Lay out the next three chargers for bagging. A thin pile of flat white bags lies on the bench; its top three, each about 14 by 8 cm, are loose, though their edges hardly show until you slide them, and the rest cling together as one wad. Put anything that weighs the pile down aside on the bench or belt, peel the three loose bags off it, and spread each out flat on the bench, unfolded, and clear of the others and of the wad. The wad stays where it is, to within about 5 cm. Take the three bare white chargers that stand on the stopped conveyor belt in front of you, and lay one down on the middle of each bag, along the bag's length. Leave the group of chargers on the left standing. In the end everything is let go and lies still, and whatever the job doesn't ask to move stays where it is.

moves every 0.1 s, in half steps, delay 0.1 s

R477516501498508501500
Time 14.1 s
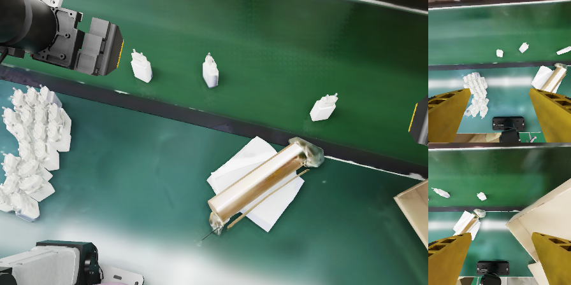C567 R577602299511588547597501475094 L455603329513587547596501472094

R456534501497514503500
R441544500499522503500
R440538496501530502500
R443536493502534499500
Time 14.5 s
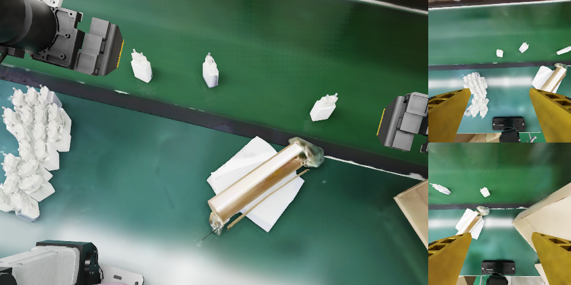C567 R567611299510590542596502472094 L455603329513587547596501472094

R446536496502538499500
R451540497501540502500
R451538499503540501500
R451540499504540501500
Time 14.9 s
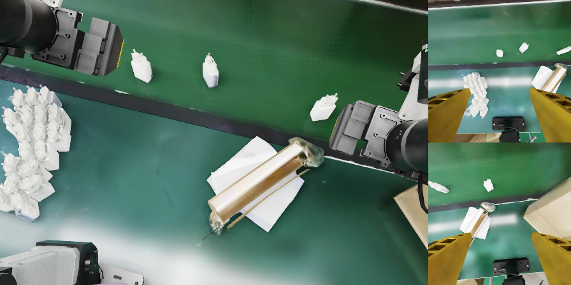C567 R557619299514592538593502463094 L455603329513587547596501472094

R449540499504540501500
R452542501504540501500
R451542505504540501500
R452550507502540499500
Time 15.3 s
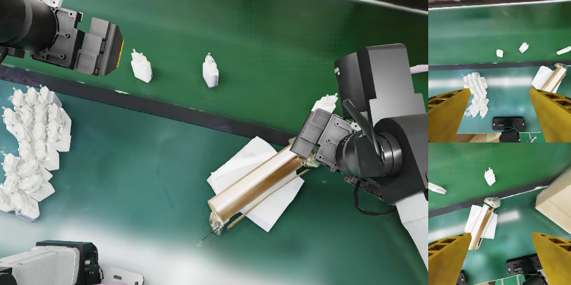C567 R547627299518592534587502450094 L455603329513587547596501472094

R449552506502540499500
R450552508503538501500
R450552508503538501500
R452552507503536501500
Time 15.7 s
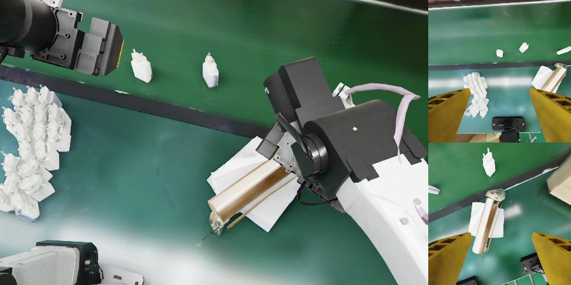C567 R537636299522594528579500438094 L455603329513587547596501472094

R449556506503536501500
R468536506504528499500
R475534506504526499500
R477532507506522498500
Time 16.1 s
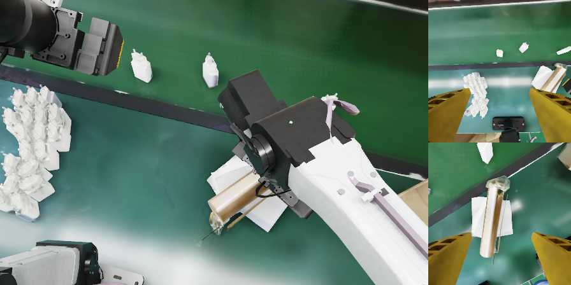C567 R530645299524594522570499428094 L455603329513587547596501472094

R473536507504520499500
R482526504503514497500
R489520506504512499500
R491520505506510498500
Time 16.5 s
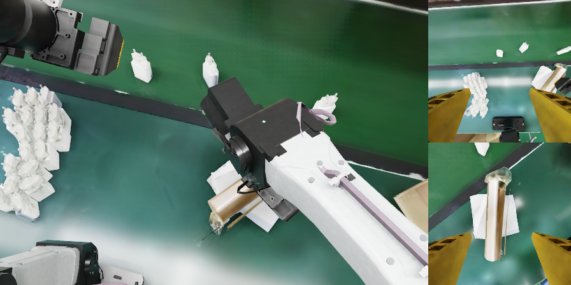C567 R526650300525595520563499423094 L455603329513587547596501472094

R491522505503508497500
R492522502501506496500
R495520504503506497500
R493518504503504497500
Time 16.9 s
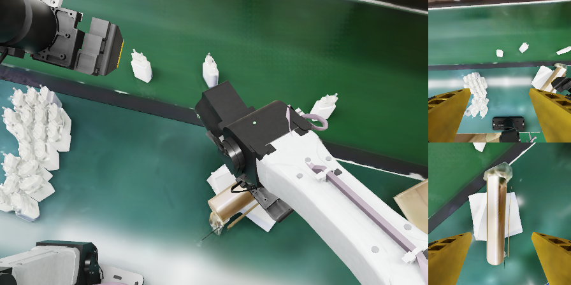C567 R525653300526595519560500420094 L455603329513587547596501472094

R494518502
R492516502503504497500
R496510501
R497506503
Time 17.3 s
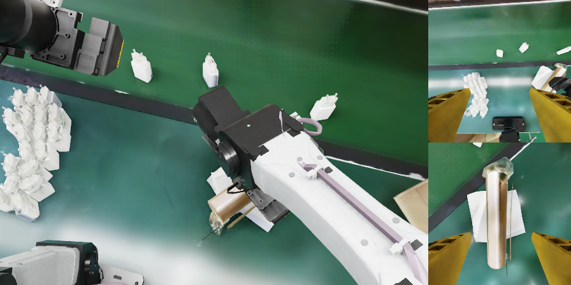C567 R524656300526595519559500419094 L455603329513587547596501472094

R499502504
R499502503
R499502503
R499502503
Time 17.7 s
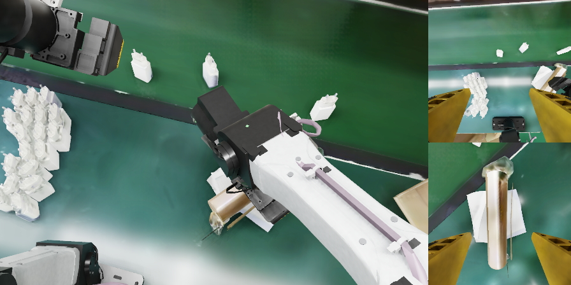C567 R524656300526595519558500419094 L455603329513587547596501472094

hold
hold
hold
hold
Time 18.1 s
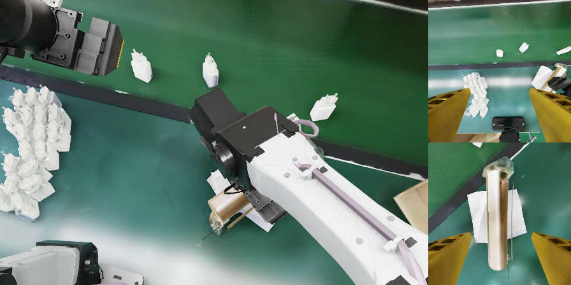C567 R523656300527594520558500419094 L455603329513587547596501472094

hold
hold
R501530508
R502558514498502501500
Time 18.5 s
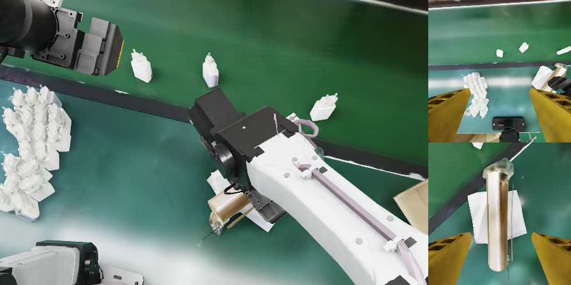C567 R523657302527594522558502419094 L455603329513588547596501472094

R507558508
R514554506495502497500
R514548510
R517536507
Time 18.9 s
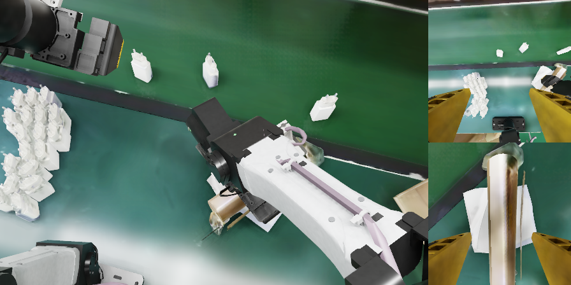C567 R522667303527594521558502418094 L455603329513588547596501472094

R517518501495500497481
R511502503497498499481
R510498505498500501491
R510498505
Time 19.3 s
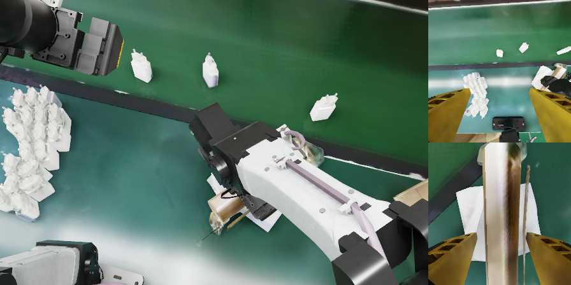C567 R523670303528594520558500419076 L455603329513588547596501472094

R510498505
R506498504
R501498502500498500460
R499498503501498502460
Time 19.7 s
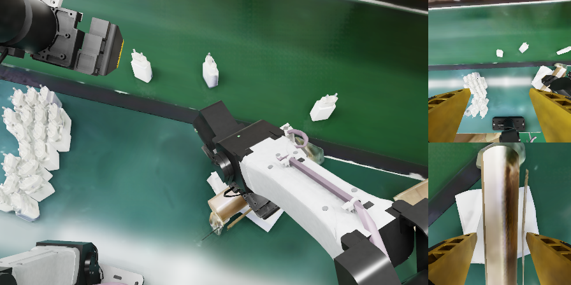C567 R525670303528594520558500418065 L455603329513588547596501472094

R499498503501500502471
R498498501501500502480
R498498501501500502479
R498498501501500502480
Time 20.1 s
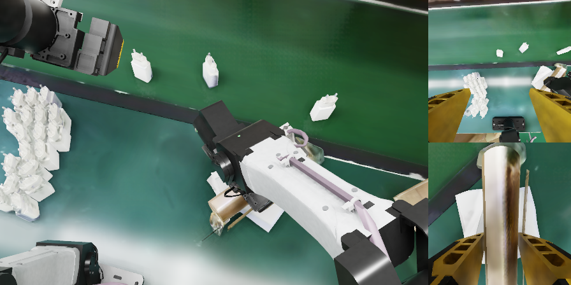C567 R525670303528594520558500419047 L455603329513588547596501472094

R495458510
R492418519
R488422527
R484442535513500506490
R490466520510500505490
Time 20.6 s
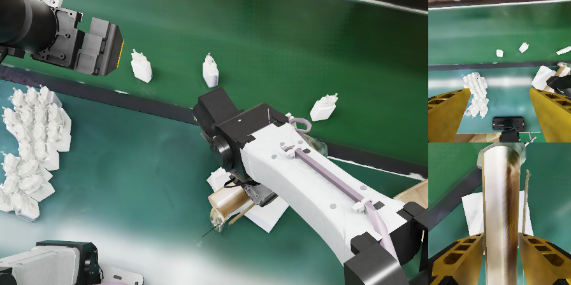C567 R524664304529594517558497419047 L455603329513588547596501472094

R494474513508500504490
R494474514509500503490
R494472514509500503490
R494474513509500501490
R495478510507500502490
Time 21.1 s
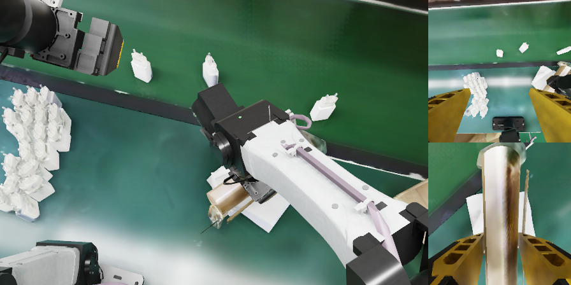C567 R524662305528594518558498419047 L455603329513588547596501472094

R498486507
R501494502
hold
hold
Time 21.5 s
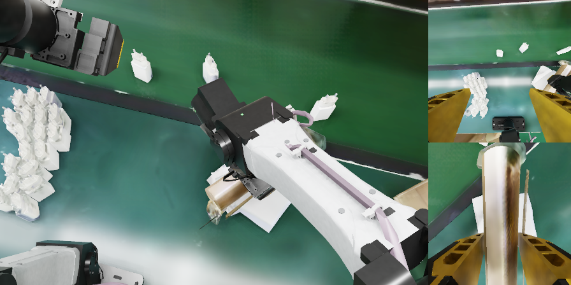C567 R523660306526594520558501419047 L455603329513588547596501472094

hold
R497484524501486497490
R492468547501472497490
R494466573501458497490
R501478584499452496490
R510504585494446494490
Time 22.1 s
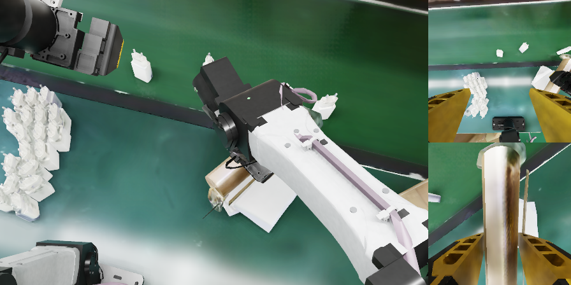C567 R522653314523594527567504426047 L455603329513588547596501472094

R508518585490442495490
R501524556488456495490
R499526557489454497490
R499528568492452501490
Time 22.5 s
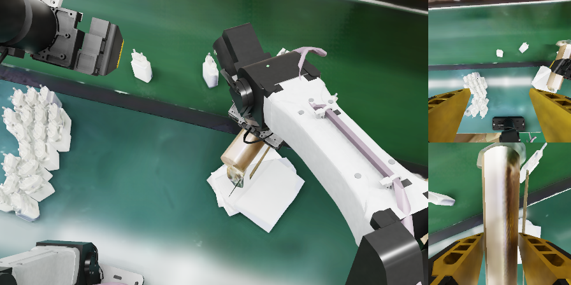C567 R525652326520593531583501444047 L455603329513588547596501472094

R505532587494446502490
R509536587492442501490
R508542584492452501490
R504546585492460502490
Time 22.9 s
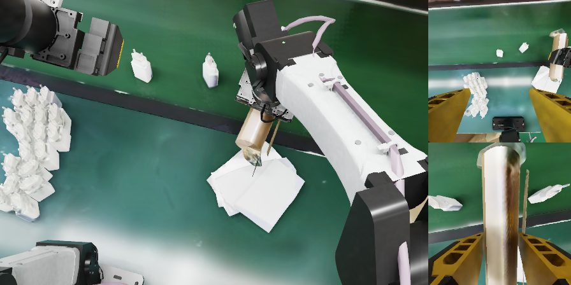C567 R529653340513593534593500464047 L455603329513588547596501472094

R500544571493472504490
R502548571493480504490
R505552574496486506490
R506554572496490506490
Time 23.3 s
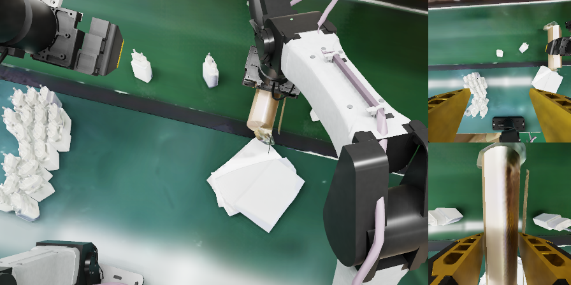C567 R530656351511593535596499472047 L455603329513588547596501472094

R510568564494494506490
R510578564494494506490
R505576555494494506490
R500582540494494506490
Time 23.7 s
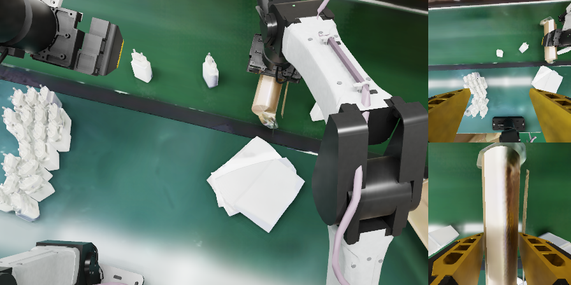C567 R534663362511593534596498473047 L455603329513588547596501472094

R496582528496494508490
R492562519496496508490
R490548509496496508490
R491536505496496508490
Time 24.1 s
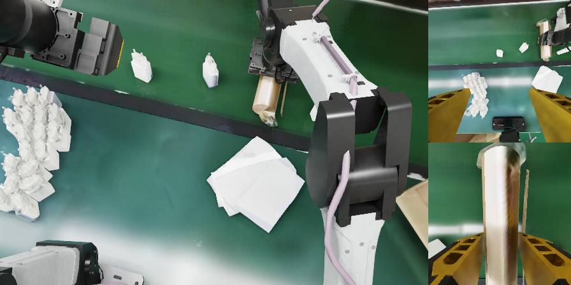C567 R535671366511593534597498474047 L455603329513588547596501472094

R491530505496496508490
R490532503496496508490
R491530505496496508490
R492528502496498508530
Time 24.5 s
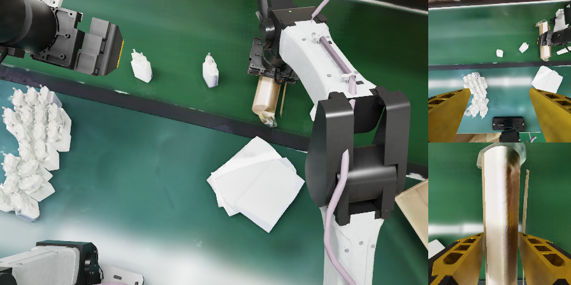C567 R534671366510594534597499475047 L455603329513588547596501472094

R496520499497498505530
R496510501499500503520
R499512496
R498512494
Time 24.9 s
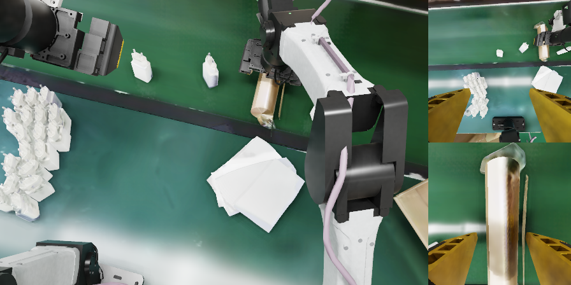C567 R534673367507594535597501475076 L455603329513588547596501472094

R499514492
R498472501
R495428512
R495400491499506503500
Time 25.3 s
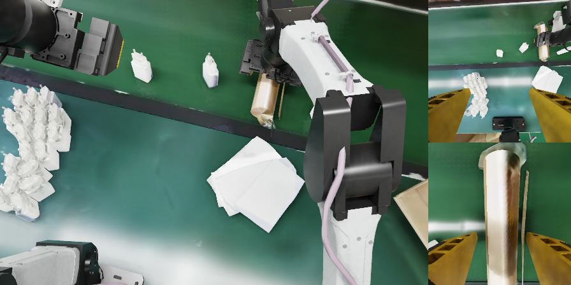C567 R534672366508595530597500475076 L455603329513588547596501472094

R496396461500512506500
R499428425494516508500
R497430417501520508500
R497440413501518508500
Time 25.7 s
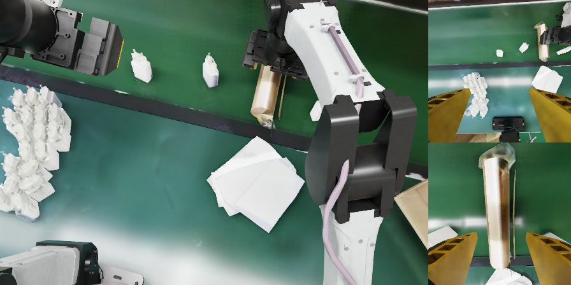C567 R534662360508597524596499471076 L455603329513588547596501472094

R499458410498520507487
R499474410496520508487
R499482412496518506494
R499484410496518508490
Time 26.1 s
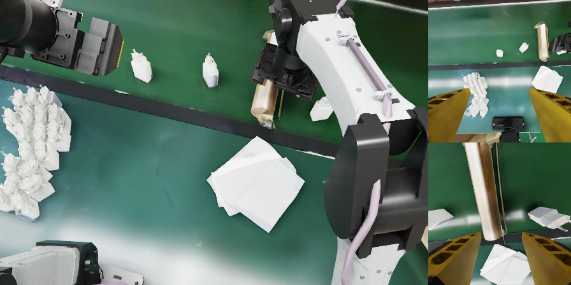C567 R536658345507598518592500462063 L455603329513588547596501472094

R496484409496518508490
R495486411496518508495
R495490411498518507491
R496496409496518508491
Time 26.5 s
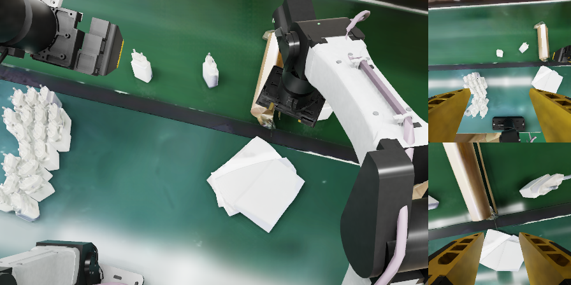C567 R537659331506599513589501454049 L455603329513588547596501472094

R495498411496516506500
R495502411496516506490
R494506408496518506490
R494508409496516506500
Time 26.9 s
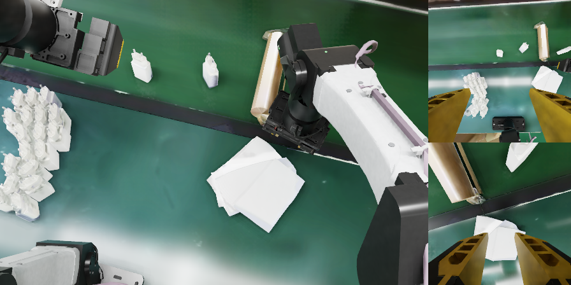C567 R538660319505600508585500448038 L455603329513588547596501472094

R492510410496516506491
R493514412496516506491
R492516416496516506495
R493510439497512505500
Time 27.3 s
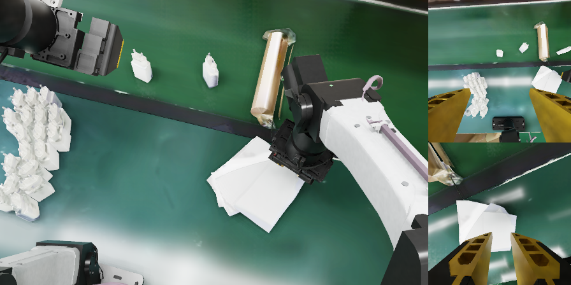C567 R538663306503600503581500441027 L455603329513588547596501472094

R492512450499508504500
R494516454499506504500
R496516453499506503500
R495514459499506503500
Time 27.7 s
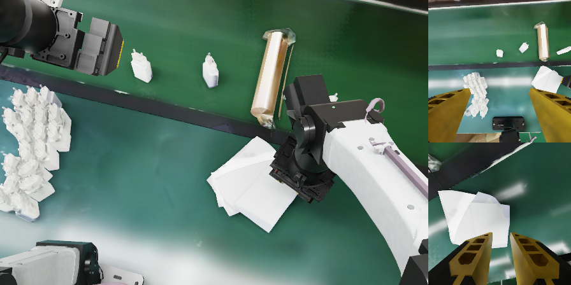C567 R538665299501600501578500437027 L455603329513588547596501472094

R495510466
R496510468
R496508468500504500500
R497508470
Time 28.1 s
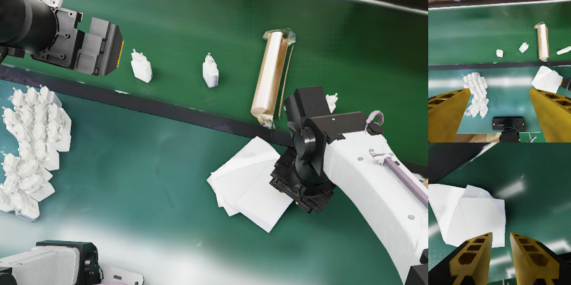C567 R538667296500600499576500436027 L455603329513588547596501472094

R497508470
R495508472501502502500
R495504477
R494502481
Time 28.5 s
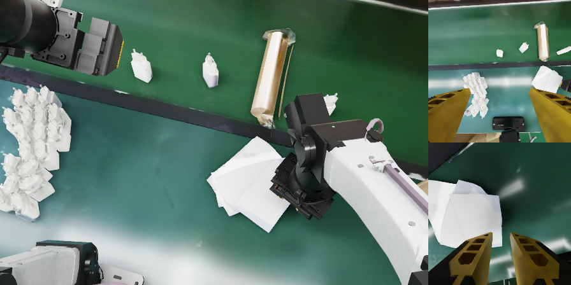C567 R539669294500600498576499435027 L455603329513588547596501472094

R495500485
R497500484
R496500489
R498500492
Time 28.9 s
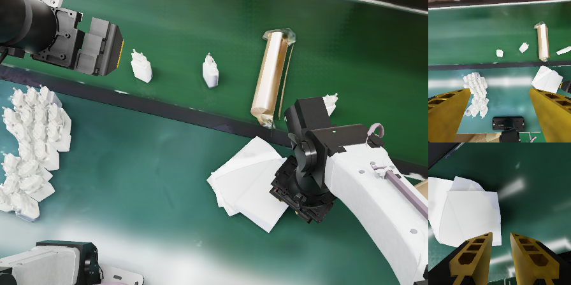C567 R538669292499600499575500434027 L455603329513588547596501472094

R499500496
hold
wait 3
R500522500
R501542502
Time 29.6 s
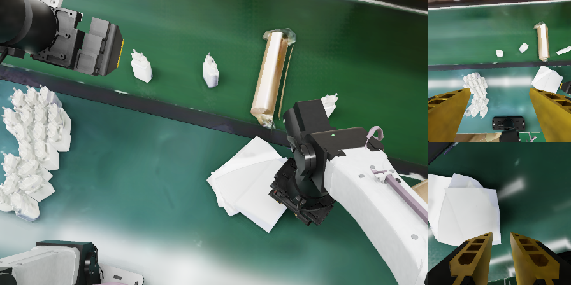C567 R538669292499600501575501434027 L455603329513588547596501472094

R501548497
R502546493493498498500
R503534491492498496500
R502520493493498498500
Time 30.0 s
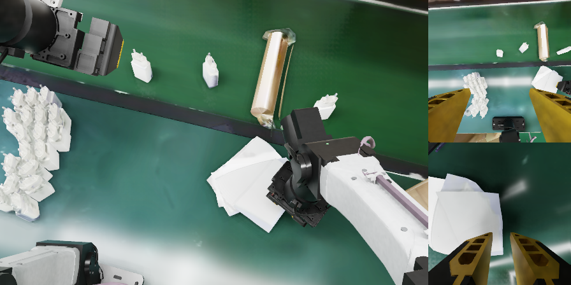C567 R538675292498600502575503434027 L455603329513588547596501472094

R503512495493500498500
R503512497495500497500
R503512497495500497500
R503512497495500497474
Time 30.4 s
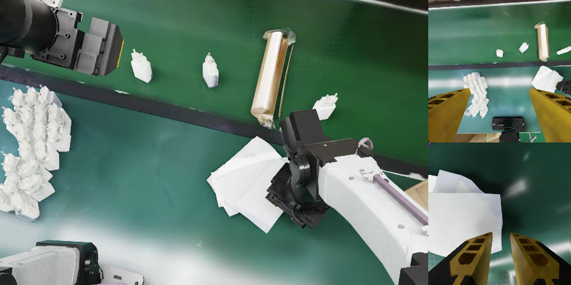C567 R538675292498600501575502434027 L455603329513588547596501472094

R503508497495500497474
R504506499497500499493
R502504499497500499493
R502502499497500499493
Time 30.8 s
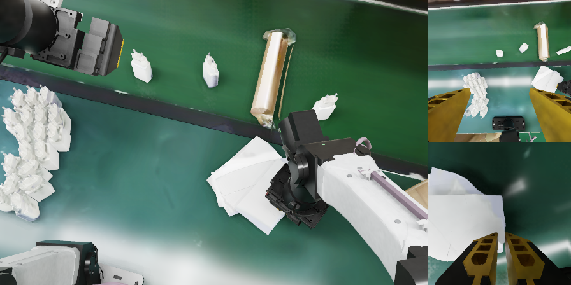C567 R538676292499600500575501434008 L455603329513588547596501472094

R512468492
R522434483
R518436496
R509446529520498502493
R505466530517498501493
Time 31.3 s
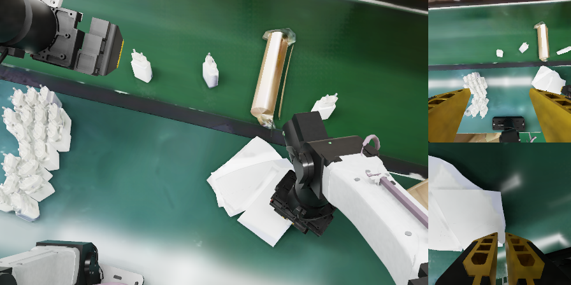C567 R539672287500600494576496435009 L455603329513588547596501472094

R507474521511500501493
R508474518511500501493
R507474521511500501493
R504478518511500501493
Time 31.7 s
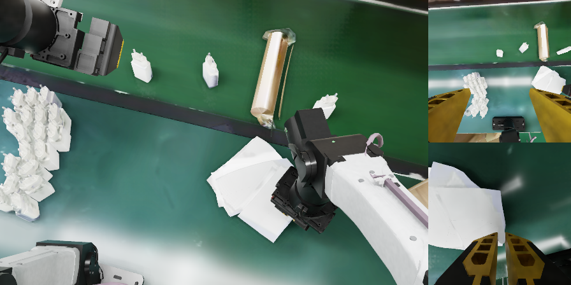C567 R539671288499600496576498435009 L455603329513588547596501472094

R504486511506500500493
R503494503
hold
hold
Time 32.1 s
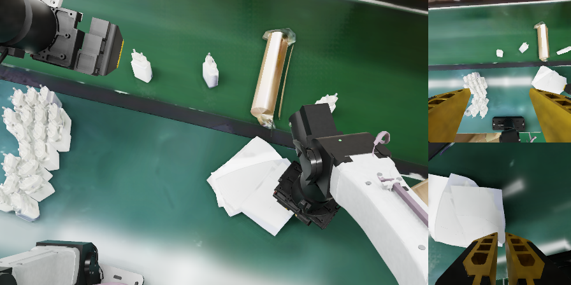C567 R540668290499600500576501435009 L455603329513588547596501472094

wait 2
R515498489500486500493 L522516489497508503500
R530494476500474500493 L542532480494514506500
R542502466500462500493 L557546469490520507500
R544516454496454499493 L557546467492518509500
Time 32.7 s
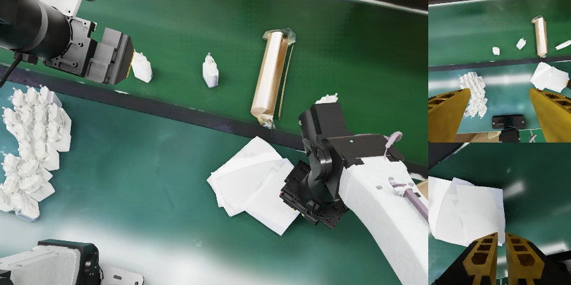C567 R544665290499600504580503441009 L462608327515590541593501464094

R544534446491448499493 L555544468495518510500
R542540447491446499493 L555542468495516510500
R541544451491446499493 L553544468495516510491
R541546458494448500493 L553544468494516508491
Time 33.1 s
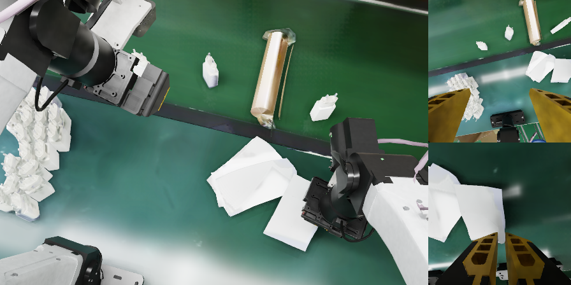C567 R552669284499600502591501459009 L472617321515593534588503452090

R540552462494462500493 L553546468494516508489
R540554462494474500493 L553546468494516508493
R521542468492482502493 L554548470493516511489
R505532471490486503493 L554550470493516511492
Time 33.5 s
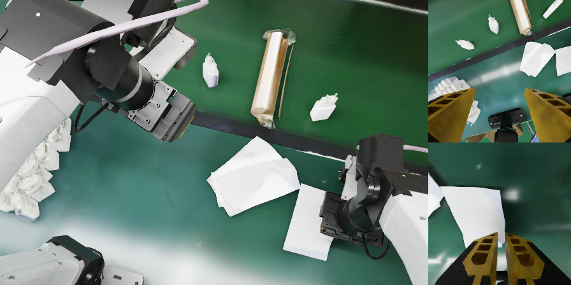C567 R559674281500600503596501471009 L482624315515595528581505441075

R493524477492490502493 L555556474491516511489
R491524478492494502493 L554558472489516512492
R491524478491498505517 L554558472489518512489
R491522480493498504517 L556558472491518511492
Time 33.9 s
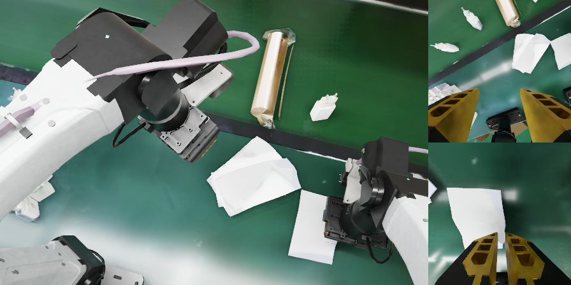C567 R560674280500600502597500475011 L493632310513597521572505431061

R497492497493500504512 L554558472491518511489
R500458515 L552558471491518511492
R503454524 L534544481494512508500
R515438546514500498500 L528538483494510508492
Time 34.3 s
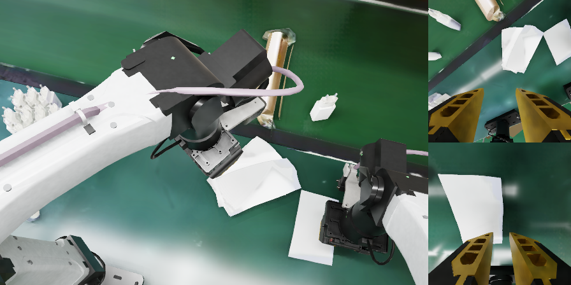C567 R559673278499600496597500475024 L501640306511598515565505424050

R523430545518500498500 L529534485494510506493
R528416550524500497500 L536540480494512506500
R522432543522500497500 L527532485496508506500
R522430543524500497513 L526532483496510506492
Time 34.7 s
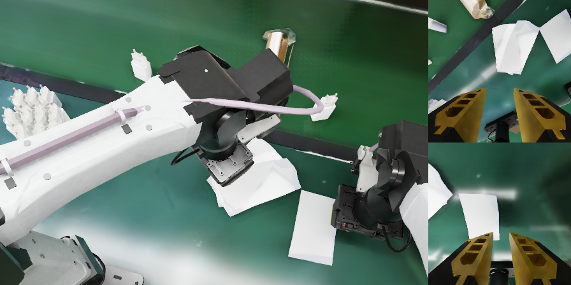C567 R563664284501600503597500475024 L506645304508599512560505420043

R526426542526500496513 L528534483494510506492
R531410551532500494507 L533542479492512507500
R524424543526498496500 L526532483493510504500
R522424541526498496517 L529530485495510504493
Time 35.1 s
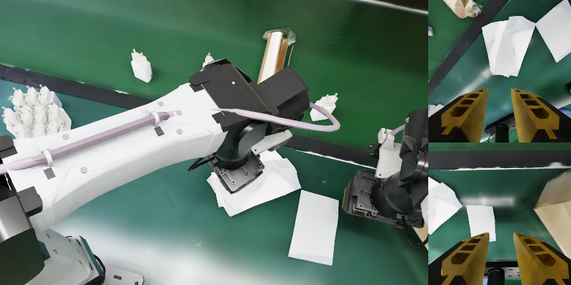C567 R568654289505599515597499474037 L510651301505600509555505416036

R521420539526498496517 L532532483494512502493
R525406546530498497508 L539538479493514504500
R518420538527498498500 L530530482492512502500
R513418534527496498517 L532528483492514502495
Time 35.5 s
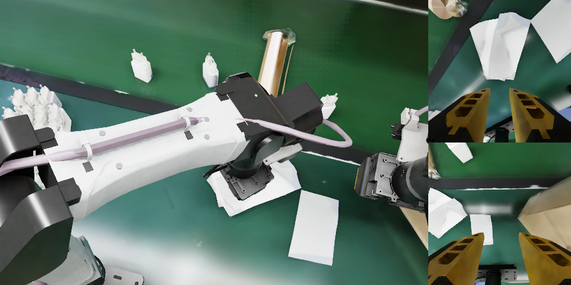C567 R572645294508597523597499474054 L514656299502600506551504414029

R509416529527496498517 L536524487494514500495
R510410530528496497508 L539526485494516502500
R509416527527498498500 L538522488496514499500
R504436518521498500500 L531512492497512497500
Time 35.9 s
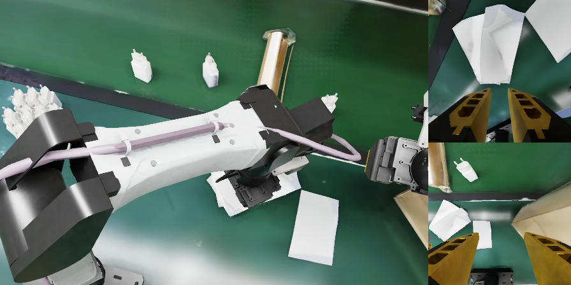C567 R575636298510594533597499475070 L517661297499600503546503411025

R497454511515498501500 L528514495497510497500
R494466508511498503500 L528516495497510497500
R494470508511498503500 L527518493497510497500
R494470508511498501500 L525516492497508497500
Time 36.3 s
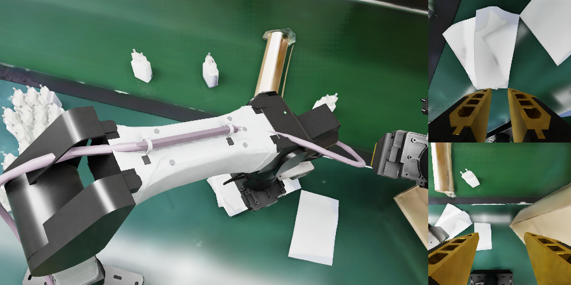C567 R576633299510593536597499475070 L519664296498600501543502410025

R496470508511498501500 L523514493497508497500
R496470508511498501500 L521516493497508499500
R496474506509500501500 L521516493497508499500
R497486503 L521516493497508499500
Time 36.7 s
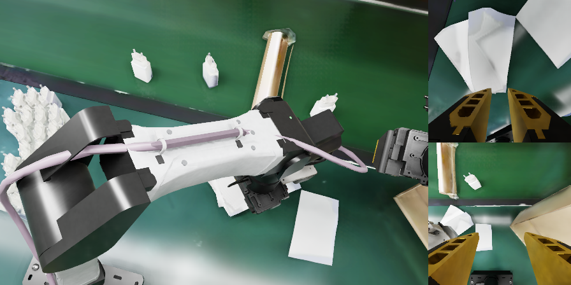C567 R575630299510591539597500475070 L521667296498600500542501409025

R499494503 L517510495499506498500
L515504495499506498500
L513500496499506496500
L512500498
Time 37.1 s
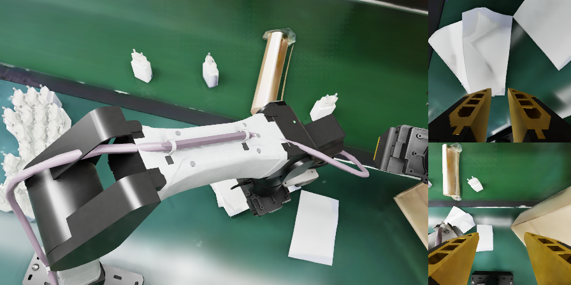C567 R575628300509591541597501476070 L522668295498600500541501409025

L512500498
L512500498
L510500499
L508500499
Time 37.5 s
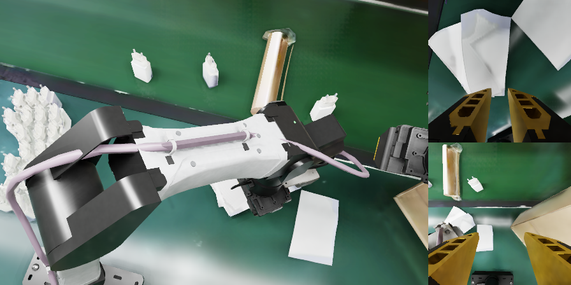C567 R575628300509591541597501476070 L522668295499600500540500408025

L506498500
L504498499
hold
hold
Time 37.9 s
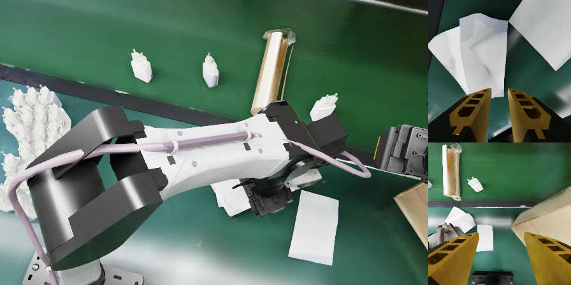C567 R575628300509591541597501475070 L523668295499600500538500408025

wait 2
L505518496
L512536490500504500500
L506546486
L491550484498500507500
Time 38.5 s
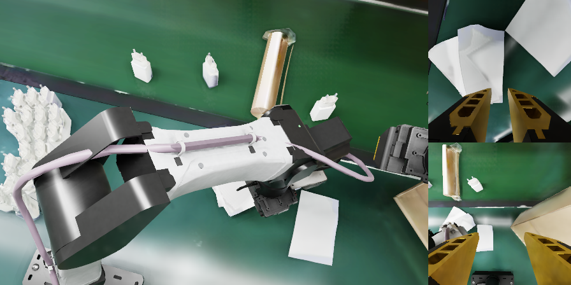C567 R575629300509591541597501475070 L528671295503600501536500407025

L481544487497498509500
L478540490497498509500
L479528492498498507500
L479520492498496507500
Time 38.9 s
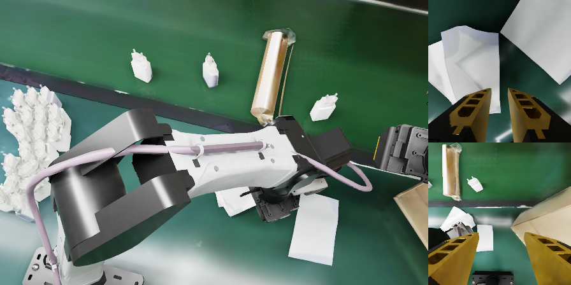C567 R575629300509591541597501475070 L528675294502600501536500407025

L479516492498496507500
L479514492498496507500
L479514492498498507500
L479514492498498507500
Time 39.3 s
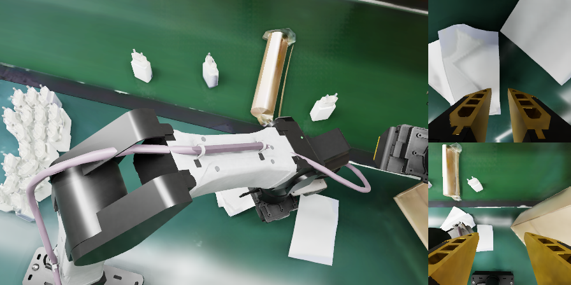C567 R575629300509591541597501475070 L528676294502600501536500407025

L484510495497498505500
L486508494497498505500
L486508496
L488506495
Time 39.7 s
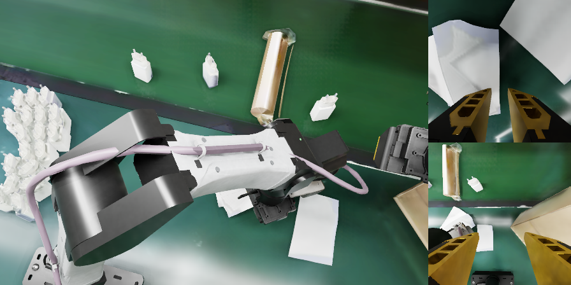C567 R575629300509591541597501475070 L527677293501600500536500407025

L491506497499498504475
L491504497499498503475
L493504498499498503492
L494502500499500503493
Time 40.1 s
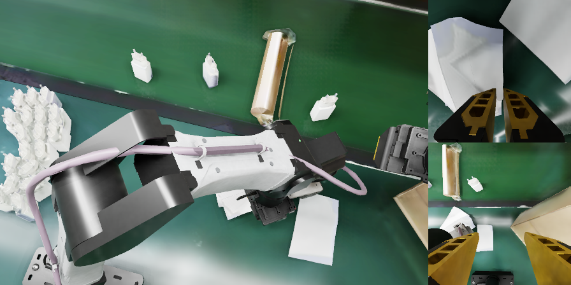C567 R575629300509591541597501475070 L526677293500600500536499407008

L496502501501500502493
L501468491
L506434479
L511436482
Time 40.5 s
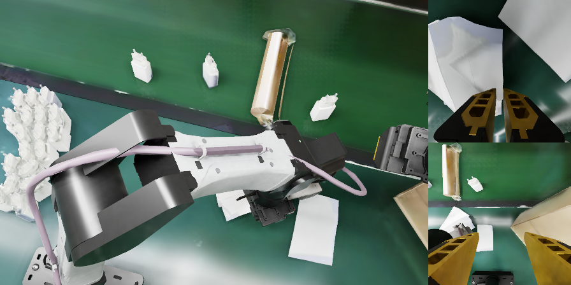C567 R575629300509591541597501475070 L522677290493600496536499407008

L536442501508500485492
L544448513508500479492
L540452514508500481492
L540452514508500481492
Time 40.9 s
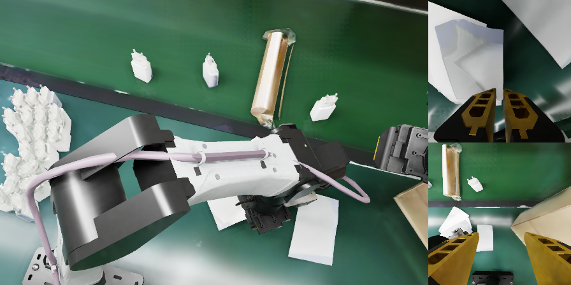C567 R575629300509591541597501475070 L522675288491600496537499407008

L540452514508500481492
L531460511506500486492
L516478505504502492492
L504496501
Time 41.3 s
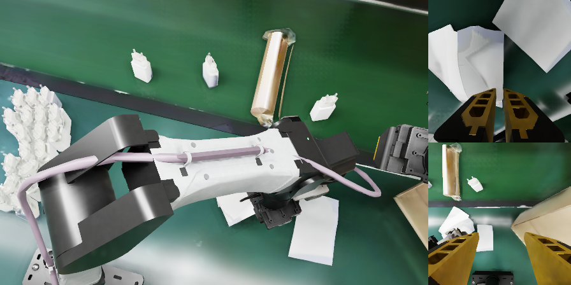C567 R575629300509591541597501475070 L527669290500600499537499407008

L500502500
hold
hold
hold
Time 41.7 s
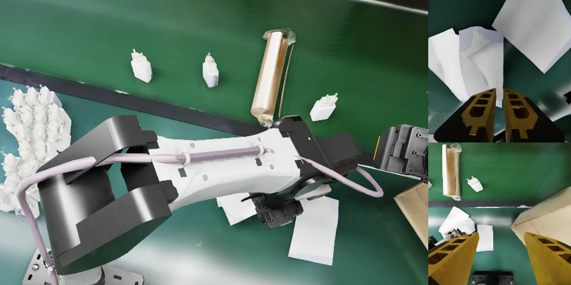C567 R575629300509591541597501475070 L527669290500600499537500407008

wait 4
L478500490500514500492
L456498480500526500492
L433502469499538503492
L430506466500546500492
L429514462500548500492
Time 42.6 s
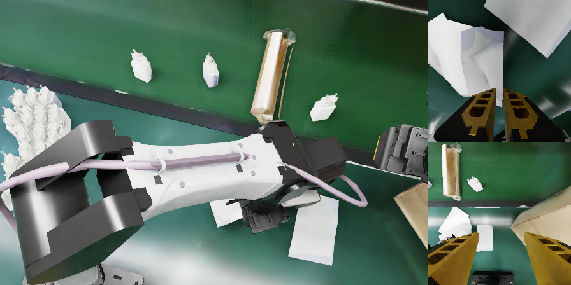C567 R575629300509591541597501475070 L520668287500600500527500404008

L428520460499550503492
L430522459499550503492
L432524459499550503492
L431526455499550503492
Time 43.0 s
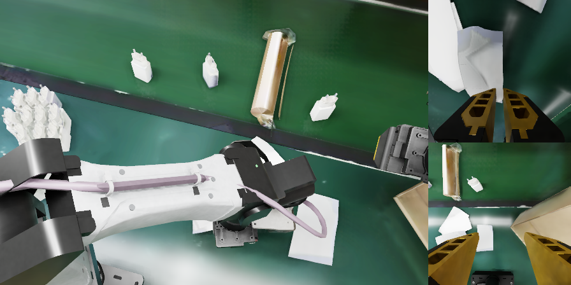C567 R575629300509591541597501475070 L508670280500600500500500400008

L435528454499550503492
L438530451499538503492
L441532447499526503492
L449536445499514503492
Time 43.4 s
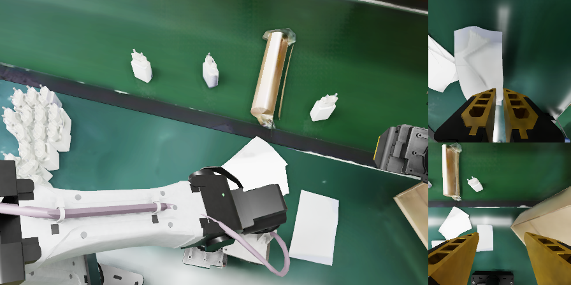C567 R575629300509591541597501475070 L499673272500600500479500402008

L455538445499506503492
L467528462
L476518483497494505492
L486512496499494503492
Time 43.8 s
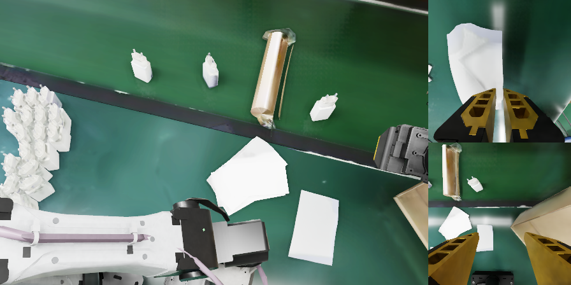C567 R575629300509591541597501475070 L495676266500600500474500404008

L486512496
L486512496499496503516
L486512496499496503516
L491510497499498503513
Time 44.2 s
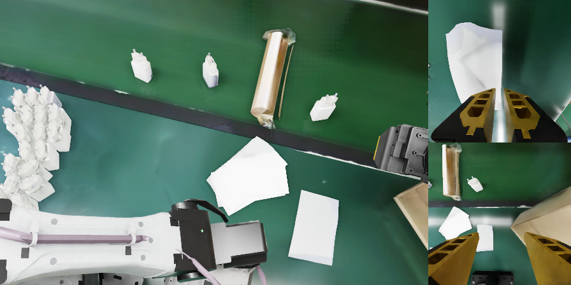C567 R575629300509591541597501475070 L495677266500600500475500403017

L495506497
hold
hold
L513472502
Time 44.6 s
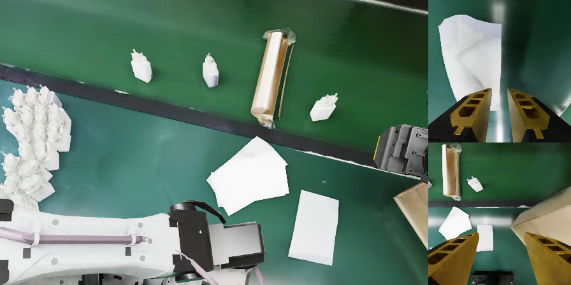C567 R575629300509591541597501475070 L494678266499600500476500403024

L527444504
L547436529499496498500
L563444553501492491500
L556464570501488496500
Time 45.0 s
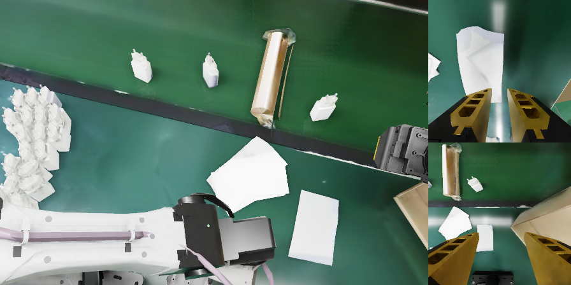C567 R575629300509591541597501475070 L497671267499600500478500402024

L545480576501490502500
L546486578501492502500
L546486578500492500500
L546486578500492500500
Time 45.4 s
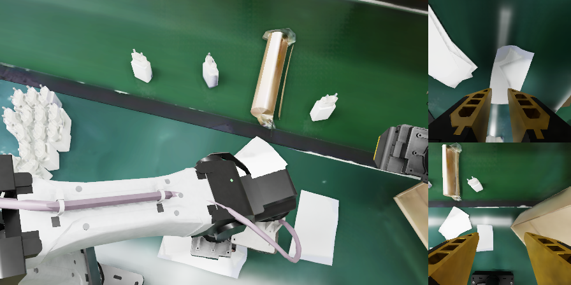C567 R575629300509591541597501475070 L506667280500600500488500401024

L546488580498492501500
L546492580498492501500
L545494580500490500500
L544496578500490500500
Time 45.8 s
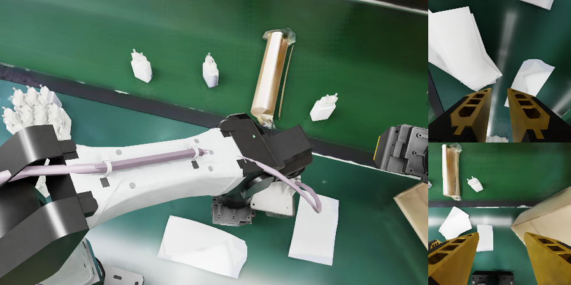C567 R575629300509591541597501475070 L513666293500600500496500400024

L544496578499490503500
L529498558499494503500
L525502553500494500500
L525502551500494500500
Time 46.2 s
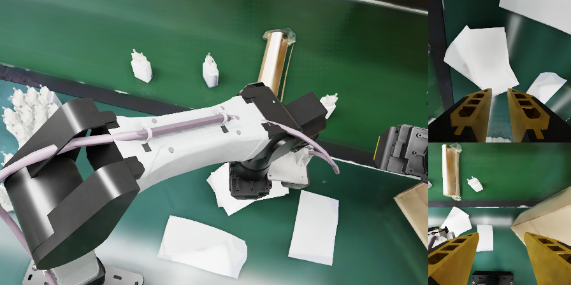C567 R575629300509591541597501475070 L518666302500600500502500400024

L526504555500494500500
L518506543
L513508534499498503500
L512510532499498503500
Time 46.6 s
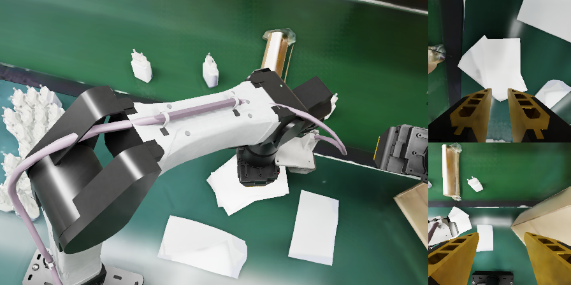C567 R575629300509591541597501475070 L521666307501600501505501400024

L512512532
L510512530499498503500
L509512529
L509510529499498503500
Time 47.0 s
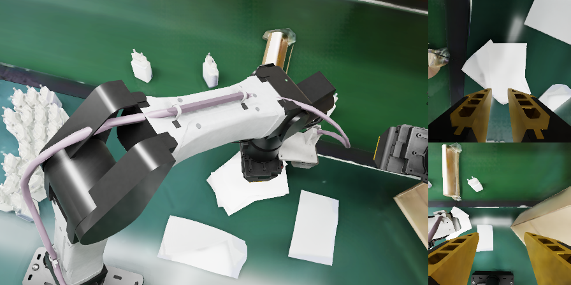C567 R575629300509591541597501475070 L523668310500600501506501400024

L507512529
L507510527
L503508522
L502506518
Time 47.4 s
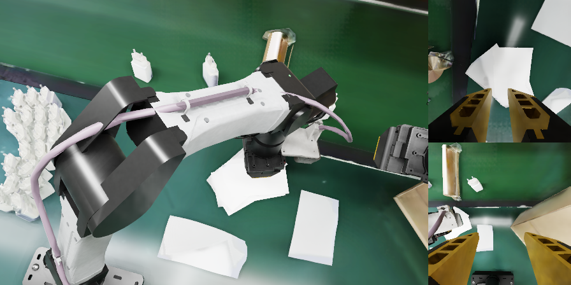C567 R575629300509591541597501475070 L524669312500600500508500400024

L501504516
L500504515
L499504511
L500502506
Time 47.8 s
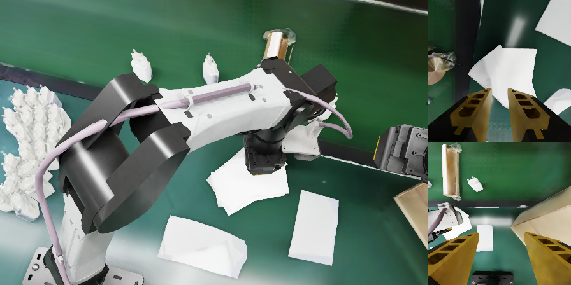C567 R575629300509591541597501475070 L525669313500600500508500400024

hold
hold
hold
hold
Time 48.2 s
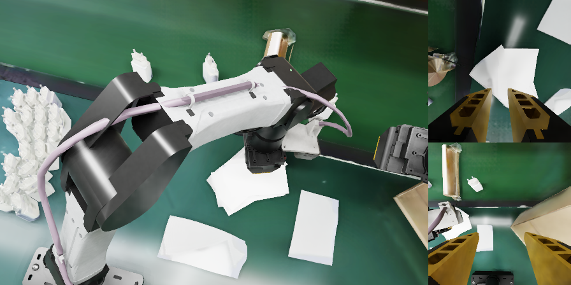C567 R575629300509591541597501475070 L525669314500600500507500400024

L497522499
L495544497500502500500
L490554495
L481556487496502506500
L484540488497502505500
L486524490
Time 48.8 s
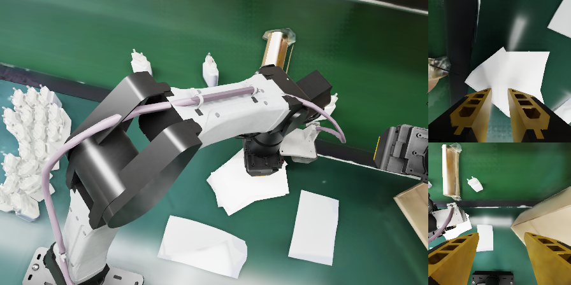C567 R575629300509591541597501475070 L525675314500600501506501400024

L489514491
L489512491
L489512491
L489512491497500503476
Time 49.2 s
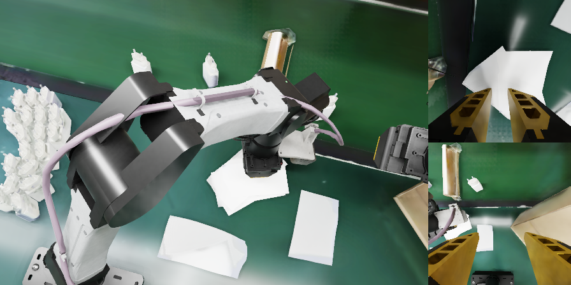C567 R575629300509591541597501475070 L524677314500600500506500400024

L491508492498500501476
L494504496498500501493
L494504496499500503492
L494502496499500503492
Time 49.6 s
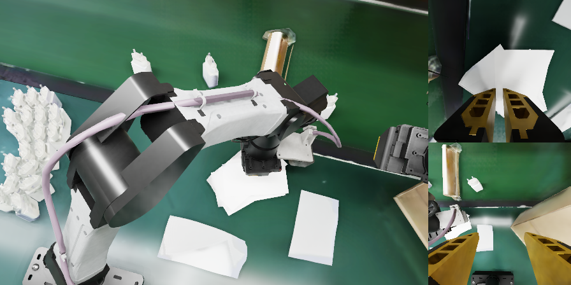C567 R575629300509591541597501475070 L524677314500600500506500400008

L494468508
L493434519
L499436523
L523448533509500489492
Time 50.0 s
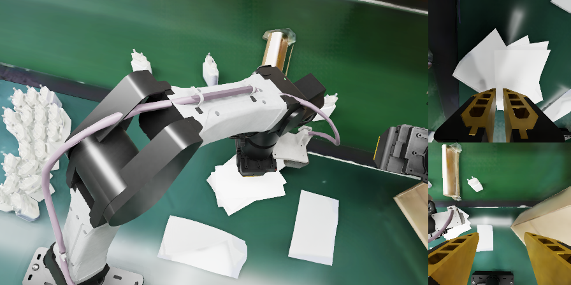C567 R575629300509591541597501475070 L520674313494600495506496400008

L526462523508502487492
L522466516507502489492
L521466514507500489492
L520466517507500489492
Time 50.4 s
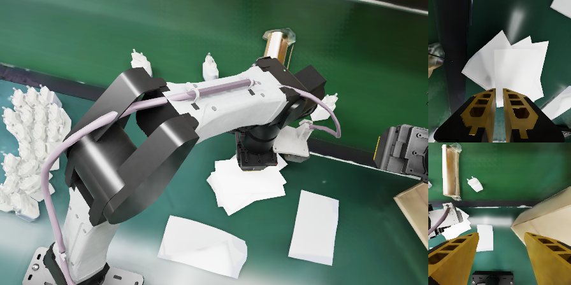C567 R575629300509591541597501475070 L521673314495600496505497400008

L517470513506500492492
L512476511506500494492
L508484506504500494492
L503492501
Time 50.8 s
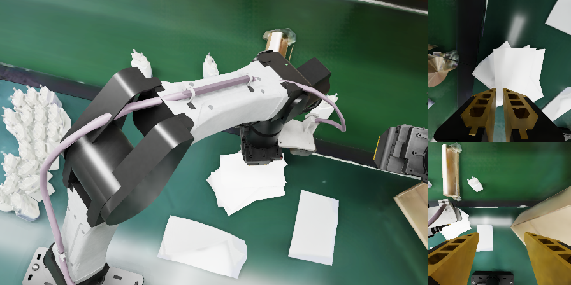C567 R575629300509591541597501475070 L523670316499600499505499400008

hold
hold
hold
L481500506498482501492
L462496512498466501492
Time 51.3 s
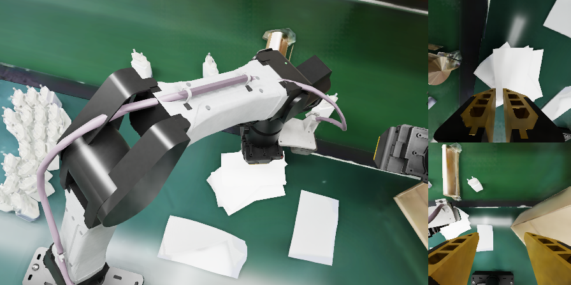C567 R575629300509591541597501475070 L523669317500600500506500400008

L444498509498452501492
L432506499497446503492
L429514489497442503492
L431518488497442503492
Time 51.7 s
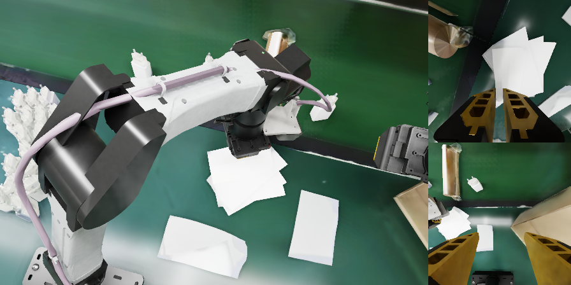C567 R575629300509591541597501475070 L514667319500600500529500404008

L431518486497440503492
L433518486497440503492
L434520483497440503492
L434520483496440501492
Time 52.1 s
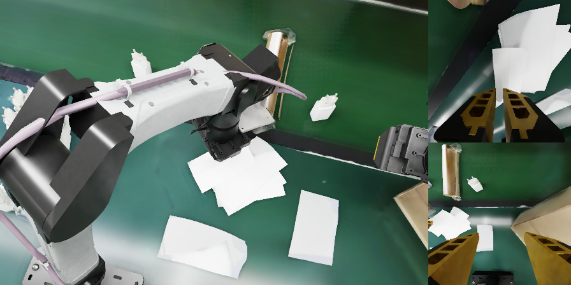C567 R575629300509591541597501475070 L503668317500600500555500416008

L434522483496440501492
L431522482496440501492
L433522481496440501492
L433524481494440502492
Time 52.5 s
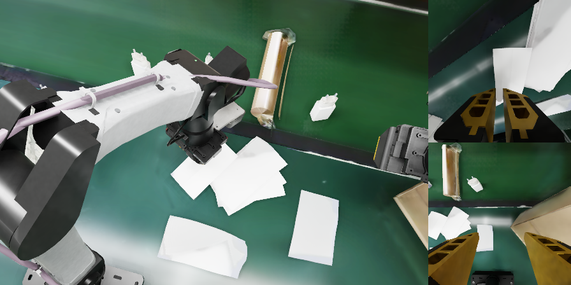C567 R575629300509591541597501475070 L493669316501600501577500436000

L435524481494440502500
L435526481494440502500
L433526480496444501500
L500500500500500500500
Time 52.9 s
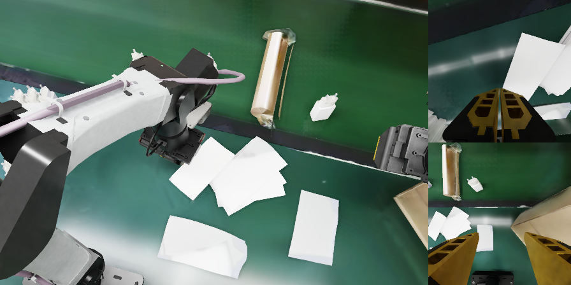C567 R575629300509591541597501475070 L482671315501600501592499461000

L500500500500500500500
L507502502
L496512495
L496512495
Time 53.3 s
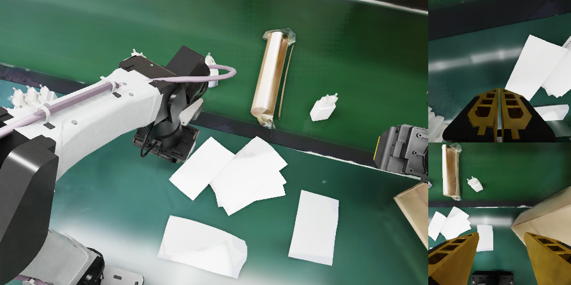C567 R575629300509591541597501475070 L483669316502600502592499461000

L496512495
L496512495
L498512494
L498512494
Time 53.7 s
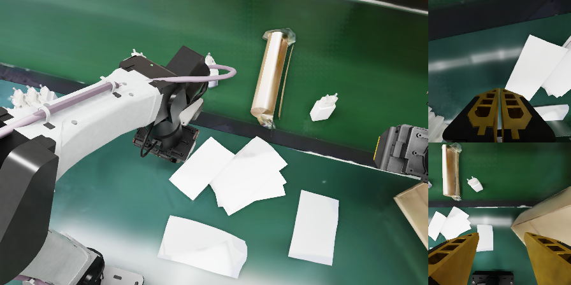C567 R575629300509591541597501475070 L483669316502600503592499461000

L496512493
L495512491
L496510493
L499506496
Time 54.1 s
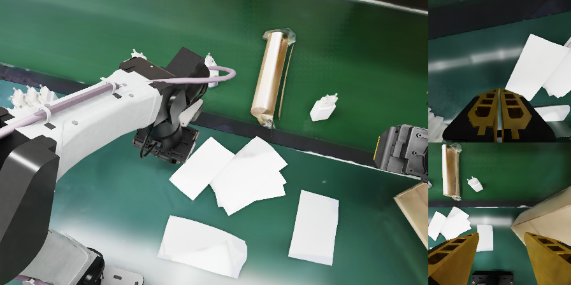C567 R575629300509591541597501475070 L482670315502600502592499461000

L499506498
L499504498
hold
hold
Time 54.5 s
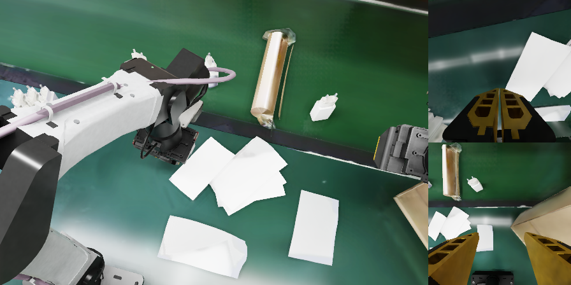C567 R575629300509591541597501475070 L482670315501600502592499461000

hold
L513500502498512501514
L524500503496524501507
L523496507498522501500
L533488512502528499507
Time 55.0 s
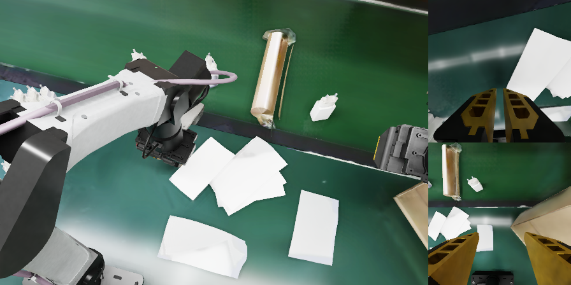C567 R575629300509591541597501475070 L483672315500600499591500458007

L536484514503530497511
L538486513501532497506
L528486510501526497500
L526488510502524499509
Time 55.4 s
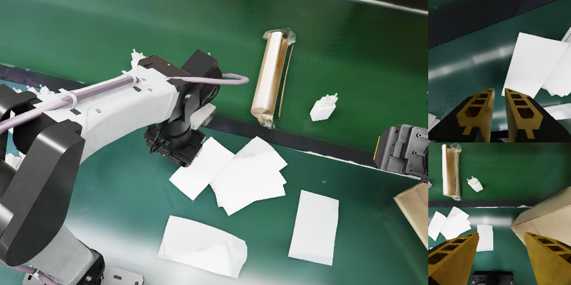C567 R575629300509591541597501475070 L486672316499600498585500447015

L526490510502524499509
L529492512501526497500
L529492512501526497500
L526490510501522497500
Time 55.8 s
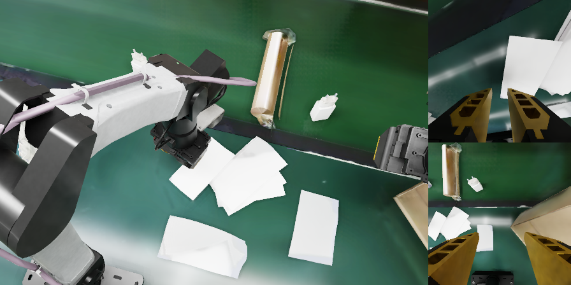C567 R575629300509591541597501475070 L488673316498600497580500441023

L522488510503516497500
L518486509503512497500
L515486508503508497500
L515486508503508497500
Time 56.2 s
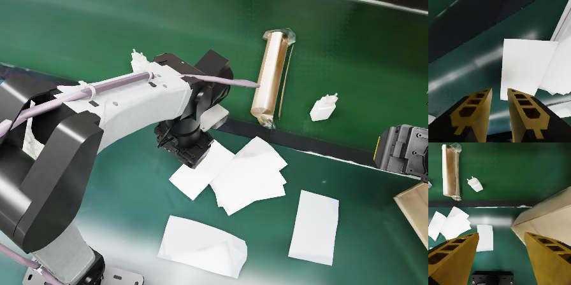C567 R575629300509591541597501475070 L489673316498600497577499437023

L515486508503508497500
L513488506503506497500
L508494504
L503496501
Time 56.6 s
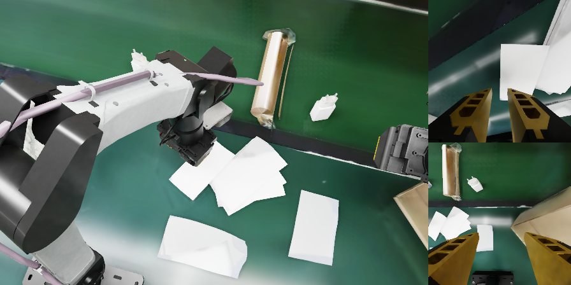C567 R575629300509591541597501475070 L491672317499600498576500435023

hold
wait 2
L503520497
L504540492500502500500
L499550490
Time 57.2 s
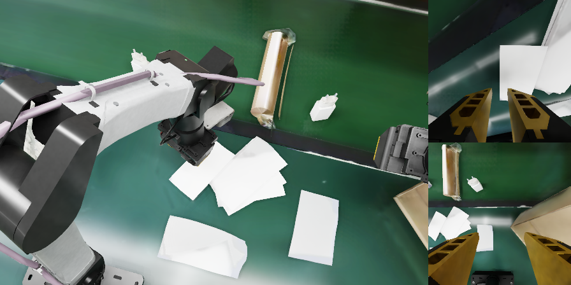C567 R575629300509591541597501475070 L493672319501600501575500433023

L487556479494500506500
L486542481494500506500
L488526483495498504500
L489518487
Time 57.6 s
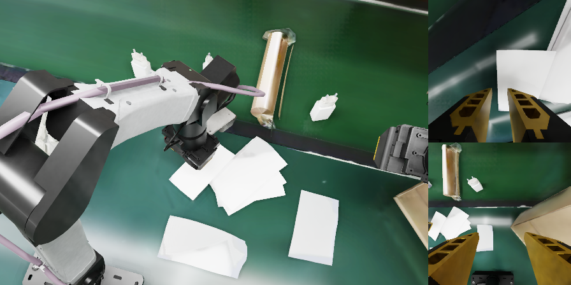C567 R575629300509591541597501475070 L493677318500600500574500433023

L489518487
L489516487
L488516487
L490514488
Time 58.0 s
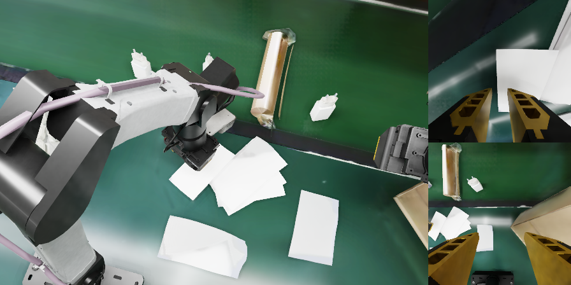C567 R575629300509591541597501475070 L492678317500600499574500433023

L494508496
L494508496
L494508496
L494506496499500503476
L494506496499500503476
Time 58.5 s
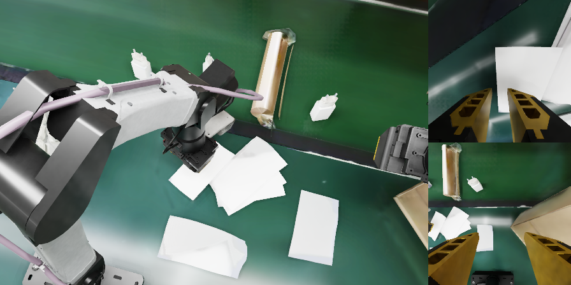C567 R575629300509591541597501475070 L492679316501600498574498433009

L491508497499500504492
L492508496499498503492
L492506496499500503492
L484472503
L475438512
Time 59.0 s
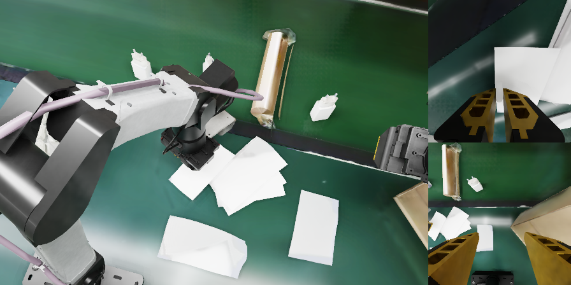C567 R575629300509591541597501475070 L492679316501600498574498433008

L482440516
L502446533511500494492
L513454536516502491492
L512460532514502491492
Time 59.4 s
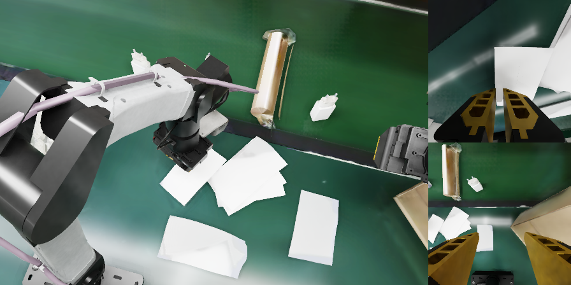C567 R575629300509591541597501475070 L488676314496600492575498434008

L512462530514502491492
L511462528513502494492
L510468524511502494492
L505480515507502496492
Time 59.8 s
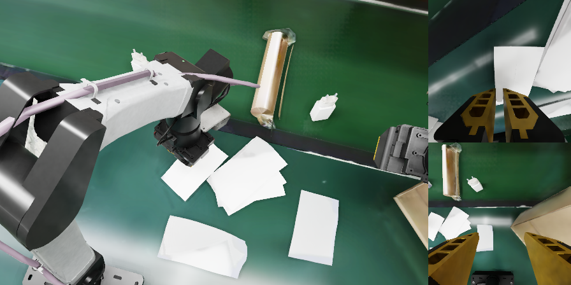C567 R575629300509591541597501475070 L490672317499600497574499433008

L499494504
hold
hold
hold
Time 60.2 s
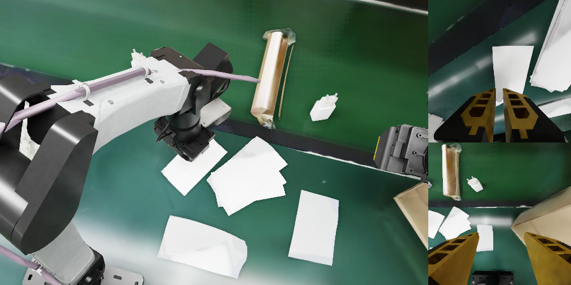C567 R575629300509591541597501475070 L490671318500600498574499433008

L480498504500484500492
L463494508499470503492
L448500500499458503492
L444508489499452503492
L440520475496450501492
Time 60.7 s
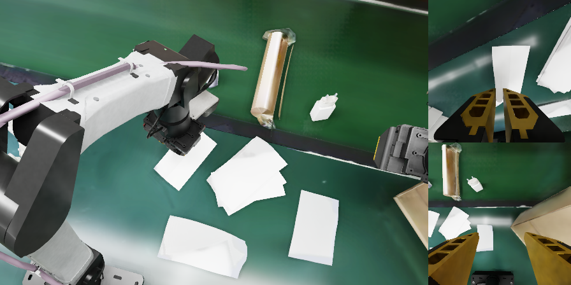C567 R575629300509591541597501475070 L484670320500600499582500443008

L440528471496450501492
L443534474496450501492
L445536473496452501492
L445542478496464501492
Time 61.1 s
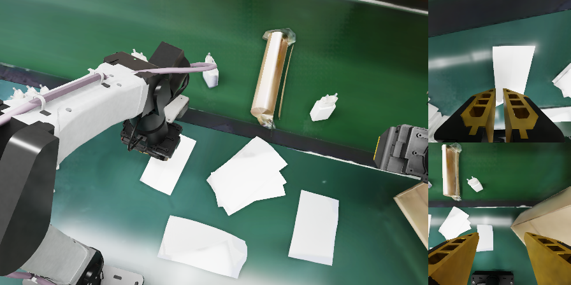C567 R575629300509591541597501475070 L474673317500600499594500467008

L444546482496478501492
L464536484496490501492
L481522485494496502492
L494514487
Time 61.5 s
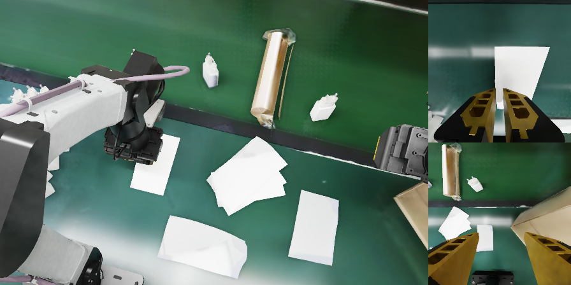C567 R575629300509591541597501475070 L467677316500600499597500477008

L496512489
L496512489496500501516
L496512489496500501516
L496512489496500501512
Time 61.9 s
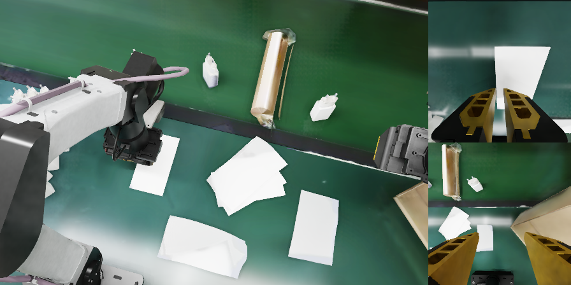C567 R575629300509591541597501475070 L467677316500600499597500477023

L498510492
L498506494
L499504496
R492512519510494499500 L506476511
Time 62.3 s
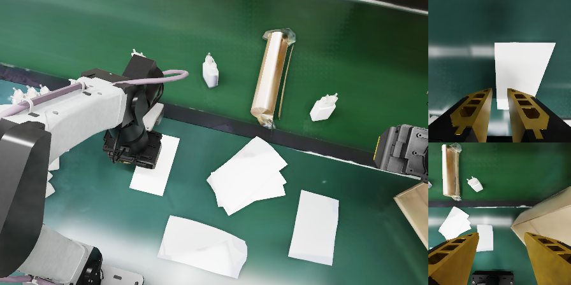C567 R575629300509591541597501475070 L467678315500600498597500477023

R484524541521486500500 L510450524
R480528529515486501500 L512448532
R467534527516482503500 L508450550520504491500
R460534544526476502500 L497454551532506488500
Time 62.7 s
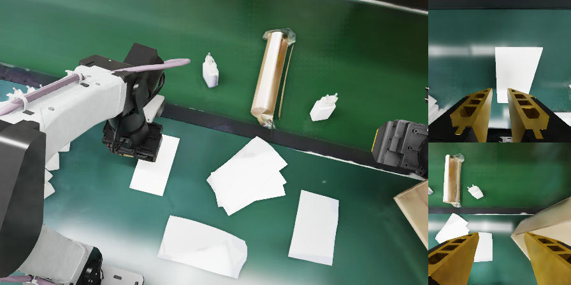C567 R576631305510587549597501477070 L467673317499600498597500476023

R451542551530472503500 L492448559541510485505
R448548548527470504500 L492448559546514481505
R448546546527468504500 L489460550543516482510
R446546549528468504500 L492466547541518483508
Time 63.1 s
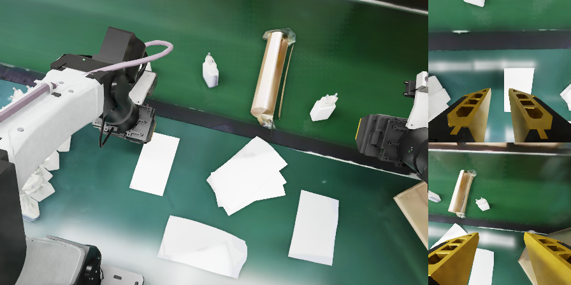C567 R573637317506574567599502489070 L464665329508597525596499474031

R446554547527466504500 L494466548541518483512
R445564545523466505500 L496466547542520480509
R446572542520466504500 L496468547542520480513
R444572541520466504500 L500468546542520480509
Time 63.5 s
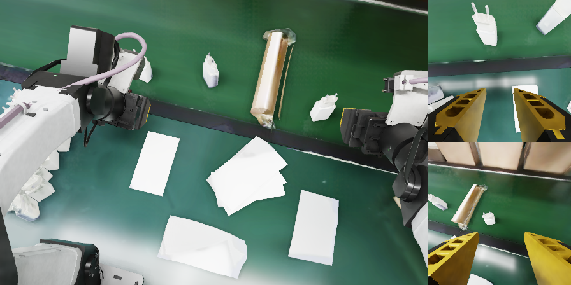C567 R569642326499560580600501501070 L462661339516588546595499469045

R446574536518468505500 L502470546540522481512
R449576531516470503500 L503472543538522480508
R456562514508476504500 L510480526526520483500
R461544498497482505500 L514488523522518484509
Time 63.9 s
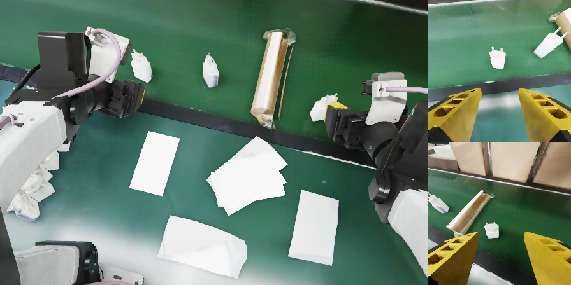C567 R566650334490547588599499512070 L459656349526572565593500463059

R470522491497488503500 L512496524522518484509
R475512493499490503500 L509500527520516485500
R477512493499490503500 L510506512509514489500
R477512493499492503500 L515510508507512489500
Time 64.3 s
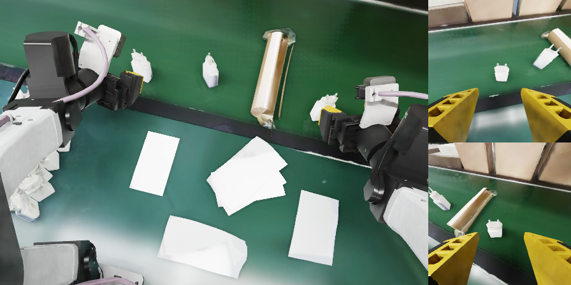C567 R564653335486547587599500515070 L458654354533560573591501458067

R481512493498492501500 L514508510510512491500
R488508495 L512512511508510491500
R495504497 L509516510504508492500
R497504499 L509512510506508492500
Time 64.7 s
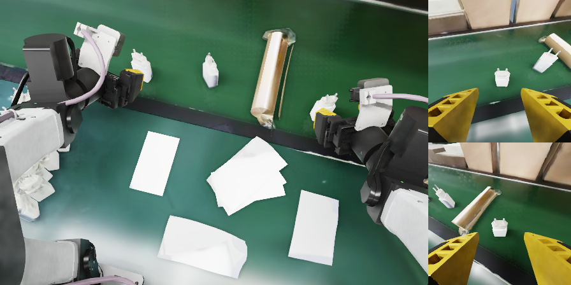C567 R562654334483547586598501519070 L459655358537553576590502455067

L507512510506508492500
L509512508503508491500
L511512501499508492500
L511508496498506494500
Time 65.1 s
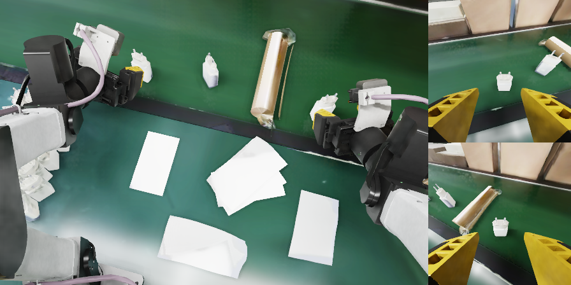C567 R561654334482548586598501519070 L458655360539549578589503454067

L510504497498506494500
L508504498498504494500
L508504498498504494500
L508504498
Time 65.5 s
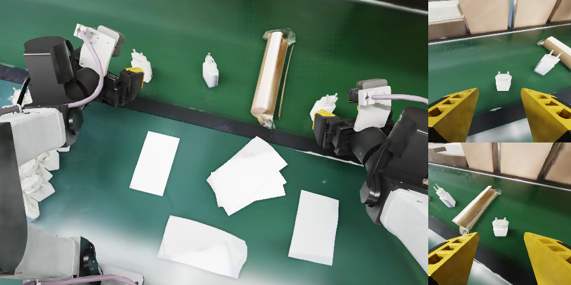C567 R561654334482548586598501519070 L459656360540548578588502453067

L504502499
hold
hold
hold
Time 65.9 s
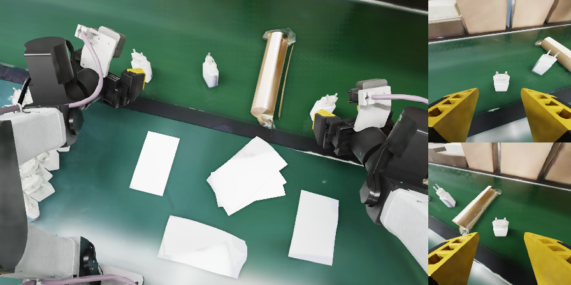C567 R561654334482548586598501519070 L460656359542548577588500452067

hold
R497524511 L505524509
R495548523 L512550517
R491574532 L520576523
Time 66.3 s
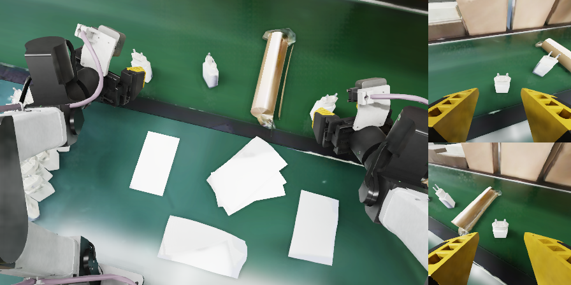C567 R561655335482546587598500520070 L460657361542546578588501452067

R493582536494502502500 L525586526492498502500
R500554525496504501500 L521558519494498502500
R503530530499506503500 L517538522
R507508542504508501500 L515518533
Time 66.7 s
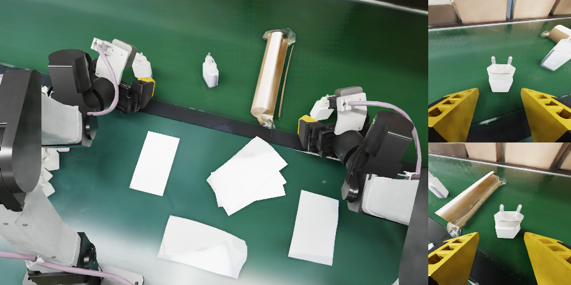C567 R558669338479549584597502523070 L462670363543549576588498452067

R506500540504506501480 L514510531503498503483
R510492530504506501480 L510498524503498503482
R514480525508508499490 L507486521508498504491
R514478523508506499500 L507484521508498504500
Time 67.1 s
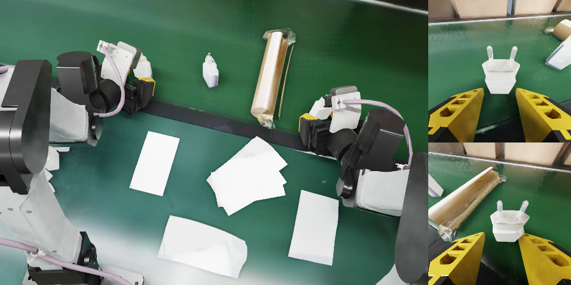C567 R557672341480550584597502522051 L464674365542550576588498452050

R513482521506506500500 L506486519505500503500
R510484520504506499500 L505488517
R509486516504504499468 L504490513503500503468
R507490508502504499468 L504498505501500502468
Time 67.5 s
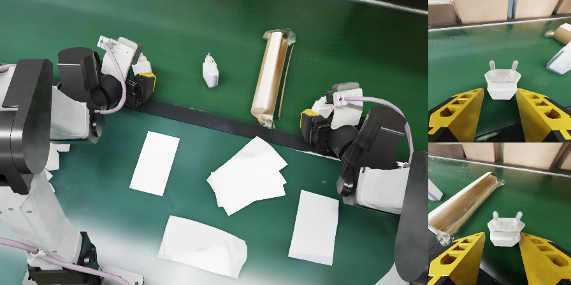C567 R558670343481548586598501521042 L464672367542548577588499452042

R503496503500502500485 L501500502501500502484
R501498502500500500486 L498500501500500500485
R500498500500500500486 L498500501500500500485
R500454500 L500458500
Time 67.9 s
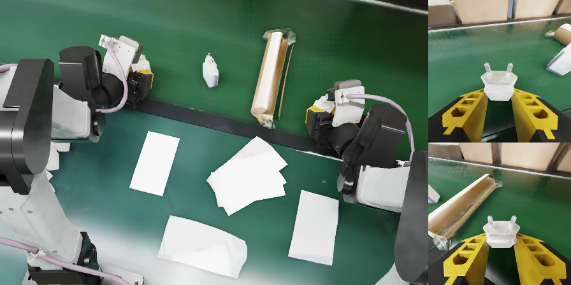C567 R559670343482548586598501520034 L464672367542548577588500453034

R500414500 L500416500
R501412502 L500418500
R504424511516500497490 L502424512516500499490
R502458508512500498490 L502454512513500500490
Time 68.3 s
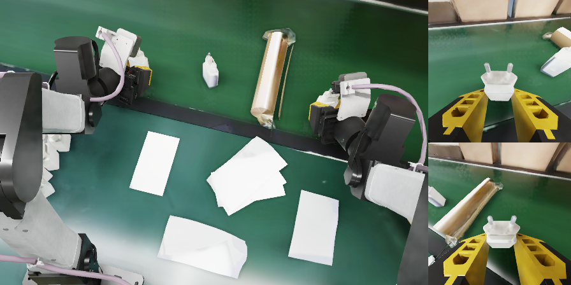C567 R559663343482550585598502519034 L464666367541552575588498453034

R500482500 L501476502506500500490
R500484500 L501474504508500499490
R499484498 L501474504508502499490
R499484498 L501476504508502499490
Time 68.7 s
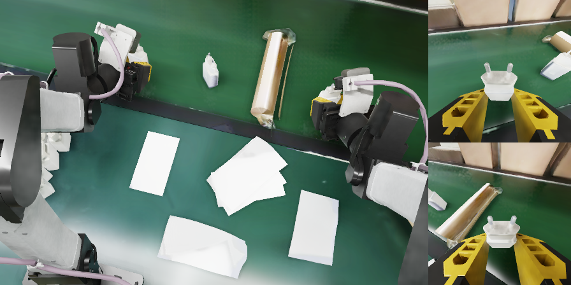C567 R559661344482549585598502519034 L464665367541551576588499453034

R499486498 L501480502506502500490
R499492498 L503488501
R499500496 L502494499
R499504496
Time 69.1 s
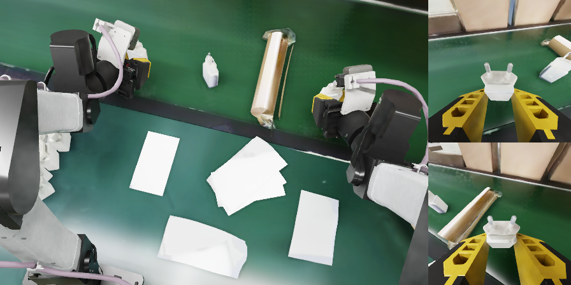C567 R559659344483547587598501519034 L464662368541549577588500453034

R499504496
R499504496
R499504496
R499504496
R499504496
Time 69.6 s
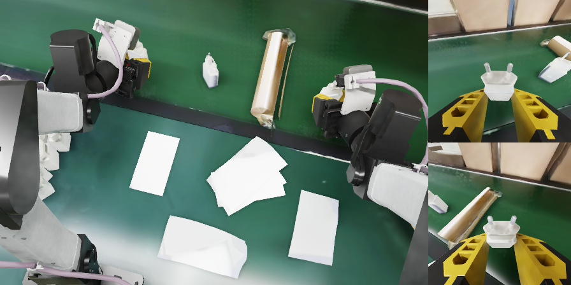C567 R559659344483547587598501519034 L464662367541549577588500453034

R499504496
hold
hold
hold
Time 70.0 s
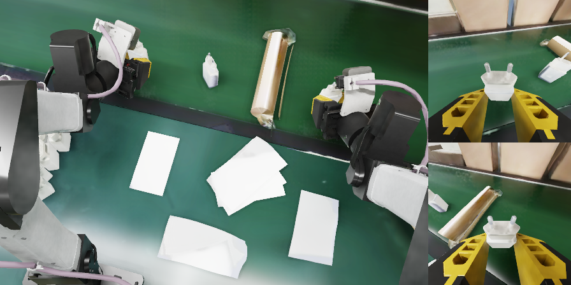C567 R559660344482547586598501519034 L465662367542549577588500452034

hold
R497498478483502499490 L502500480485498505490
R494498456466506500490 L504498461470494512490
R496488447462510500490 L506488454465492515490
R501474456465512494490 L506476465469492520490
R503472463466514492490 L501482464467490523490
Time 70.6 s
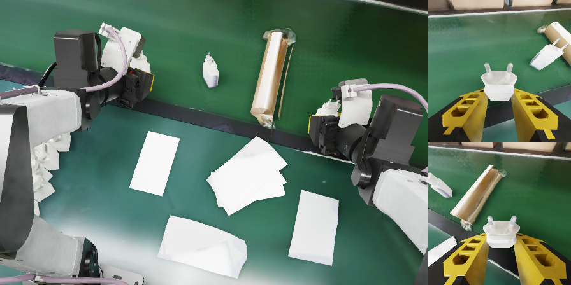C567 R556663330481569570598511516034 L467662357538568563588493454034

R506472467466514492490 L499492463466490524490
R506476465466516492490 L496496461466488524490
R507478462464516493490 L495496459463486522490
R506480460462516493490 L497496459463486522490
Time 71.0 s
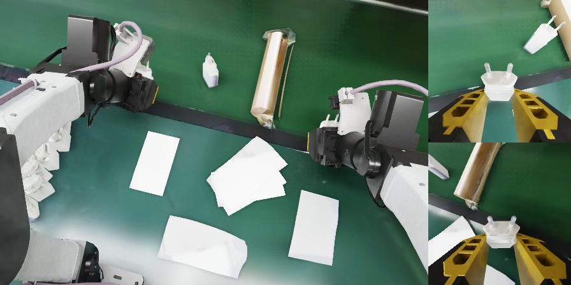C567 R554663319485585550599514507034 L468663347529585544590492456034

R507482462464516493490 L497496459463486522490
R505484463463514491490 L497500459463484522490
R504488459462514491490 L497508457461484523490
R504492459460514492490 L498516454457484524490
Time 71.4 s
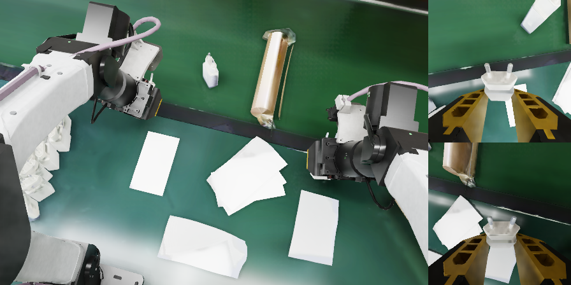C567 R553662308486595527599515498034 L469660337519595525592492460034

R505500456458514493490 L497524451454484525490
R504510455454512494490 L497526451454484525490
R503514451452512494490 L497526451455486525490
R502516453454512494490 L499528450455486525490
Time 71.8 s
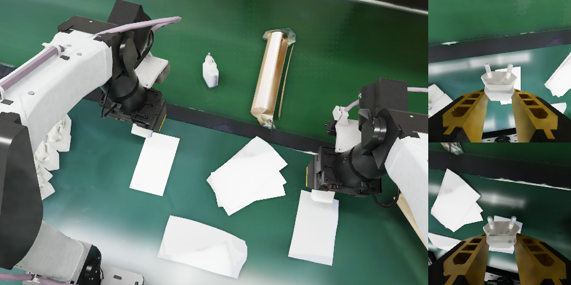C567 R552662298487599505598513489034 L470662328510599503593492465034

R502516453454512494490 L498528448454486525490
R501520451452510494490 L500534448454486527490
R499524452452510494490 L499536450454488527490
R500530454452510494490 L499542452452488528490
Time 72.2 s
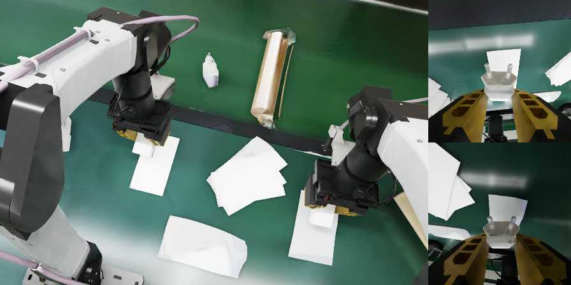C567 R551665287485596476597509478034 L472665318499597476595493471034

R501536456449508493490 L498546454452488528490
R502546468460506494490 L497554463463490522490
R503554476473502494490 L497560470473492519490
R506538487486500494490 L495542478481494514490
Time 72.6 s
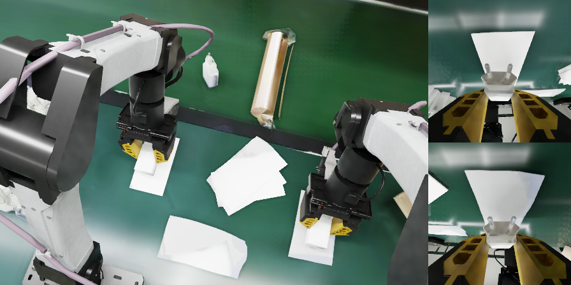C567 R550671281484590459596505472034 L472671313492591459597497475034

R505524484486498494490 L494530481485496511490
R506514486488496495490 L492518482488496510490
R506512487488496495490 L492516482490496509490
R506512487488496495490 L492516482490496509490
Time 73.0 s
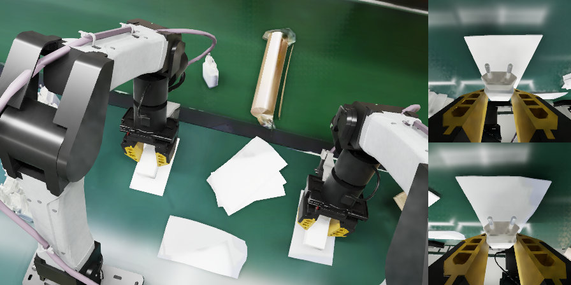C567 R550673281483589458595504471034 L472673312491590457597498476034

R506512487488496495490 L492516482488496508490
R505508490492496496522 L492516482490498507522
R502504493495496497522 L493510485492498507522
R501500496497498499515 L495504491495500504515
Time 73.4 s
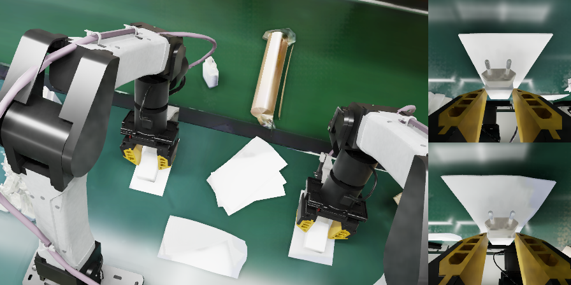C567 R550675280486588455596501472054 L472675311489588453597500477054

R501500496 L497500497
hold
hold
R501464516 L506462519
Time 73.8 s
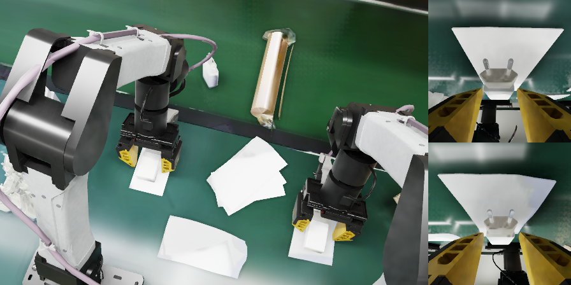C567 R550675279486588454596501472054 L471675310489587452597500477054

R503428537 L514426537
R517412553516500497500 L521428552516504491500
R528416556532500494500 L519450553528508483500
R532424536532498494500 L511462534526510481500
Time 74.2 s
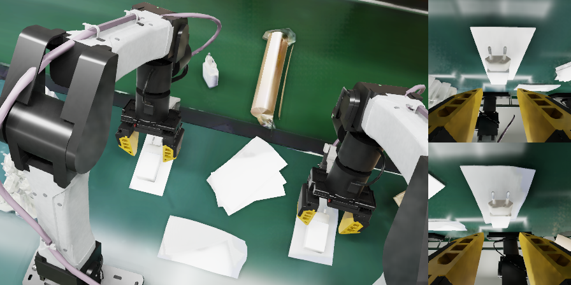C567 R551664282487586451596500473054 L473667313488586451597500477054

R547418535539498492508 L513460540533514477500
R560418536543498490508 L516460543536516474500
R562420531541498491500 L513462540534518475500
R564418528543496490509 L512464536532518475500
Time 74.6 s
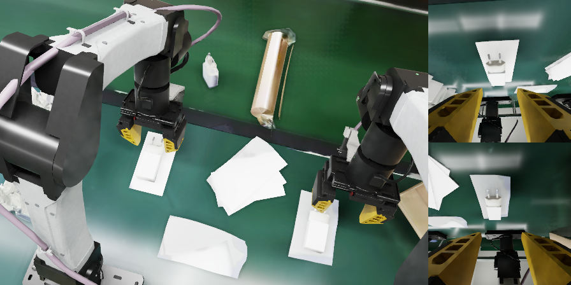C567 R557655284489592463596500472062 L475664318493592462596496471054

R565418525543494489509 L511468534531518473500
R564418522541494489500 L510470532529516474500
R557410522543494489510 L508470533528516474500
R552404519543494489510 L511470534529516474500
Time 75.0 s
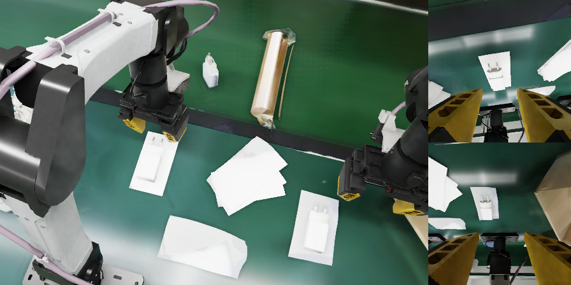C567 R567644287494598482596501472076 L477661323501597477592490462054

R545404517543494489505 L510470532528516474500
R531430513530494490500 L513468536533518471505
R518454511521496493500 L515468541538520467505
R511472507513496496500 L516466545540522466500
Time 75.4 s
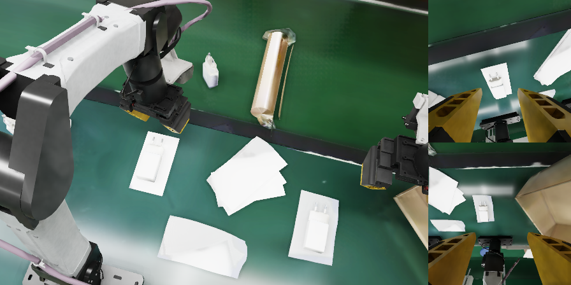C567 R571635288497600494597501475080 L479660329512599492588485454059

R511474507513498496500 L518464543540524466500
R511474507513500496500 L518466543540526466500
R511474507511500496500 L520466542539526464500
R508476506511500496500 L520466542539528464505
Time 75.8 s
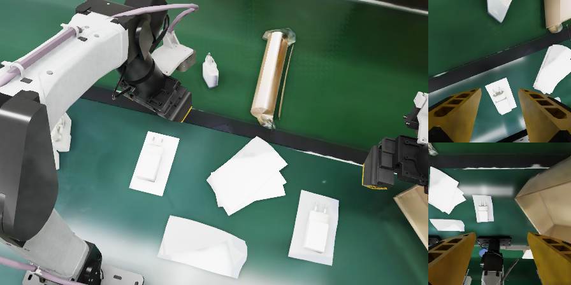C567 R572634289498600495597501475080 L481659336525597507581483444059

R504484505508500499500 L522464541540528466505
R501494502 L523464539542528466500
L523464539542528466500
L523464539542528466500
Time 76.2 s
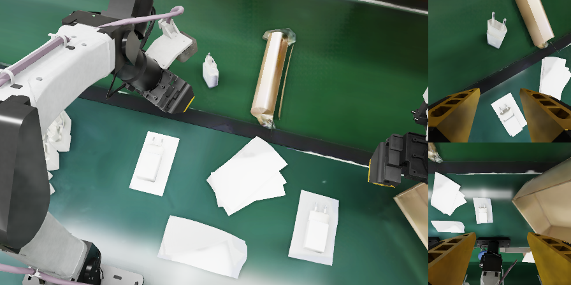C567 R573631289499600499597500475080 L485658345543587523571483431063

L523464539542528466500
L524468536542528466505
L524472534540528466505
L524482530536528468500
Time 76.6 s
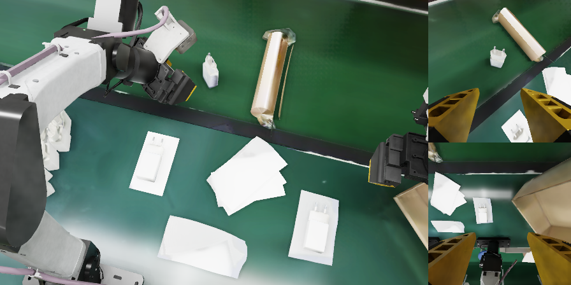C567 R573631289499600499597500475080 L488655353557574534562489422067

L522492524531526471500
L517498513522522476500
L513498508517518482500
L511496507516516484500
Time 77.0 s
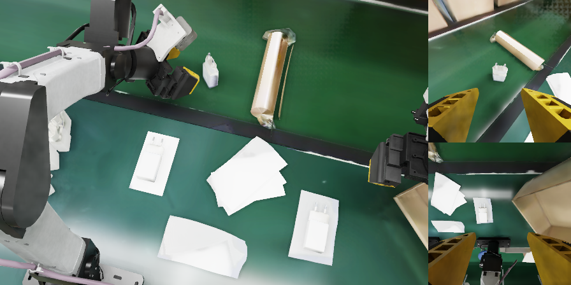C567 R573631289499600499597501475080 L492656358570560539552494415068

L509498508515514487500
L506502506513512488500
L505502509513510488500
L505502509513510489500
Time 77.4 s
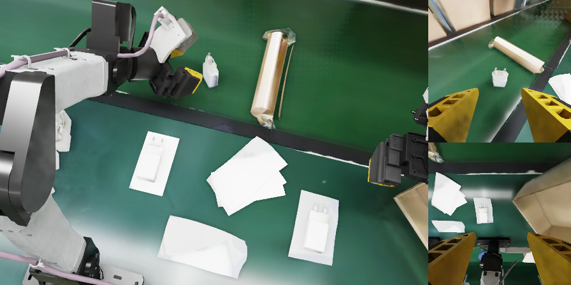C567 R573631289499600499597501475080 L493657360575554539548497412068

L501498504510508491500
L498494501506506494500
L496490499505504496500
L496488501505504496500
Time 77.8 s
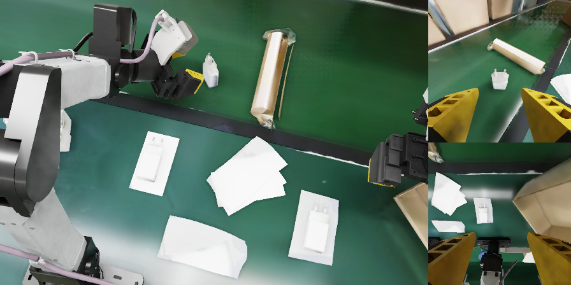C567 R572631289499600499597501475080 L494658360577551538546497411068

L494488502507504496500
L495488504507504496500
L496490501506502498500
L500494500
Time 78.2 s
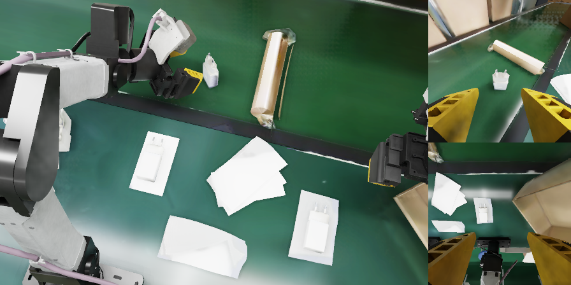C567 R572631289499600499597501475080 L494657361578549538545498411068

L500496500
L500496500
hold
hold
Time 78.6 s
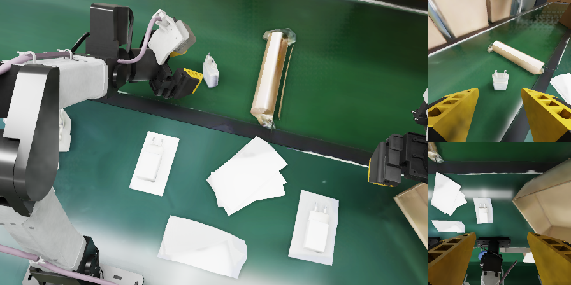C567 R572631289499600499597501475080 L494657360578549538545498411068

L499496503
L499496503
L499496503
L499496503
L499496503
L511522507502502499500
L522546510
L537578509
L545602502486502502500
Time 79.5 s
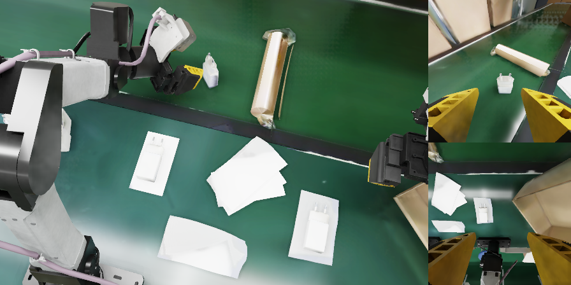C567 R572631289499600499597501475080 L495659364579545541544505410068

L539582496484502503500
L534564502486498502500
L533546512494498500500
L529536512494498500482
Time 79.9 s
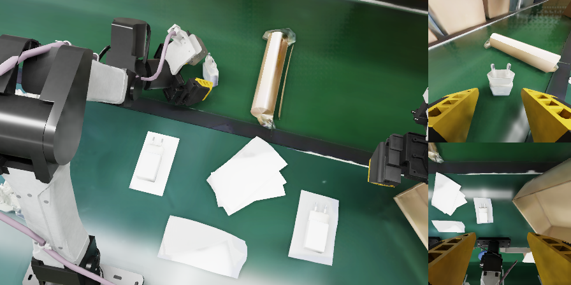C567 R572631289499600499597501475080 L500669364580547538542502409068

L519526508492496501482
L514508510496496501491
L512502511
L512502511
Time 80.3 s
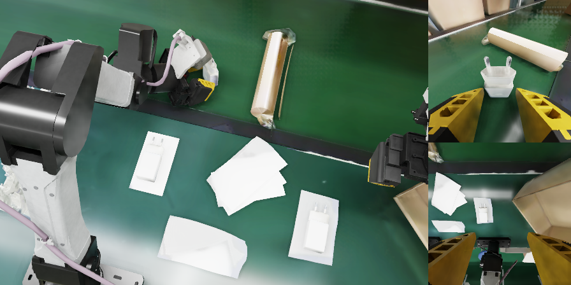C567 R572631289499600499597501475080 L502672364579548538543500410050

L512502511
L511506507498498501467
L504508501496498501468
L502508499498500501485
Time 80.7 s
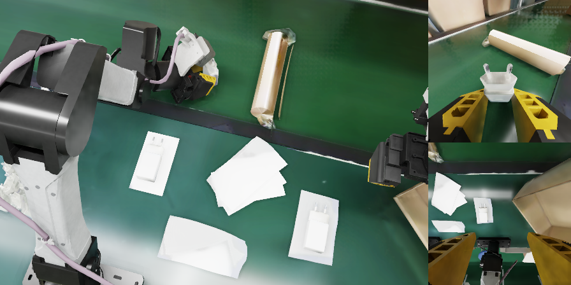C567 R572631289499600499597501475080 L503672365579548538543500410034

L500506500498500501485
L500506500498500501485
L500464500
L500422500
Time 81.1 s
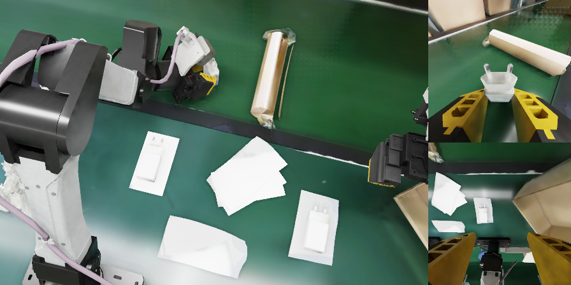C567 R572631289499600499597501475080 L503672365579548538543499410034

L499424498
L501428504511500496490
L503442510515502495490
L504454505511502496490
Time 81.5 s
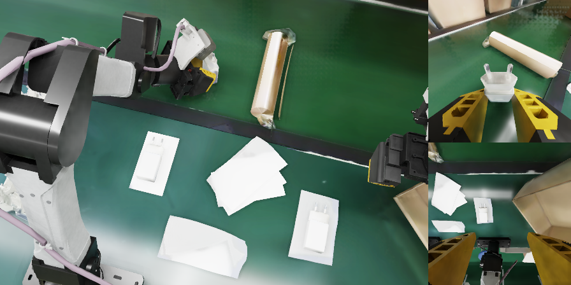C567 R572631289499600499597501475080 L503668364578551536544495411034

L503456503511502496490
L503456503511502496490
L503460503510502497490
L503474501506502498490
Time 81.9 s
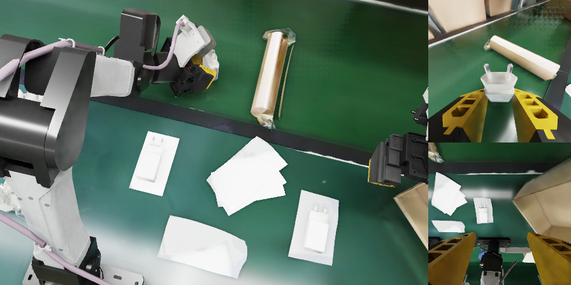C567 R572631289499600499597501475080 L503665365578550537544498410034

L502490499
hold
hold
hold
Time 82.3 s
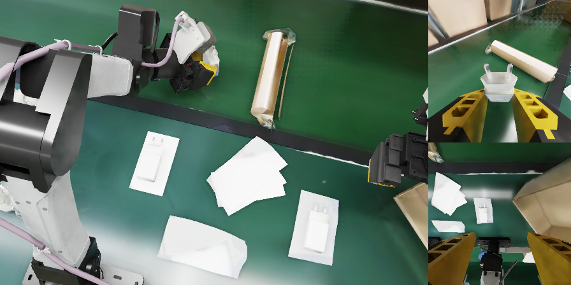C567 R572631289499600499597501475080 L503663365578549538544499410034

L499498471498506513490
L496496442496510528490
L496488428505516541490
L493490427511518547490
L486506425509518549490
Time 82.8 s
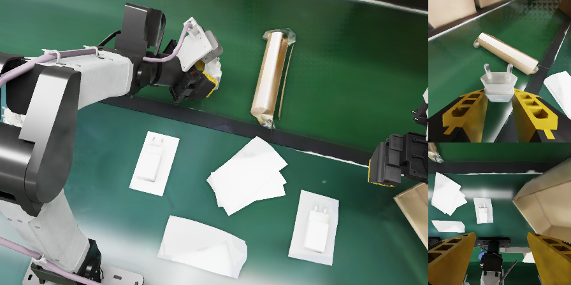C567 R572631289499600499597501475080 L504660354574561529538497408034

L482518424508516552490
L478524423505516555490
L474528420503516556490
L473530421503514556490
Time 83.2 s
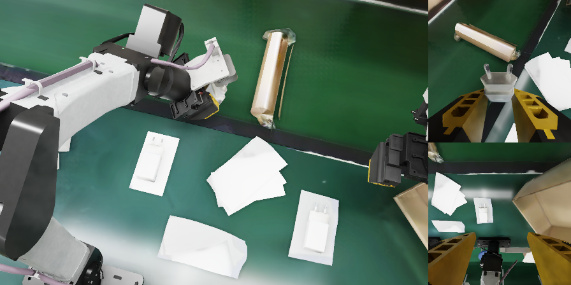C567 R572631289499600499597501475080 L504659340560577521527505404034

L471530423503514556490
L470530419501514556490
L468532420502514558490
L467530424502512558490
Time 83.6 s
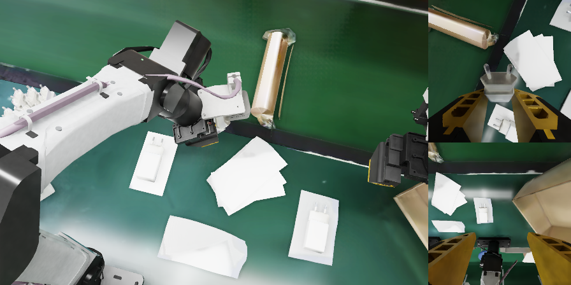C567 R572631289499600499597501475080 L503659325540590514514509401034

L466528427503512556490
L467526431503510556490
L470522432505508555490
L473520435505508555490
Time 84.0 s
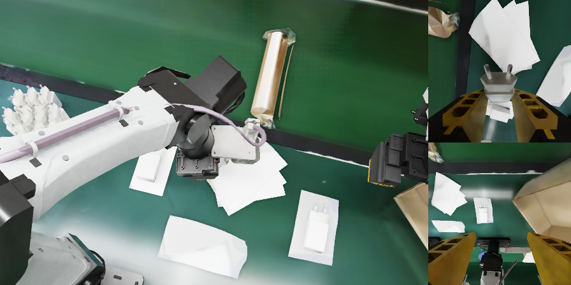C567 R572631289499600499597501475080 L500662308515599508498508400034

L477516440506506553490
L477520442506506553490
L477528440507506554490
L477534440507506554490
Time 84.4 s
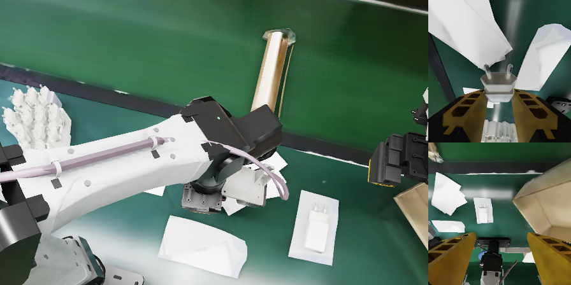C567 R572631289499600499597501475080 L498663294491599506486504401034

L481534441507506554490
L482540443506508553490
L484544442508508552490
L484556457508504537490
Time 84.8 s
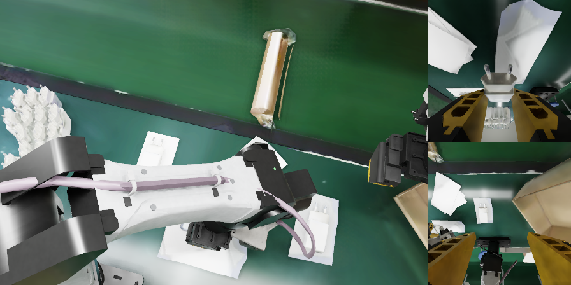C567 R572631289499600499597501475080 L496667281465594506476498403034

L486562471509498522490
L484548490508496512490
L474532498507496515490
L469524501505496515490
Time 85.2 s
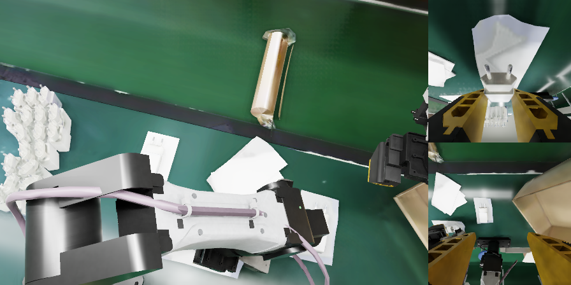C567 R572631289499600499597501475080 L498673275459591509475498403034

L472522503505498515490
L472522503503500516490
L472522503503500516490
L478516505504500511522
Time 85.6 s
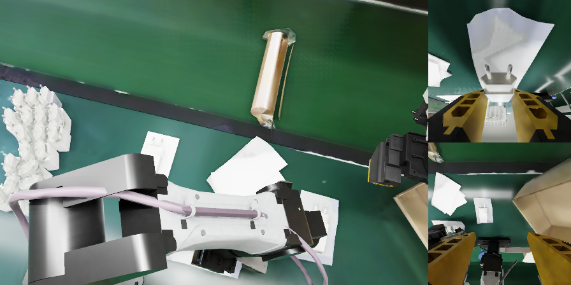C567 R572631289499600499597501475080 L497674275457590508476498403034

L487508506504500507522
L496502506503500503515
L497502503
hold
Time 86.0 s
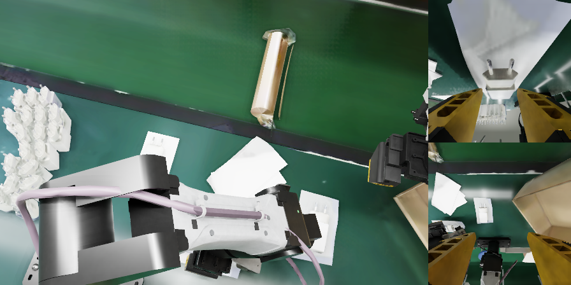C567 R572631289499600499597501475080 L495675276453588510476498403054

hold
L518464505
L536428507
L533406517500494485500
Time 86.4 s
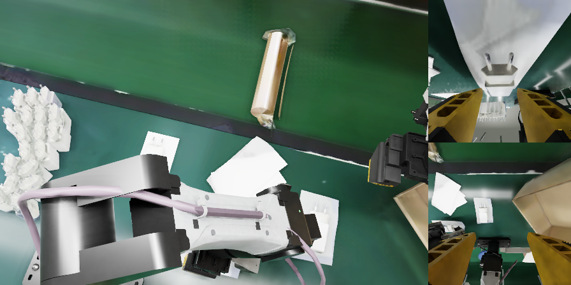C567 R572631289499600499597501475080 L494672276450586509476497403054

L514406523502486472500
L474408531499478465500
L462408537499472456500
L443420537497472457511
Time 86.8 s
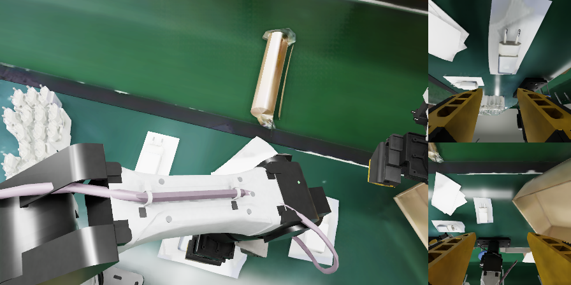C567 R572631289499600499597501475080 L494659280460591508485502401054

L433432534494476462511
L432434530492478463513
L434434530492480461508
L444426522493482458511
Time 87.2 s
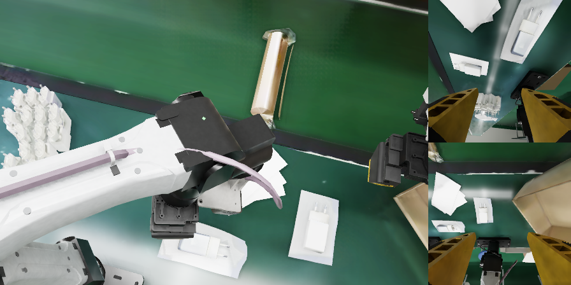C567 R572632289499600499597501475080 L481646289481598502507504400072

L457418516493484458508
L486436509496494468500
L508458504500504475500
L511478496499508484500
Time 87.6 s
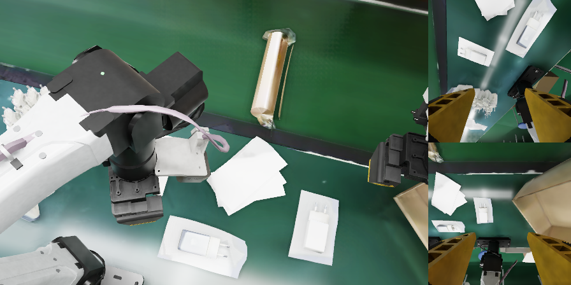C567 R572632289499600499597501475080 L474638291492600499517500402080

L509480495500506487500
L508482498500504487500
L508480498501502489500
L506484498501502491500
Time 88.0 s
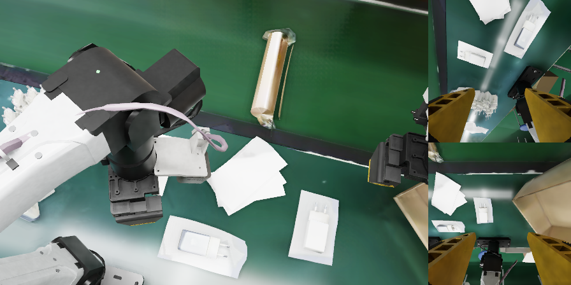C567 R572632289499600499597501475080 L475637291495600498515499401080

L504488499502502493500
L502494499
hold
hold
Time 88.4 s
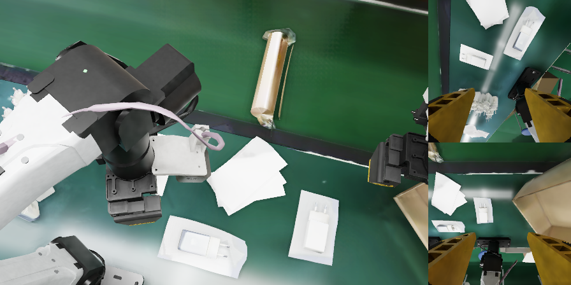C567 R572632289499600499597501475080 L476635291499600499514499401080

hold
hold
hold
hold
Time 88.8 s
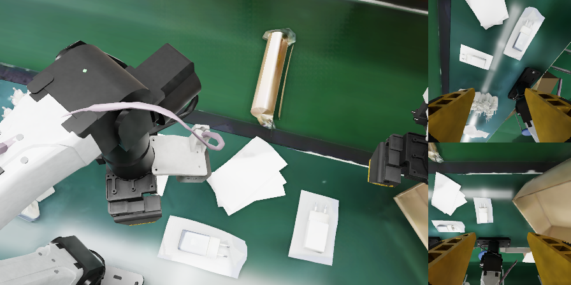C567 R572632289499600499597501475080 L476635291499600499514499401080

hold
hold
hold
hold
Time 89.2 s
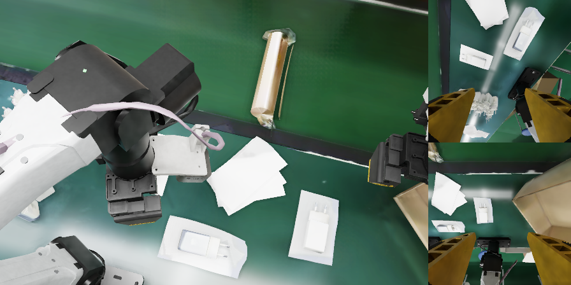C567 R572632289499600499597501475080 L476635291499600499514499401080

hold
hold
hold
hold
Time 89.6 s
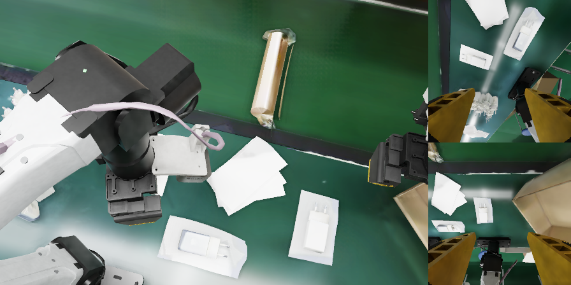C567 R572632289499600499597501475080 L476635291499600499514499401080

done
